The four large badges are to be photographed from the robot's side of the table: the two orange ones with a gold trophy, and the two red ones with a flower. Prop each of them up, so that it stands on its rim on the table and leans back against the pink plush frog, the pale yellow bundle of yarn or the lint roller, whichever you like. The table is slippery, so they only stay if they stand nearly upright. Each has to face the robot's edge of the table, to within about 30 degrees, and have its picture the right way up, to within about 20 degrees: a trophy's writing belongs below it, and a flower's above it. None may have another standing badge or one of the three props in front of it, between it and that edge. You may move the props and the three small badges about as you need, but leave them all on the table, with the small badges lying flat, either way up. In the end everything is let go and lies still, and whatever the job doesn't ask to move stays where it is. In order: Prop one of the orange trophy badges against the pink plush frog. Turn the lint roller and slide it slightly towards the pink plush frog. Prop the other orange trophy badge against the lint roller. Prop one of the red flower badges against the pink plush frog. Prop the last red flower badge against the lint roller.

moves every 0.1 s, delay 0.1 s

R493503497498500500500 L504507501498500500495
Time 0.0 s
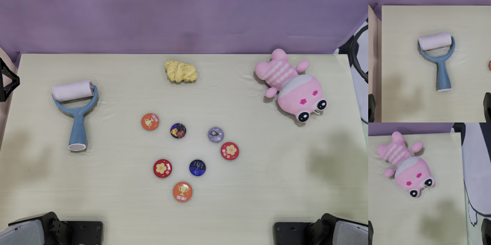C572 R590611304501589547600500498098 L412611302501589545600499500098

R486505494497501500500 L507514502496499500495
R474511488493502501500 L510526504493498500489
R467514483492503501500 L512533506492496500490
R474510485494504501500 L509529505493495500494
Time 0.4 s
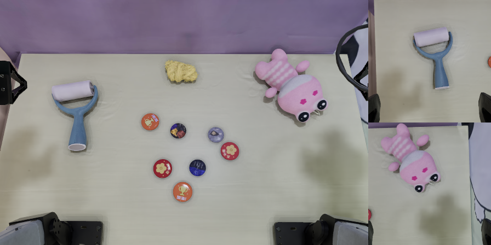C572 R584614303500591541600501500098 L415617302503592540600498499087

R475509483495506501494 L507531504493494501489
R472511482495506500494 L506533504494494501489
R467515480493506501500 L507539503492495501492
R479509485496507500500 L504528502494495501500
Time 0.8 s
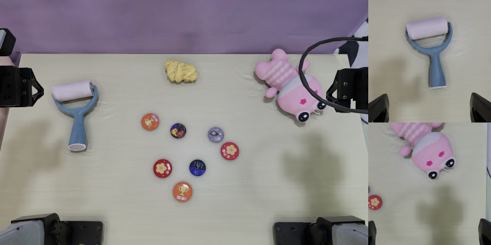C572 R573619298499594533600501500093 L418629303502595532600497502073

R480510485496507500500 L504528502494496501489
R475512484495507500500 L505531503494496501489
R468516481493506501500 L507539503492496501491
R479511486496506501500 L504529502493496501500
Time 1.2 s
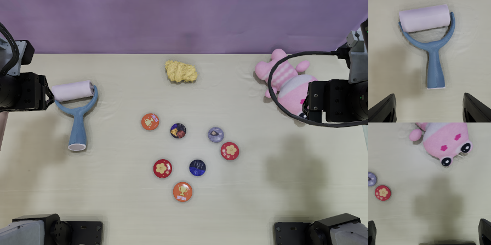C572 R564623293499597526600501498093 L420639304502597524600497504060

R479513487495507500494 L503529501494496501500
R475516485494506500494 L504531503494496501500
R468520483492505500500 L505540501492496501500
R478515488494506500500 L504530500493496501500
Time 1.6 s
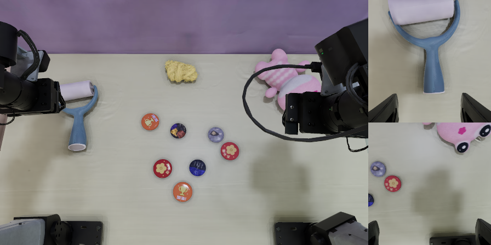C572 R555628288499598520600502496087 L422651305502599517600497507057

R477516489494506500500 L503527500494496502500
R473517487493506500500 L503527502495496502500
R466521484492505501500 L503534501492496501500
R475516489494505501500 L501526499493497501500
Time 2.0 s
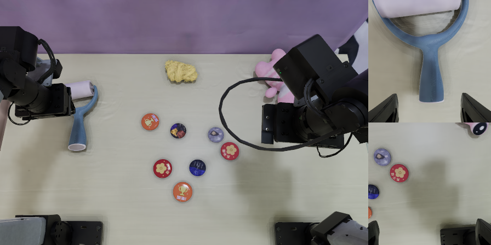C572 R546634284501599513600500493087 L423661305502600509599497510057

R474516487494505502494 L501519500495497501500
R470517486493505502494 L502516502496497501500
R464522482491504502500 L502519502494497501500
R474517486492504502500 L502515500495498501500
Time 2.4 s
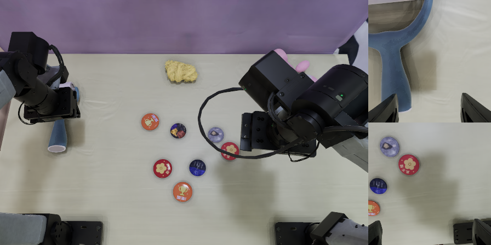C572 R537639281501600507600500491082 L423668304502600501599498512057

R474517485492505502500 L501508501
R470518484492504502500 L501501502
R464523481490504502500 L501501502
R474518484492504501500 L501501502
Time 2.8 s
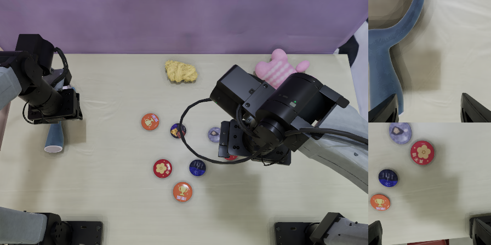C572 R528645277500600500599500488082 L423670304502600498599499513057

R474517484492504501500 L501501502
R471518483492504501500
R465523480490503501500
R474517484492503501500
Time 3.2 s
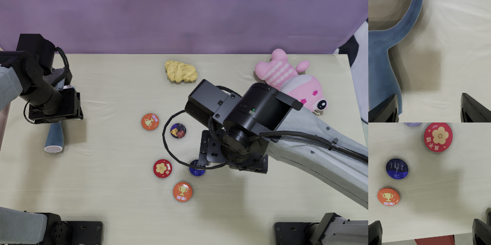C572 R520652273500600492599499486082 L424670304502600498599499513057

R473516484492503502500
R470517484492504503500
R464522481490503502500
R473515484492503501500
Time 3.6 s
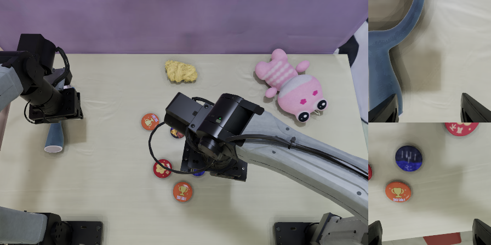C572 R512659269499599485599499484082 L423671304501600498599499514057

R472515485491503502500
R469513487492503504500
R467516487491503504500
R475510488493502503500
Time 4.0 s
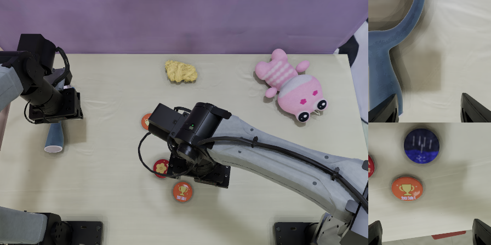C572 R504666265499597476598497482082 L423671304501600498599499514057

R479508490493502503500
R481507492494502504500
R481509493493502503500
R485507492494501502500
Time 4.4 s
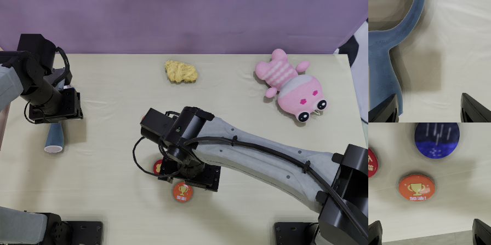C572 R500671263497595470598497480082 L423671305501600498599499514057

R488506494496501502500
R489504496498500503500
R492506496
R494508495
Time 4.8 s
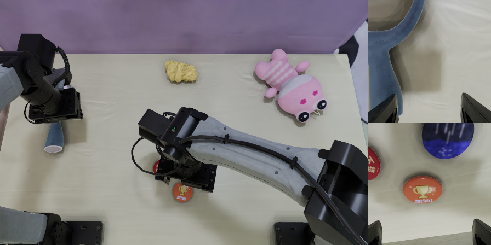C572 R498673262495595468598498479082 L423671305501600498599499514057

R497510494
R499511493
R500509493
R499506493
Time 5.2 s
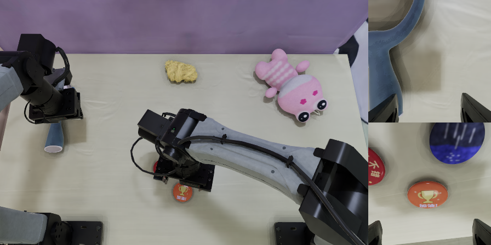C572 R497675263494595468598499479082 L423671305501600498599499514057

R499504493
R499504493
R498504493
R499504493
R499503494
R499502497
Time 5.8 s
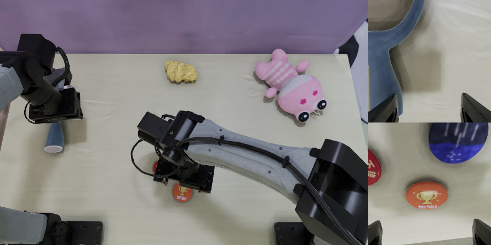C572 R497676262495594467598498480082 L423671305501600498599499514057

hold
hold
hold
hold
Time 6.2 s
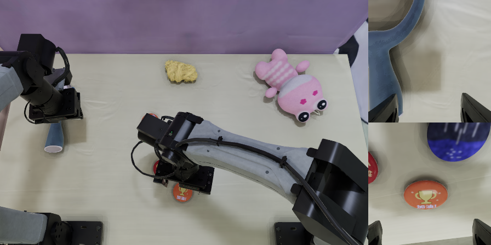C572 R497677261495594466598498479082 L423671305501600498599499514057

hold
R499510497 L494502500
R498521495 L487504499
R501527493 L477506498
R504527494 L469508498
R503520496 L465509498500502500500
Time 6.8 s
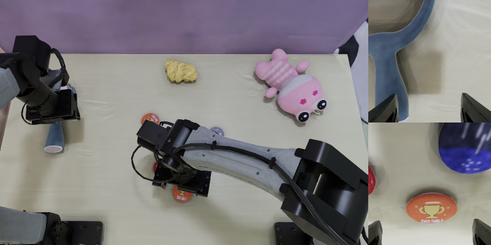C572 R496683260494594467598499480082 L420672304501600499599499514057

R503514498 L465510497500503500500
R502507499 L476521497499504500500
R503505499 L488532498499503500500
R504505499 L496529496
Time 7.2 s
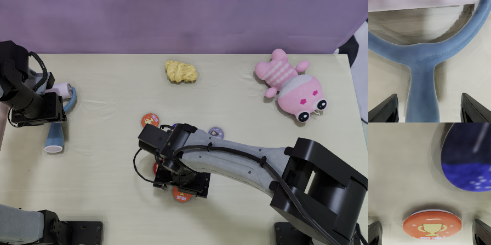C572 R495686259494594466598499480082 L410678305501600500599499513057

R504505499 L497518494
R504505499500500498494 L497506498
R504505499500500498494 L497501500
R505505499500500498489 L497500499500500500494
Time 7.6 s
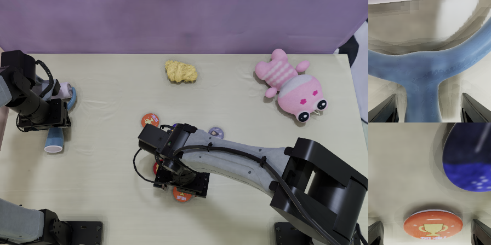C572 R495686259493594466598500479078 L410684304501600498599499512057

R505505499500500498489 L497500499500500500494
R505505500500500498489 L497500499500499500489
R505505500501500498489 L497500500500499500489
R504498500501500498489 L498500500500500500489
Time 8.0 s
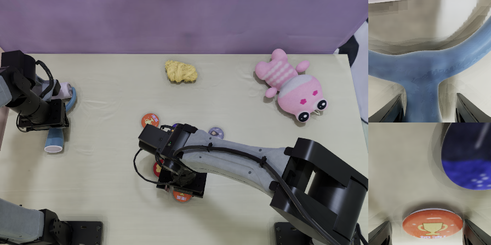C572 R495686259493594465598500479062 L410684304501600498599499511045

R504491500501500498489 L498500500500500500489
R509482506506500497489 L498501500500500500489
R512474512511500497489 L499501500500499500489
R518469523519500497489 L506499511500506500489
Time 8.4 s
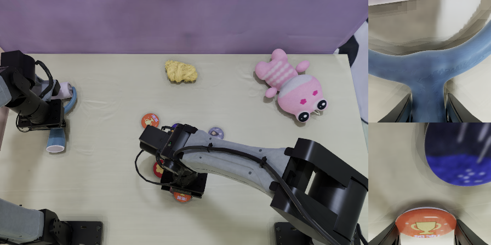C572 R498686258497594465598496479049 L410684304501600498599499511031

R522466531524500499494 L513498521500512500494
R520470528522500499494 L513497524501512500494
R525474532523501498494 L518496529501516500494
R530478536524502497504 L521495533502518500504
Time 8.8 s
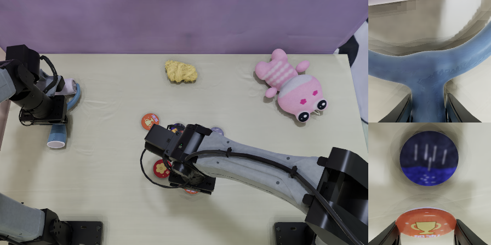C572 R504680264501598482598496480049 L411684307500600497600500504031

R525479532521502498500 L519494530502516499500
R526478537523501499500 L521493531502516499500
R529479540525501498500 L522492533502517499500
R527480536522501498500 L520491531502515499500
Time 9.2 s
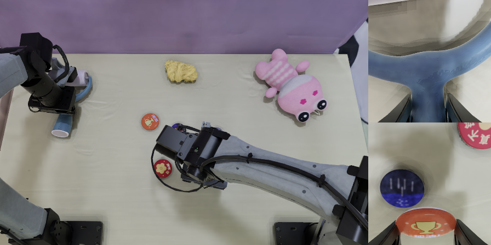C572 R512678270506600500598495479049 L416684316499600497599500488031

R528480538523501497500 L521490531503517499500
R530481540525500497500 L522489533502518499500
R528481536522500497500 L520489531503516499500
R530480537523500496500 L515490522503526498500
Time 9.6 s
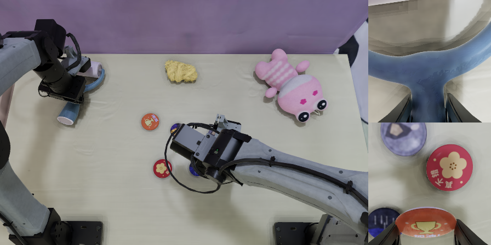C572 R520677278509598519597495477049 L421684324499600496596500472031

R532480540525500496500 L508491512503537498500
R529481535522501496500 L506491509502536498500
R531481536523501495500 L506491509502541498500
R533482538525501495500 L506492509503545498500
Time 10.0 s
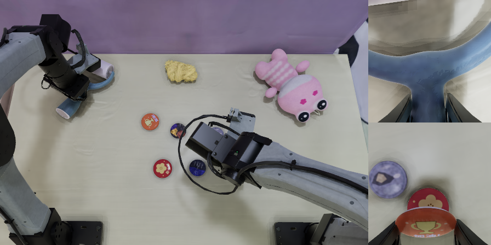C572 R528677287512592537597497477049 L422683326499600496583499445031

R531482533521501494500 L506492509503540498500
R534481534522501493500 L506492508502543498500
R534482537524500493500 L506492507502547498500
R532483531520501493500 L506492508502541498500
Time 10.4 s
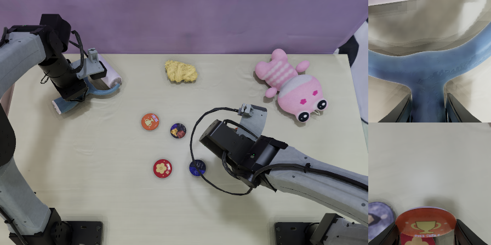C572 R535677296513583555597500476049 L422683326499600496555498416031

R533484530521501490500 L506492508503545498500
R532486534525501491500 L506492508503551498500
R533488531525502489500 L506497507502540498500
R532491525521503486500 L506503507502526498500
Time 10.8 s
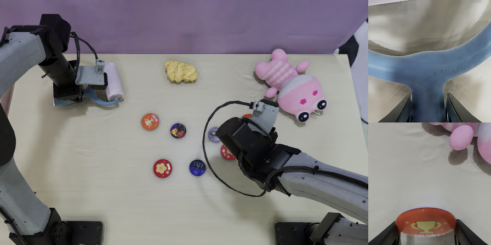C572 R542676306514567573597506476049 L422683326499600496514497401031

R525496521513502487500 L506503507502513499500
R522502519505503489500 L506503504501507499500
R517501517502502492500 L506502503501504499524
R512498516502502495500 L507502502501503498524
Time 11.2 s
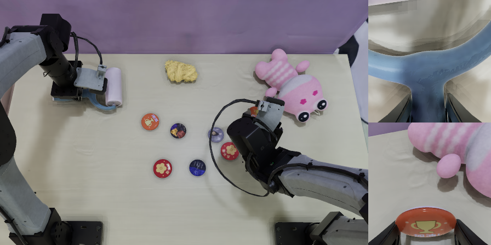C572 R547678312519555581597502476049 L422684328498600498500498400036

R508495512502501497500 L507502500499502498514
R506493509502501498500 L507501499
R504491507 L506491499
R504492506 L506478501
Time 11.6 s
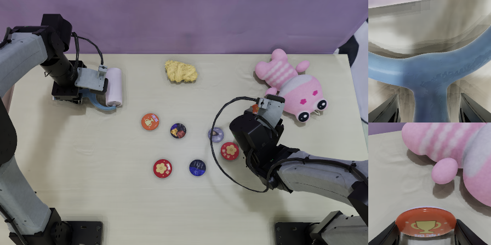C572 R549679314521555581597498476049 L423685328498600498498498400054

R504492506 L511467501502496499500
R504492506 L516458505505492499500
R502492505 L527456501507486499509
R500492505 L533454500509482499509
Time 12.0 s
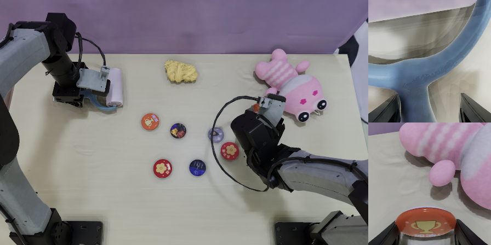C572 R550679314522555581597497475049 L426681324498600492500492400057

R499493504 L532459500509481499500
R499493504 L533465496507479499509
R498493504 L535470493506477498509
R498493504 L534471493506479498505
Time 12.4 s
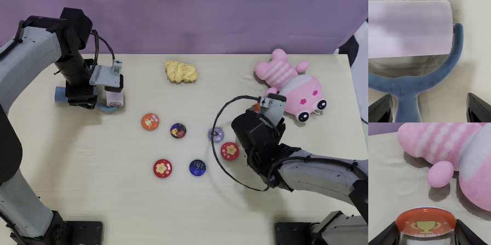C572 R550679315522554581597497475049 L436674321498600494514494401069

R498494503 L536473491506478498509
R499496502 L537475489506477498509
L534477489505478498500
L535480486504478498500
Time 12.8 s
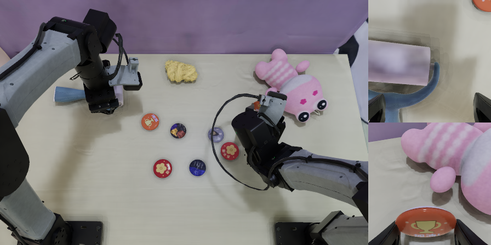C572 R550678316522553582597499475049 L448670318497600496530497405080

L534482486504477498500
L534482487504478498500
L522483491504483497500
L518483494505484497500
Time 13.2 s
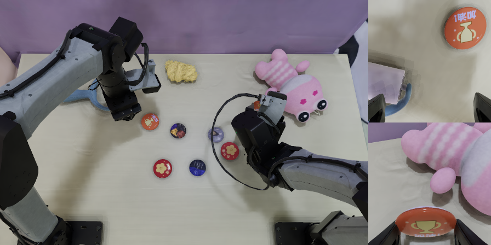C572 R550677316522553582597499475049 L459670313497600495545497411080

L516484496505485497500
L518485494504486497500
L516486494504488497500
L513486496504489497500
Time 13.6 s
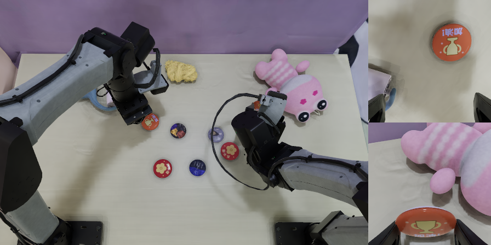C572 R550677316522553582597499475049 L464670310497600495554498416080

L512486497504490497500
L511487498504491497500
L511488498504492497500
L510489499504491497500
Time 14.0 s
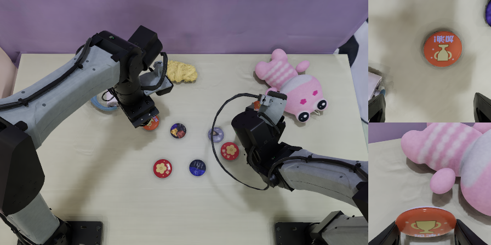C572 R550677316522553582597499475049 L467670309496600495560499420080

L510489499503492497500
L507489500503493497500
L505489501503495497500
L504489502503496497500
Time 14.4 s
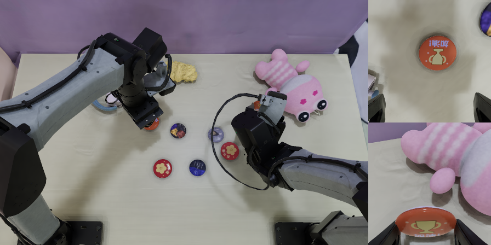C572 R550677316522553582597499475049 L469670308497600496564499423080

L504489502503497497500
L504489502503498497500
L504489502503498497500
L503489502503499498500
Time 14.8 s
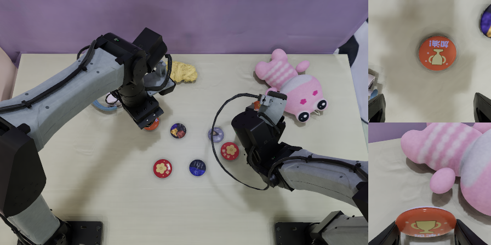C572 R550677316522553582597499475049 L469669308497600496565499424080

L503490502503499498500
L502492502502499498500
L501495502
L501498502
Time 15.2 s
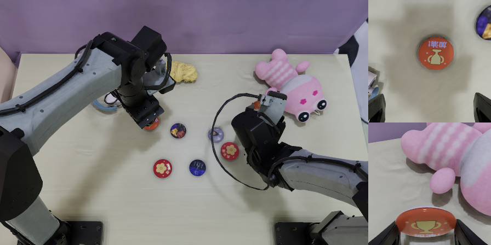C572 R550677316522553582597499475049 L470667308499600498566499425080

L500498502
L500498502
L500499502
hold
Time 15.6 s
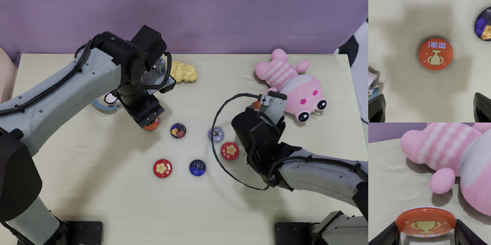C572 R550677316522553582597499475049 L470667308499600498566499425080

hold
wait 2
R503504506 L499500500500497500500
R507507512500501500500 L499500500500494500500
R508512514 L500500500500488500500
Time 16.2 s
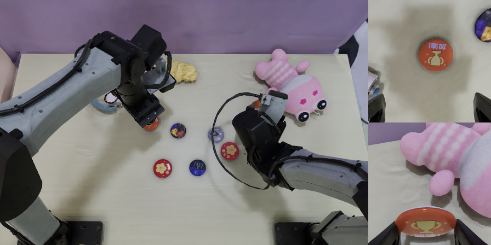C572 R551676317523552582596500473049 L470667308499600498567499426080

R506519512496499498500 L500500499500482501500
R501520508496498498500 L501500499500477501500
R498517506496497499500 L501501499500474500500
R497514503496497499500 L501502499500473500500
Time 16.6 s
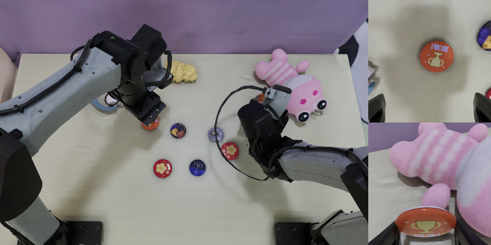C572 R553678321525551582596500471049 L470667308500600499578499438080

R498512502497498499500 L501504498500472501500
R497511502497498499500 L501504498500472501500
R498511502497498499500 L501505498500471501500
R498510501497498499500 L502506498500471501500
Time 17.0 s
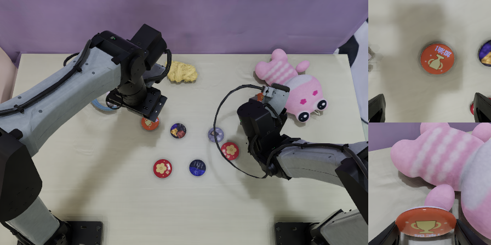C572 R553679322525551582596500471049 L470667309500600499592500461080

R499511500497498500500 L502507497499472501500
R498511499497498500500 L501508496499472501500
R498511499497498500500 L501508496499472501500
R498511498497498499514 L501509495499472501500
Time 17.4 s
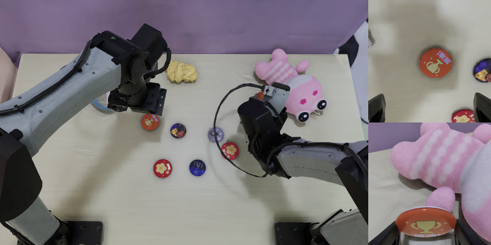C572 R553679323525551582596500471049 L471667309501600500599499488080

R498509499497498500513 L500510494498472502500
R499505499498499500508 L499511493498471502500
R499502499 L499512493497471502500
R497499495500499500500 L498512492497471502500
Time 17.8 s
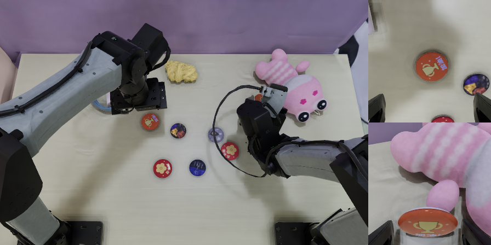C572 R552681323524553581596499473061 L472667310501600501599498516080

R494496491 L498513491497472502500
R494494488497496497500 L498514491497472503500
R493491487495493495500 L498514491496472503500
R491485488494488494500 L497514491496472503500
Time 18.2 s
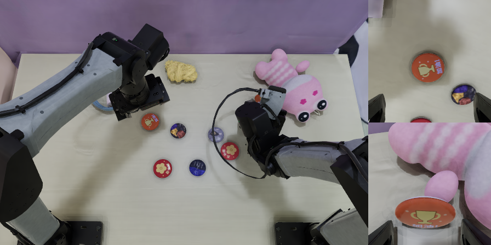C572 R553683320524556579597494474061 L472667310502600501590498543080

R488484487491484492500 L497515492496471503500
R485485486490481490500 L497516492497471503500
R482484488490480490500 L497517491497471503500
R480483490489480491500 L496517490496472503500
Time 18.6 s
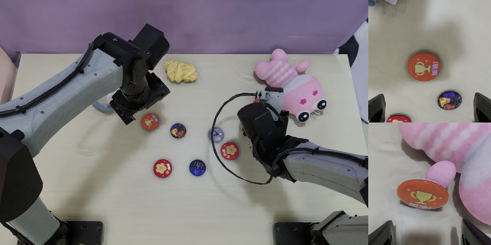C572 R552681315521564574598481489061 L473667310503600502575497567080

R480483490489480491500 L496517490495472503500
R479483490490479491500 L496516491496472503500
R479484489490479491500 L496517491496472503500
R480484489489479491500 L496517490496474504500
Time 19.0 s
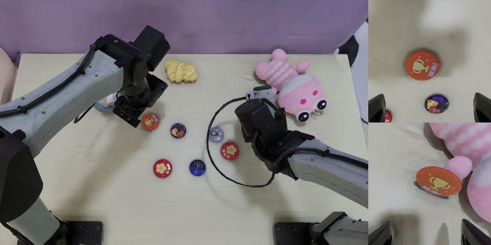C572 R549678311517574565594469511061 L473668310503600502554497584080

R480484489489479491500 L496516490495475504500
R479483489489479492500 L495525491496483504500
R479484489489479492500 L495534491496490504500
R479484489490479492500 L494532489495495505500
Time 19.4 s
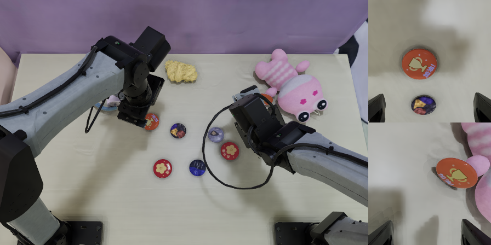C572 R546676307515582555586461534061 L474669310504600503534496594080

R480486488489479491500 L493526488494498505500
R481489487488479490500 L493522489494499505500
R482492487488480490500 L493522489494500505500
R482494486487480489500 L493522489494500505500
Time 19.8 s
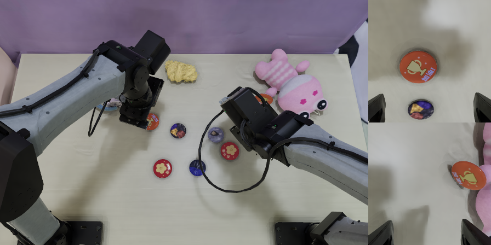C572 R542672303515588546573459555061 L474671310504600503531495595080

R483495485486480489500 L493522489494500505500
R482495486487480490500 L495518491495500504500
R483495487488481491500 L497510495498500503500
R486496490491485493500 L499503498
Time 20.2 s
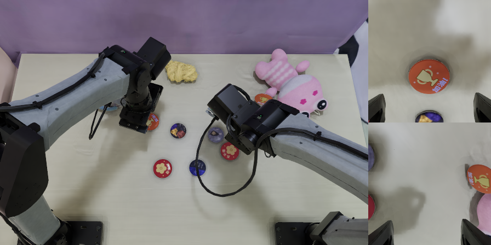C572 R538671299519592535555461573061 L472676307501600498531501595080

R488497491492487494500
R489498490492488495500
R489498489492488494500
R489498490493489495500
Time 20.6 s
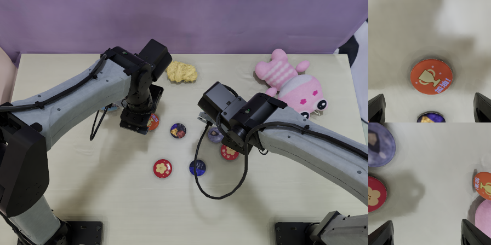C572 R536670297522593529543464583061 L472677307501600498531502595080

R490498491493490495500
R491498491493490495500
R492499492495492497500
R493500493497494499500
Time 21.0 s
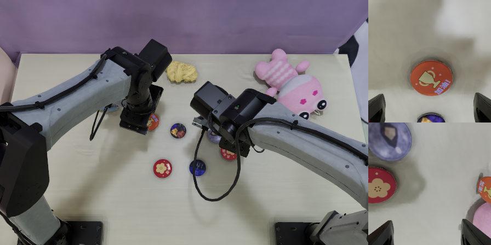C572 R534669296525594524534468588061 L472677307500600498531502595080

R495500494498496499500
R496499495498497499500
R496499495
R496499495
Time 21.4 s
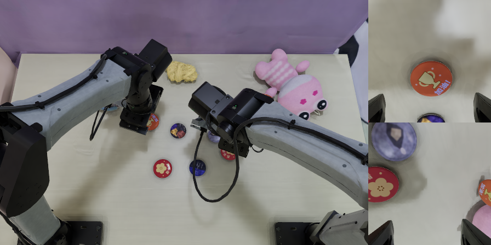C572 R534669295525594524532469590061 L472677307500600498531502595080

R497500496
R499500497
hold
hold
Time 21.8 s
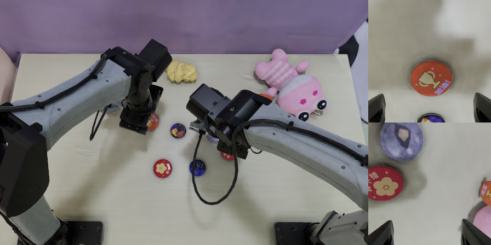C572 R533669294525594523530470590061 L472677307500600498531502595080

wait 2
L504511500
L507522500
L506528497
L502530495497500501500
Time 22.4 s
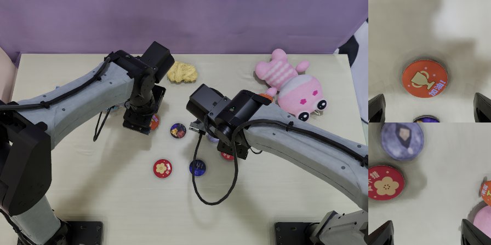C572 R533669294525594523530470591061 L474680308501600500531499595080

L500522497
L499516498
L499509498
L499506498
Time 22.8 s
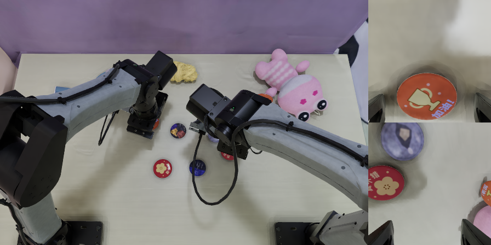C572 R533669294525594523530470591061 L474687307500600499531500595080

L499504498
L499504498
L499504498499500501494
L499504498499500501494
L499504498499500501489
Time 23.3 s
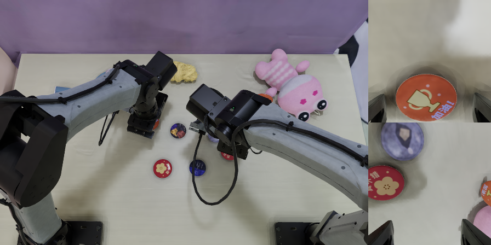C572 R533669294525594523530470591061 L474687307500600500531500595076

L499504498498500501489
L499505498498500501489
L499504498499500500489
L499498498499500500489
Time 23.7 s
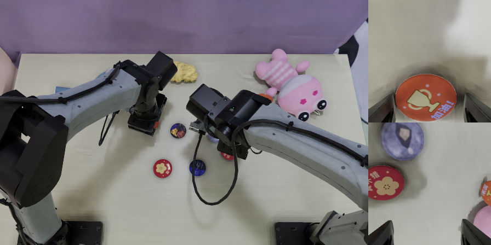C572 R533669294525594523530470591061 L474687307500600500531500595060

L499491498498500501489
L499489499499507500489
L500488501500514499489
L503489504501535498489
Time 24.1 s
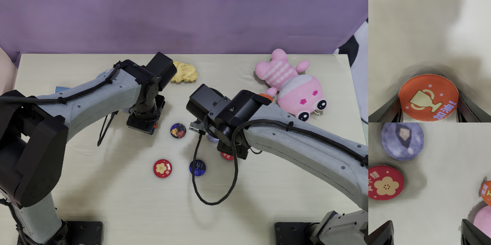C572 R533669294525594523530470591061 L473687306499600498533503594050

L503489505501554498494
L504489505501569497494
L504489506501576497494
L505489506501580497504
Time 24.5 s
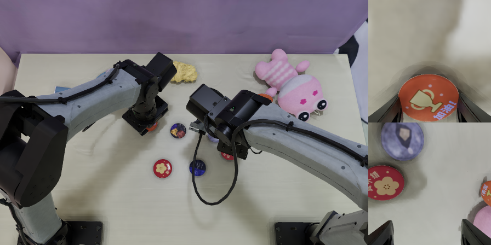C572 R533669294525594523530470591061 L473687306498600497573504568049

L505489506501581497500
L505489506501582496500
L505489507501582496500
L505489506501583496500
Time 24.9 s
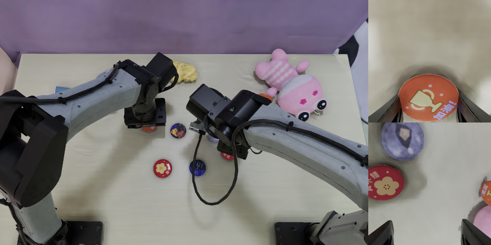C572 R533669294525594523530470591061 L473687306497600497600502498049

L505489507501583496500
L505495507502560497500
L505500507502538497500
L504501505502519497500
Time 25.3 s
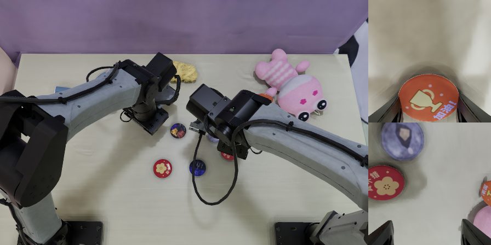C572 R533669294525594523530470591061 L473687306498600497576500435049

L503501503501510498500
L502501502500506498514
L502501502500504498514
L502501502500503499508
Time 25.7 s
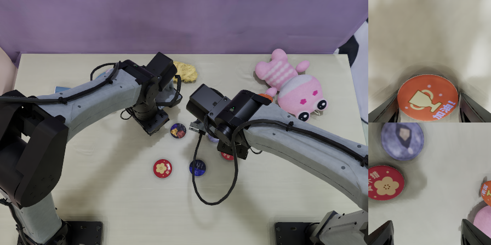C572 R533669294525594523530470591061 L473687306498600498568500427058

L501501502
L501500502
L501500502
L501500502
L501501502
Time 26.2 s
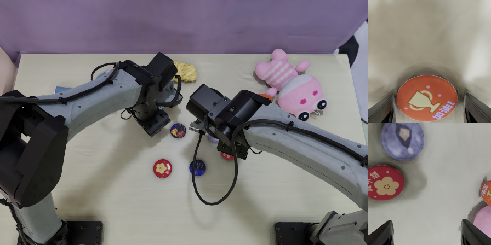C572 R533669294525594523530470591061 L474687306498600498568500426062

L501494502
L501488502
L501486503499496499500
L503484505498492499500
L506481509497484499500
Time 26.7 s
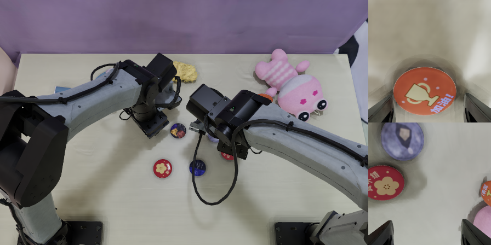C572 R533669294525594523530470591061 L472686305496600495568499426062

L507479511496479500500
L508479511495475500500
L508479511495473499500
L508480511495472499500
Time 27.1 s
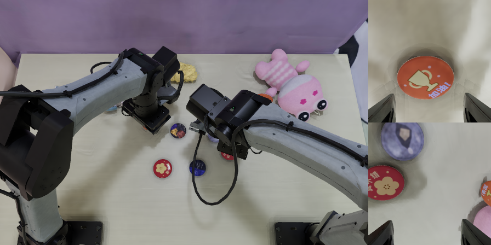C572 R533669294525594523530470591061 L472683304492599486579498439062

L508480511494472499500
L509480511494472499515
L509480510494471499515
L508480509494471500507
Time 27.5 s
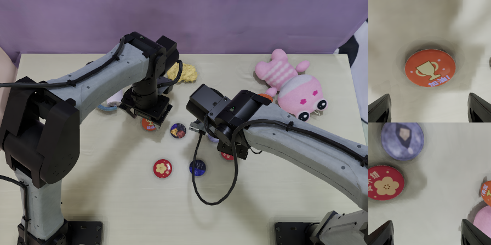C572 R533669294525594523530470591061 L472679305492596475592498461073

L508481509494471500500
L509482509494471500500
L508482509494471500500
L508485509494473500500
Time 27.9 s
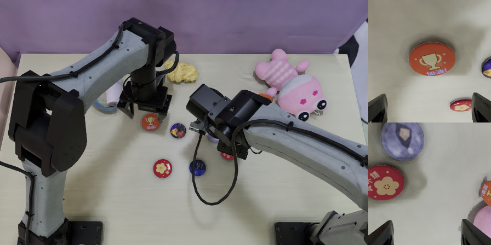C572 R533669294525594523530470591061 L472676306495593464599500486077

L508488508495475500500
L507494507497482498500
L507497506499488497500
L506499506501493497500
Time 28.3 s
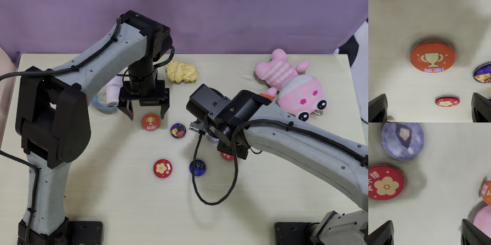C572 R533669294525594523530470591061 L473675306499591458600503505077

L505501506502495497500
L504502505501496497500
L502503501500497498500
L502502501499497498500
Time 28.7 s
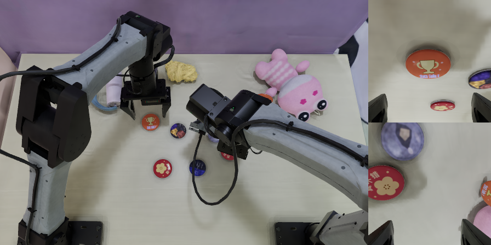C572 R533669294525594523530470591061 L474676308501591459600502508077

L501499501499497498500
L502497501499497498500
L502496502500497498500
L502496502500497498500
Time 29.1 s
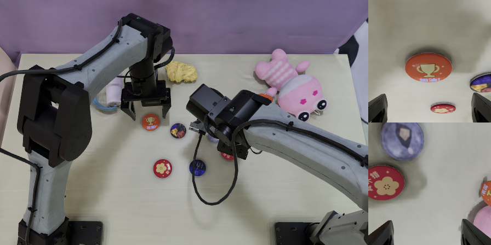C572 R533669294525594523530470591061 L474678307501591459600502508077

L502496502500497498500
L502496502500497498500
L501496502
L501497502
L501497501
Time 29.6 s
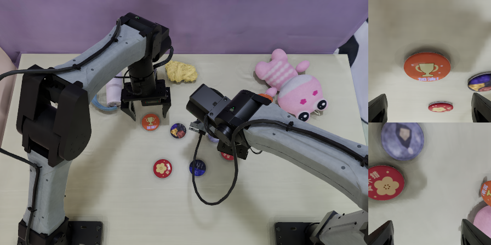C572 R533669294525594523530470591061 L474677307503591458599501510077

L501497501
L501497501
L501497501
L501497502
L500497502
L501497502
L501498502
L500498502
L500498501
L500498501
L500498501
L500498501
L500498501
L500498501
L500498501
L499508499501499500500
L498518498501497500500
L496524494499497500500
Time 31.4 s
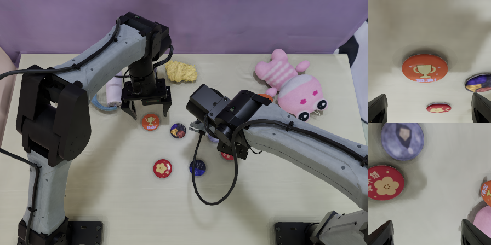C572 R533669294525594523530470591061 L475678309505592460599500511077

L493525490496497502500
L495521491496498502500
L496519491496498502500
L496517490496499502500
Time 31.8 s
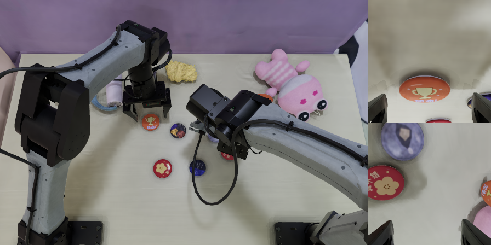C572 R533669294525594523530470591061 L474683309506592462599499513077

L496514489495499502500
L496512490495499502500
L496511490495499502500
L496512490495499502494
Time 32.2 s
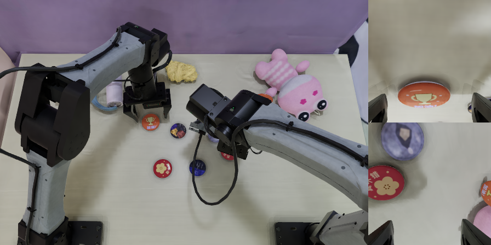C572 R533669294525594523530470591061 L474684309506592462599499513077

L496512490495499502494
L497510492496499501489
L498509495497499501489
L499507497498500501489
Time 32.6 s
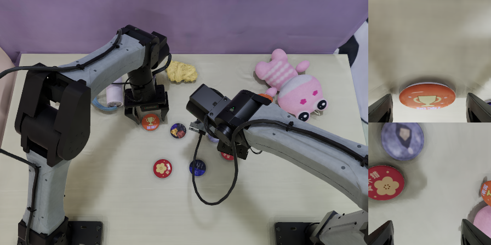C572 R533669294525594523530470591061 L474686308506592460599500514064

L499506498499500501489
L499497499499500501489
L500490498499500501489
L499486499504501501489
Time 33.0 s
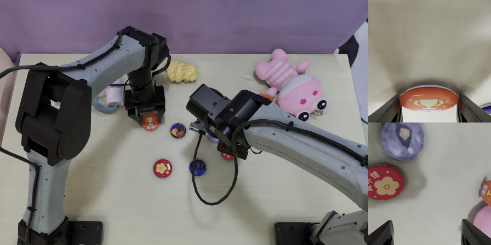C572 R533669294525594523530470591061 L473686307505591459599501514050

L499483502510501500489
L495480501518502501494
L490474501524502502494
L486472499528503504494
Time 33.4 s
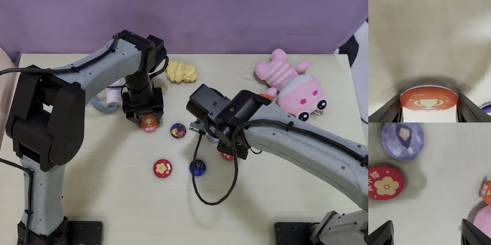C572 R533669294525594523530470591061 L472686306507594465599498516049

L485472499529503505504
L483474499528502506500
L481477499528502506500
R499499499499499499500 L480479500528501506500
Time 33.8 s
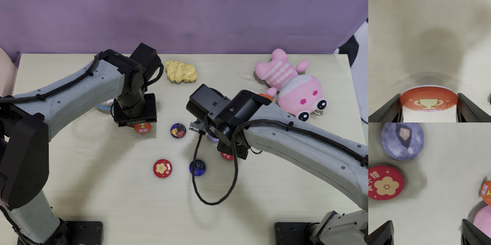C572 R533669294525594523530470591061 L468681304505600491599496513049

R498498498497497498500 L480479500529501506500
R495497497494493495500 L479480500529501506500
R490497497492490494500 L478481500529501507500
R484500497491487493500 L478481500529501507500
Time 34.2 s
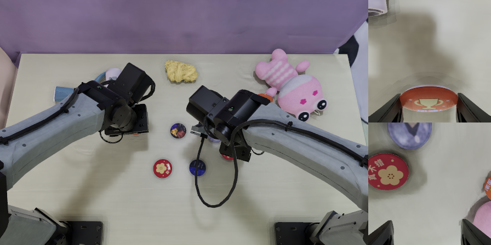C572 R534668292529594519525473593061 L463679302503598518599495511049

R484504495489485492500 L478481501529501507500
R484506495488485492500 L477482501529500507500
R484507495488485492500 L476482502529500507500
R484508495488485492500 L476484502529500507500
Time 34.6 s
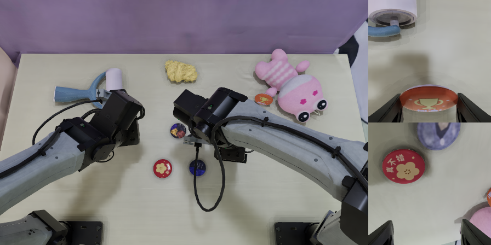C572 R531669289537592513509482598061 L458677300501590544599495509049

R485509495487484492500 L476484502529501508500
R488509497488485493500 L476486503528501508500
R490509499488487493500 L476488504527500509500
R492514501492491496500 L481490505524500509500
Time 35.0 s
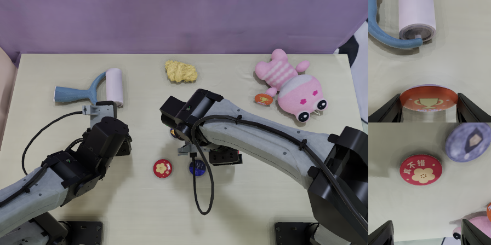C572 R529670287546589508493495600061 L452676300501573568600493506049

R492520502495495499500 L486492505520499509500
R493520502498497500500 L490492505516499509500
R497515499497498499500 L491496507510499508500
R499511497497499499500 L492499507505499508500
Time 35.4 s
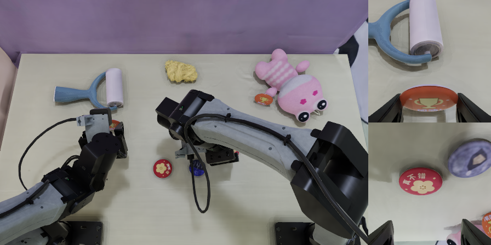C572 R527674288546588508487498599061 L449676302499558581600495505049

R499509498 L494499509503499506500
R499509498 L494498510503499505500
R499508498 L495495508503499503500
R499508498 L497496508503499503500
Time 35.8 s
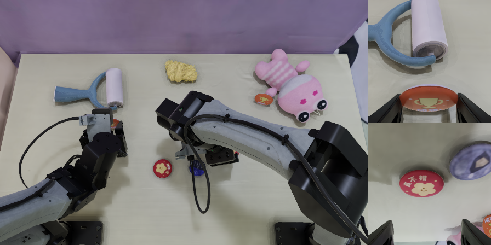C572 R527675288546588508487498599061 L448678304497557582600499505049

R500507498 L499496509503500502500
R500505499 L499497509503500502500
R500502500 L500495507
L501494505
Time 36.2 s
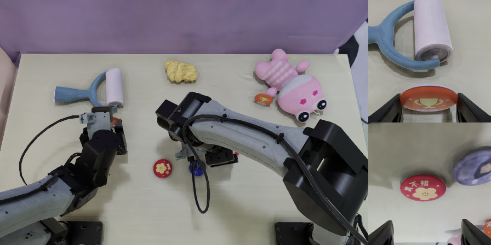C572 R527676287547588506486500599061 L448679305496557582600500505049

L501493504
L501493504
L501492504
L501493504
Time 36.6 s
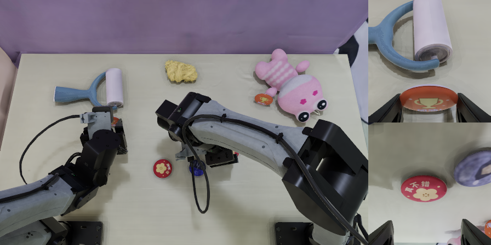C572 R527676287547588506486500599061 L448679306496557582600500505049

L500493504
L500494504
L501494504
L501494503
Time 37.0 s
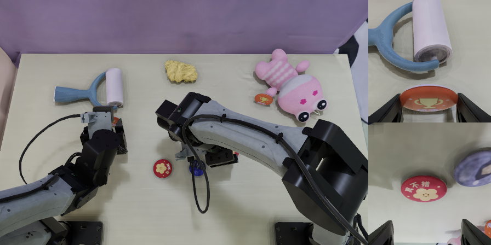C572 R527676287547588506486501599061 L448679306496556583600501504049

L500495503
L501495503
L501496502
L501497502
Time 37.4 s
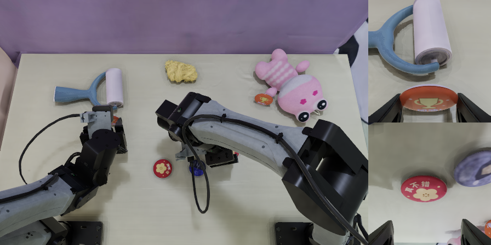C572 R527676287547588506486501599061 L448678306496555583600501504049

hold
hold
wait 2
R502511499500494500500 L499503506499496500500
R504521497500487500500 L499506512499493500500
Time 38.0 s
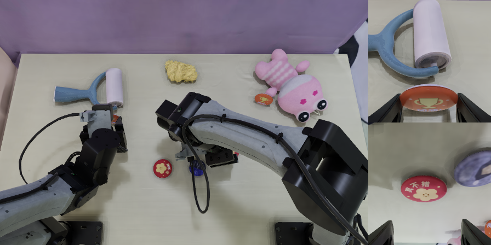C572 R527677288546588507486500599061 L448677307495554584600501505049

R509522493499487497500 L498511514499491500500
R511514492498488495500 L495515513498490500500
R506505496500492497500 L494513509499493500500
R506502497500494497500 L495510507499495500500
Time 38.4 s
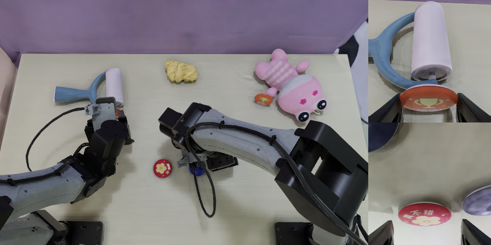C572 R527684287544589510477501597061 L449679312490554583599501512049

R506501497501496497500 L495508503499497500500
R505500497501497497500 L496507502
R505503497501497498500 L497506501
R505506497501498498500 L498507501
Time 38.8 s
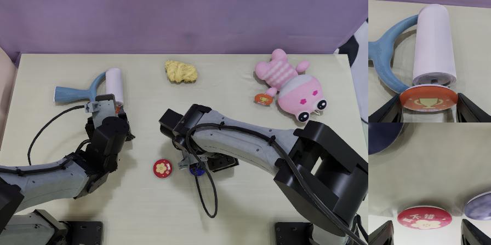C572 R527685287544589511475501597061 L448679314488554583599500514049

R505508497501498497500 L498507501
R506510496500498497500 L498507500
R506510496500498497500 L498507499
R507507494499498496500 L498506499
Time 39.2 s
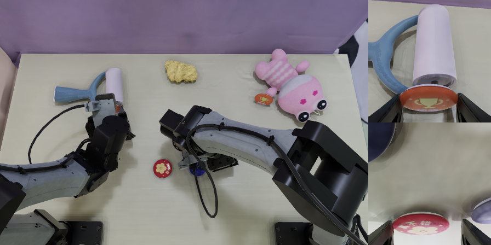C572 R527686288543589512474499597061 L448679314487554583599500515049

R508505493499498496500 L498506499498499500534
R508505494499498496500 L498505499498499500534
R508505494499499496500 L499504499499500500518
R508505493499499496500 L499503498
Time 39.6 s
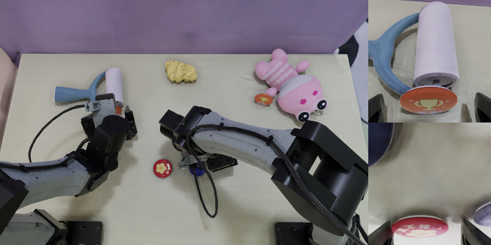C572 R527686288543589513474499596061 L447680314487554583599501515082

R507505494499499496500 L500502498
R507505494499499497500 L500502499
R507506494499500497500 L500502499
R508506494498500497500 L500501499
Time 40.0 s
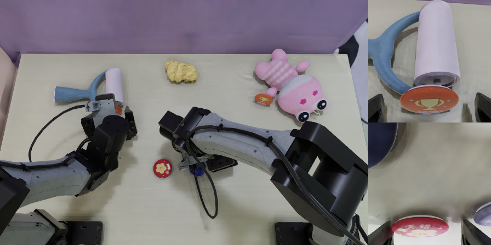C572 R527686288543589513473499596061 L447681314487555583599501516082

R508506494498500497494 L502499494
R508506494498500497494 L505496490499502500500
R508505495498500497489 L505493487497504502500
R508505496499500497489 L507488486496507504500
R507498496499500497489 L509486485494512506500
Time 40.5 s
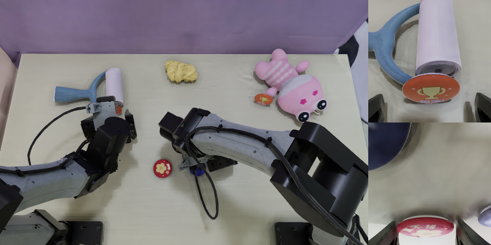C572 R527686287544589513472500596051 L447681311486558580599504514082

R506491496499500497489 L513485485492516508500
R506488497501504501494 L519483486491519509500
R505484499503508505494 L524482489490520509500
R506480500507513511494 L526482490490521509500
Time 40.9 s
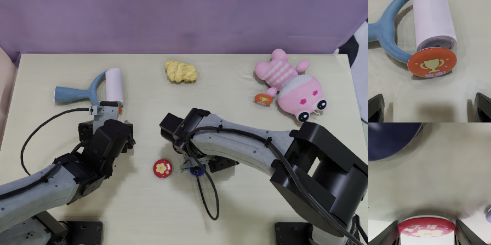C572 R529686286546588512473502596049 L448679305488567573599517501082

R507475501509518516504 L526482489490521508500
R510473502511521518500 L526483488490521508500
R512476502511522518500 L526483488490521508500
R514479501510523518500 L526484488490521508500
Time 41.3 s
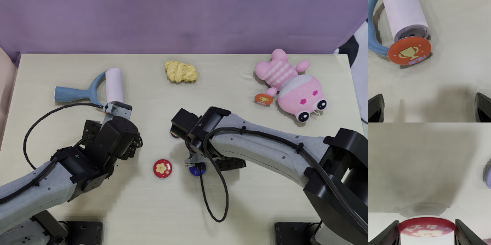C572 R532682286537592512487492599049 L452676300491577563594527479082

R514481501510523518500 L526484488489521508500
R515482501510523518500 L526486487489521508500
R515483500510522519500 L526488487488521509500
R516484500509522519500 L524492485487521510495
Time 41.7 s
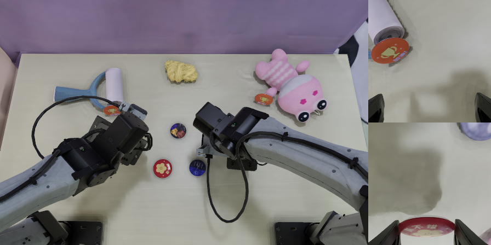C572 R538678286525596515510482598049 L458672295493585553585533459082

R516485500509522518500 L524492485487521510495
R516486500509522518500 L524492485487521509500
R516487500509522518500 L525493485487521509500
R517488501509522518500 L524494485486520509500
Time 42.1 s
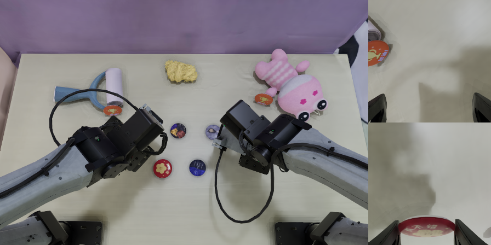C572 R544676286512597520534477591049 L463671291490591541571535439078

R516488501509522518500 L524494484486520510500
R517489501509522518500 L524494484486520510500
R516489501509522519500 L525495483486520509500
R516490501509522519500 L524496484486520509500
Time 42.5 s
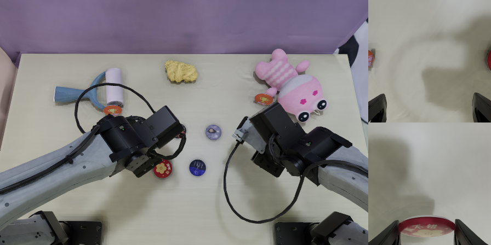C572 R550674286501596528557476579049 L468669286484595528554532422078

R516491501509521518500 L523496483485520509500
R516491501509521518500 L523498483485520509500
R516491502509521518500 L523498482485520509500
R515491502509520519500 L523501482485520509500
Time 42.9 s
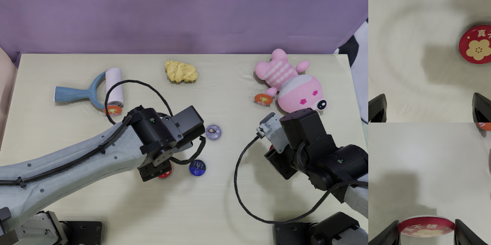C572 R557673286493592538576480562049 L474668282476596517535525410078

R515492502509520519500 L523502482484520509500
R515493502509519519500 L521505483484520510500
R515493503509519519500 L518507484484520510500
R514494503509519519500 L513509487485518509500
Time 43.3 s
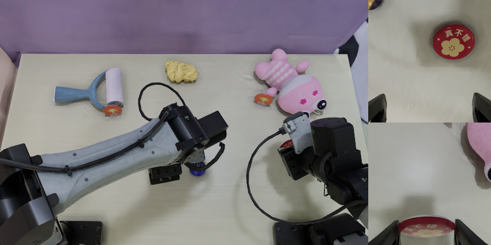C572 R564673287488587549590489542049 L480669278466594508515514402078

R514494503510519519500 L509509490486517508500
R514495504510519519500 L506514492490512505500
R513495504509518518500 L505519493493508502500
R506495503507512514500 L505515493495505500500
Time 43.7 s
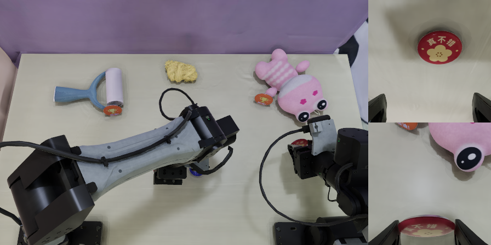C572 R570672289486579560598501521049 L482673277458591503501503400078

R506495504507511514500 L501510492496504501500
R508495506508512514500 L498506490496503502500
R508496505507512513500 L498506490496502502500
R505497504506511512500 L498506490496502502500
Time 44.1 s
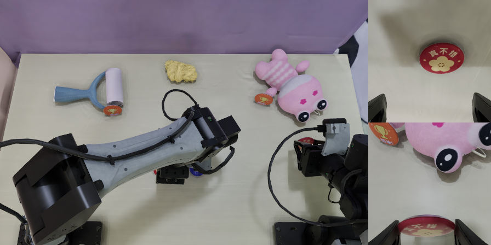C572 R574673290486573567599512508049 L483675278460591503499503400078

R504497505506510512500 L498506491496502502500
R505497506507511511500 L498505492497502501500
R504496505506510510500 L498503495
R503497505506511511500 L500501497
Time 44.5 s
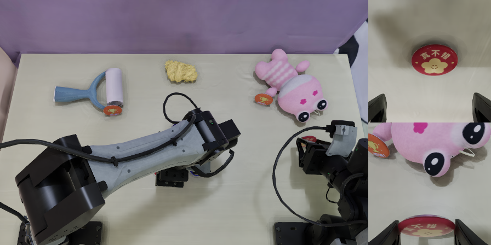C572 R576674291487568572598521498049 L483676276458591501498500400078

R503498507508513513500 L501499499
R502498505506511511500
R501497502503507508500
R502494502502504504500
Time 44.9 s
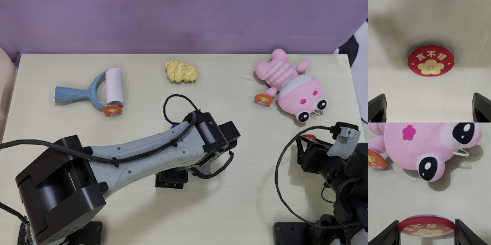C572 R576675293488564576595530490049 L483676275458591501497500400078

R502493503503503502500
R502493503503502501500
R502493503503502501500
R502494502503502501500
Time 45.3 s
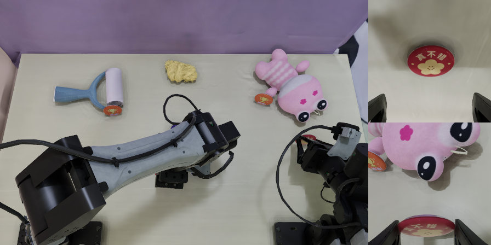C572 R577675293488563576594532488049 L483676275458591501497500400078

R501495502
R501497501
hold
R501502504
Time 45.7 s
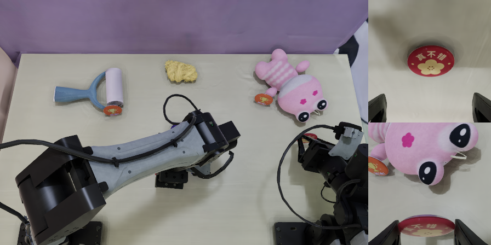C572 R577673293488562578593533488049 L483676275458591501497500400078

R501504507
R500509506
R500513503496500500500
R499511500497500500500
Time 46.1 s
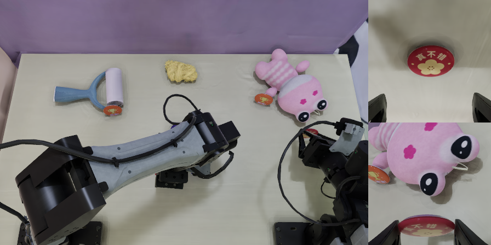C572 R577673296488559580593534489049 L483676275458591501497500400078

R499511500497500500500
R499510502
R499510503497499500500
R499510500496499500500
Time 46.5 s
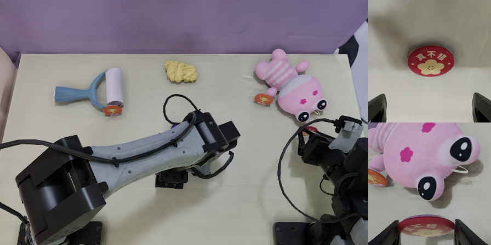C572 R578674298489559580593534488049 L483676275458591501497500400078

R498508498497499500500
R499504499
R499503499
R499504498
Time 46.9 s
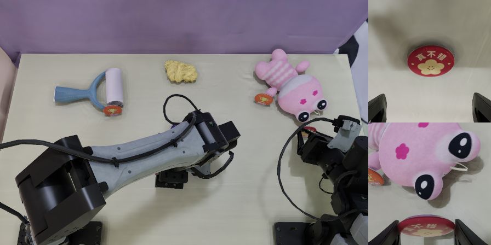C572 R578675298489560579593534487049 L483676275458591501497500400078

R499504498
R499503498
R499503499
R499502499
R499502499
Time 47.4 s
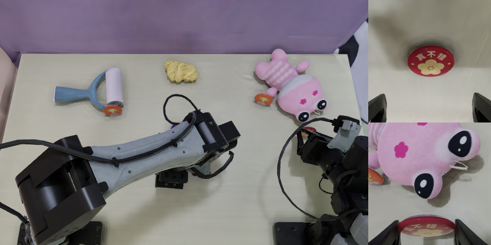C572 R578676298488561578593534487049 L483676275458591501497500400078

hold
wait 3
R500503505 L501510500500501500500
R502505511 L502521499500503500500
R502509513499498500500 L499527497499503502500
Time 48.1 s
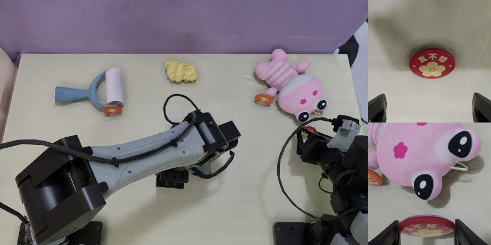C572 R578676299488561579593534487049 L484677276461592502497501400078

R502509513 L493530494497503505500
R502504512 L492529494497502506500
R502500510 L490528495496502507500
R502500507 L489522495496502507500
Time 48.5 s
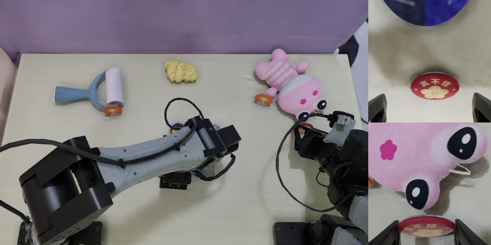C572 R578680302488562578594533488049 L486683276463593504495502400078

R502500505 L490517495497501506500
R502500505 L490514496497501506500
R502500505 L490514496497501506500
R502500504 L491513496497501506494
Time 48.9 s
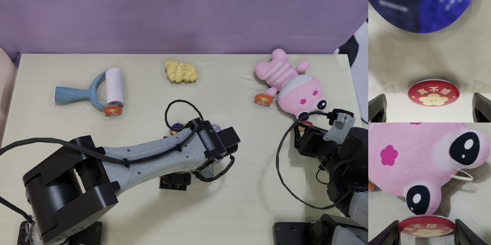C572 R578680304487561578594533489049 L485684275463593504495502400078

R502500503 L490514496497501506494
R502500502 L492512497497501505489
R502500501 L495507498498501503489
R502500501499501500533 L497504499499500502489
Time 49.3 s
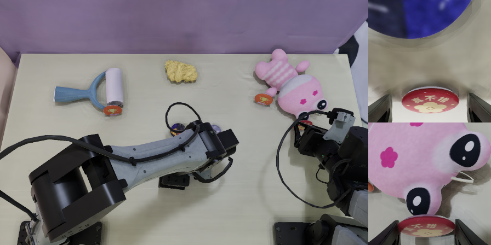C572 R578680304487561578594534489049 L484686275460592502494500400066

R502500501499501500533 L497504499499500501489
R502497503501501499519 L498497499499500501489
R502495504 L497490499499500502489
R504492501 L494484501502496498489
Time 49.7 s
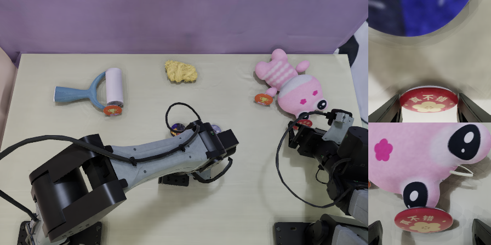C572 R578681303487563576593534488081 L483686275459591502494500400050

R506490497502502500500 L493478504505493494489
R506477493503501500500 L485474508510488489494
R508467490504501499500 L481469513515483483494
R505458490506499499515 L475470517517480482494
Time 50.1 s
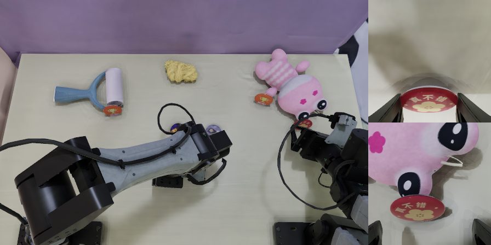C572 R579680299489567574593533484082 L479684274461592503498502400049

R501454491507498499515 L471474519517480483504
R497461482507497499508 L470479518516480485500
R495468474507497499500 L469481518516481487500
R496476479507497499500 L478483515513485490500
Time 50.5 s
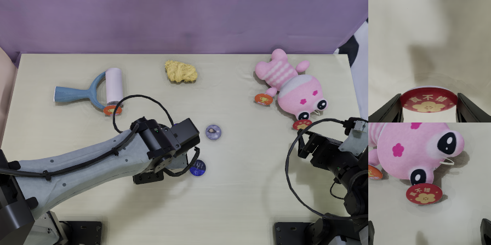C572 R580670292490566574593533483096 L469679277476597510519515403049

R496474487507497499500 L476483515514485489500
R496474489505497500500 L473485517516483487500
R496478494505497500500 L466483518517481486500
R497484500505497499500 L466483520517480486500
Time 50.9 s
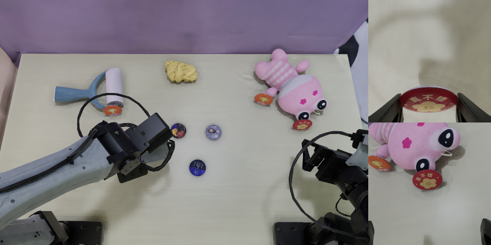C572 R580664285490564576593533484097 L461677281486597519536523409049

R497491502504497500500 L465485519517481486500
R497493501503498500500 L465487518517481486500
R498494501503498500500 L464487517516481486500
R498494501503498500500 L465488517515482486500
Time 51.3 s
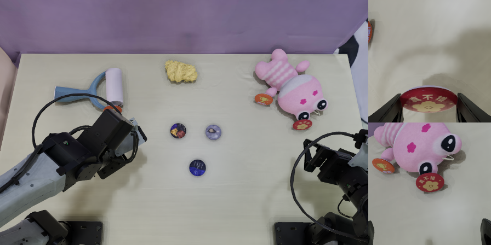C572 R580662285489563577593533486097 L449675286495594534557530424049

R498495501 L467489516515483485500
R498496501 L469490515515484485500
R499497501 L470491514514485485500
L470492514514486485500
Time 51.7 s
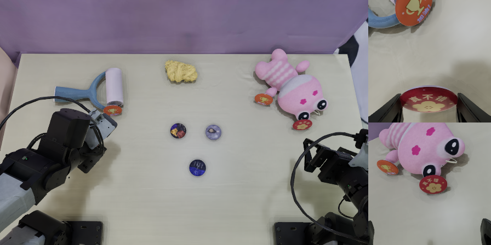C572 R579661286488562578594533488097 L437673292498587549577532445049

L471493514514486484500
L473493514514487484500
L474494515514488484500
L475494515515488484500
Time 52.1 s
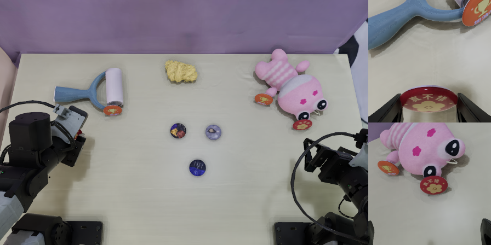C572 R579661286488561578594533488097 L424673297499579562590527467049

L475495515515488484500
L476497515514488483500
L479500516513487482500
L483502515512487482500
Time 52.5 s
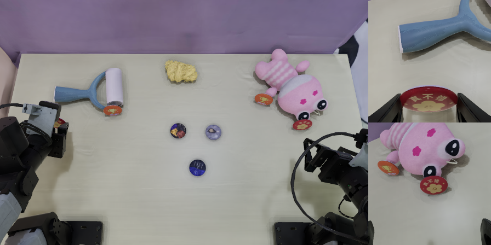C572 R579661286488561578594533488097 L413672303497567575597519487049

L491501509508491485500
L494502507507491486500
L495500510510490487500
L496502511507491489500
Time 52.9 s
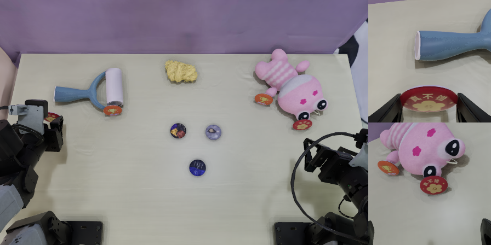C572 R579661286488561578594533488097 L409674307496558581600508499049

L498505508502494491500
L498502508501496495500
L497498510503497497500
L497494509503498499500
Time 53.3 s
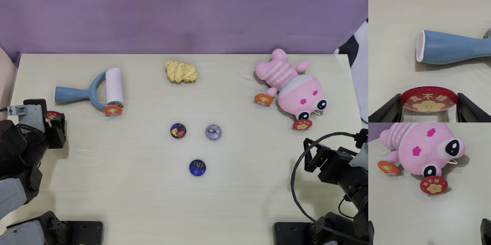C572 R579661286488561578594533488097 L408677309496557582600501504049

L497495509503498499500
L497493512503499500500
L497494513503499500500
L497490513504499500500
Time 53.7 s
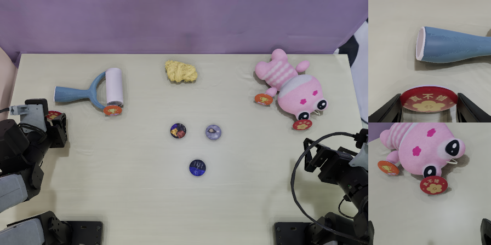C572 R579661286488561578594533488097 L409680310497559581600500504049

L496486513505498500500
L496486512505498500500
L496486511505498500500
L496486511505499500500
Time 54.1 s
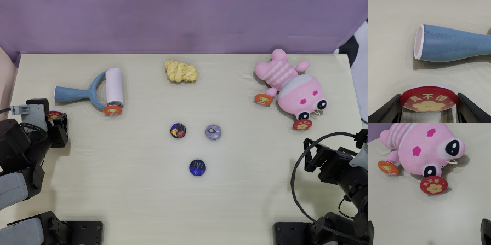C572 R579661286488561578594533488097 L409680310497559581600499504049

L497486511505499501500
L497487510504499501500
L497490507503499501500
L498493504
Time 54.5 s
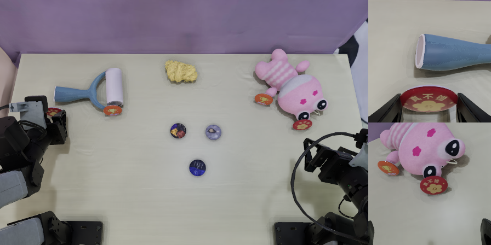C572 R579661286488561578594533488097 L408678312497557582600499505049

L498495502
L499497501
hold
hold
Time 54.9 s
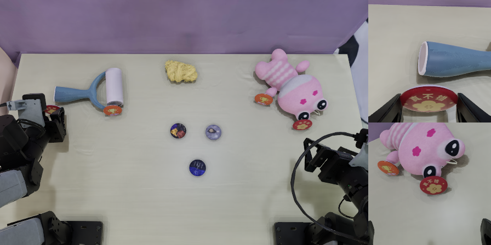C572 R579661286488561578594533488097 L408677313496555583600500505049

hold
L500503506
L499505512
L499509515
L499513513
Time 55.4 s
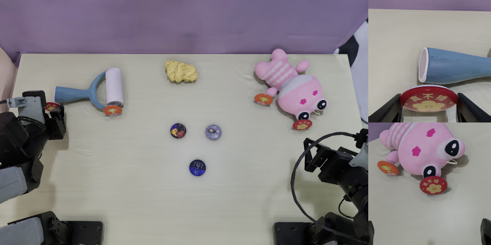C572 R579661286488561578594533488097 L407677316495554584600500505049

L500513509
L500512506
L500509504
L501508502
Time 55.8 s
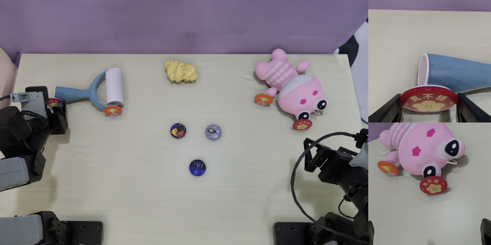C572 R579661286488561578594533488097 L407679319495555584600500505049

L501506502
L501506502
L500505501
L500506500
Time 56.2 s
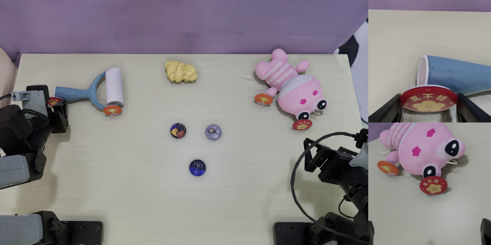C572 R579661286488561578594533488097 L407679320495555584600500505049

L500506500
L500506500
L500506499499500499534
L500504499499500499534
L501503499499500499518
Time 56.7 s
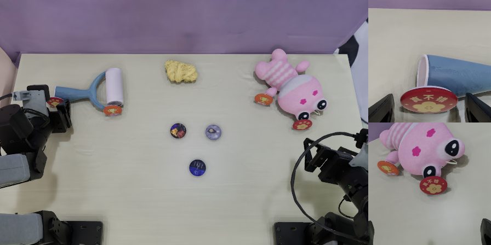C572 R579661286488561578594533488097 L407680320495555583600500505073

L501502499
L500502499
L500502499
hold
hold
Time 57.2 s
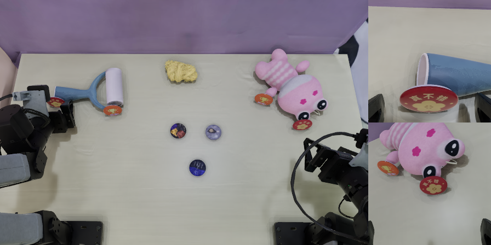C572 R579661286488561578594533488097 L407680320496555583600500506082

L498498495
L497495491
L497484485
L497471481
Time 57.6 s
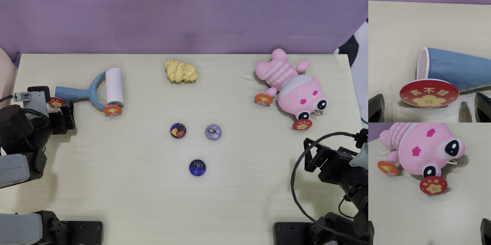C572 R579661286488561578594533488097 L407681319495558582600499507082

L498464478504501501515
L498465477504502501515
L502475474503503501508
L505483475502504501500
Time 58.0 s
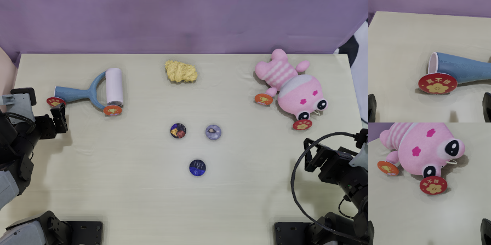C572 R579661286488561578594533488097 L405670312493556582600499509097

L508490477502504501500
L508496479501504501500
L507499483500503501500
L506496482
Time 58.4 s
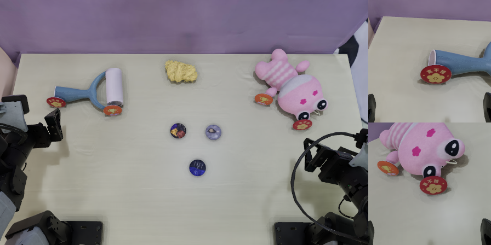C572 R579661286488561578594533488097 L406664306494555583600499508098

L506492481
L504491487
L503492496503503501500
L502496499502503500500
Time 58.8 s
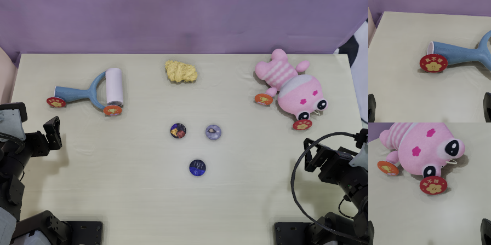C572 R579661286488561578594533488097 L406662301494556583600499508098

L503498499
L503498500
L503498500
L502498500
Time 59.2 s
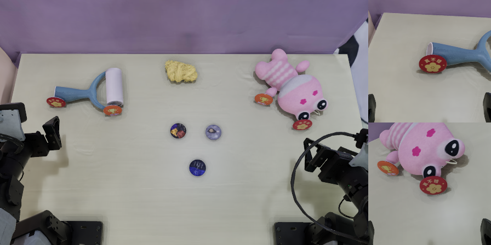C572 R579661286488561578594533488097 L407662301495556583600499507098

hold
hold
hold
hold
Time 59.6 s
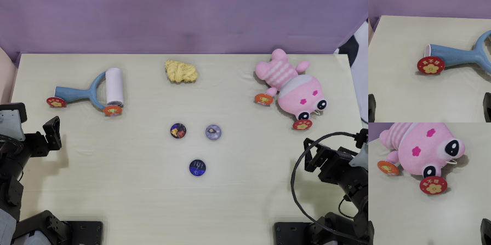C572 R579661286488561578594533488097 L407661301496555584600499506098

hold
hold
hold
hold
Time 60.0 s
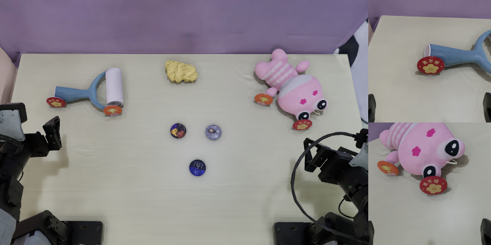C572 R579661286488561578594533488097 L407661301496555584600499505098

hold
hold
hold
hold
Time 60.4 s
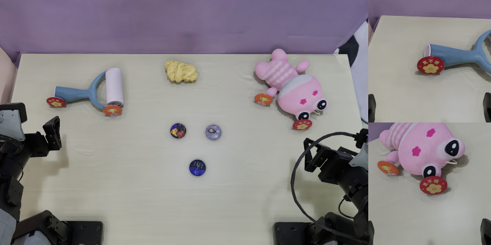C572 R579661286488561578594533488097 L407661301496555584600499505098

hold
hold
hold
hold
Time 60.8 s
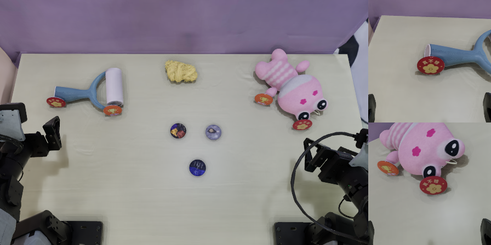C572 R579661286488561578594533488097 L407661301496555584600499505098

done
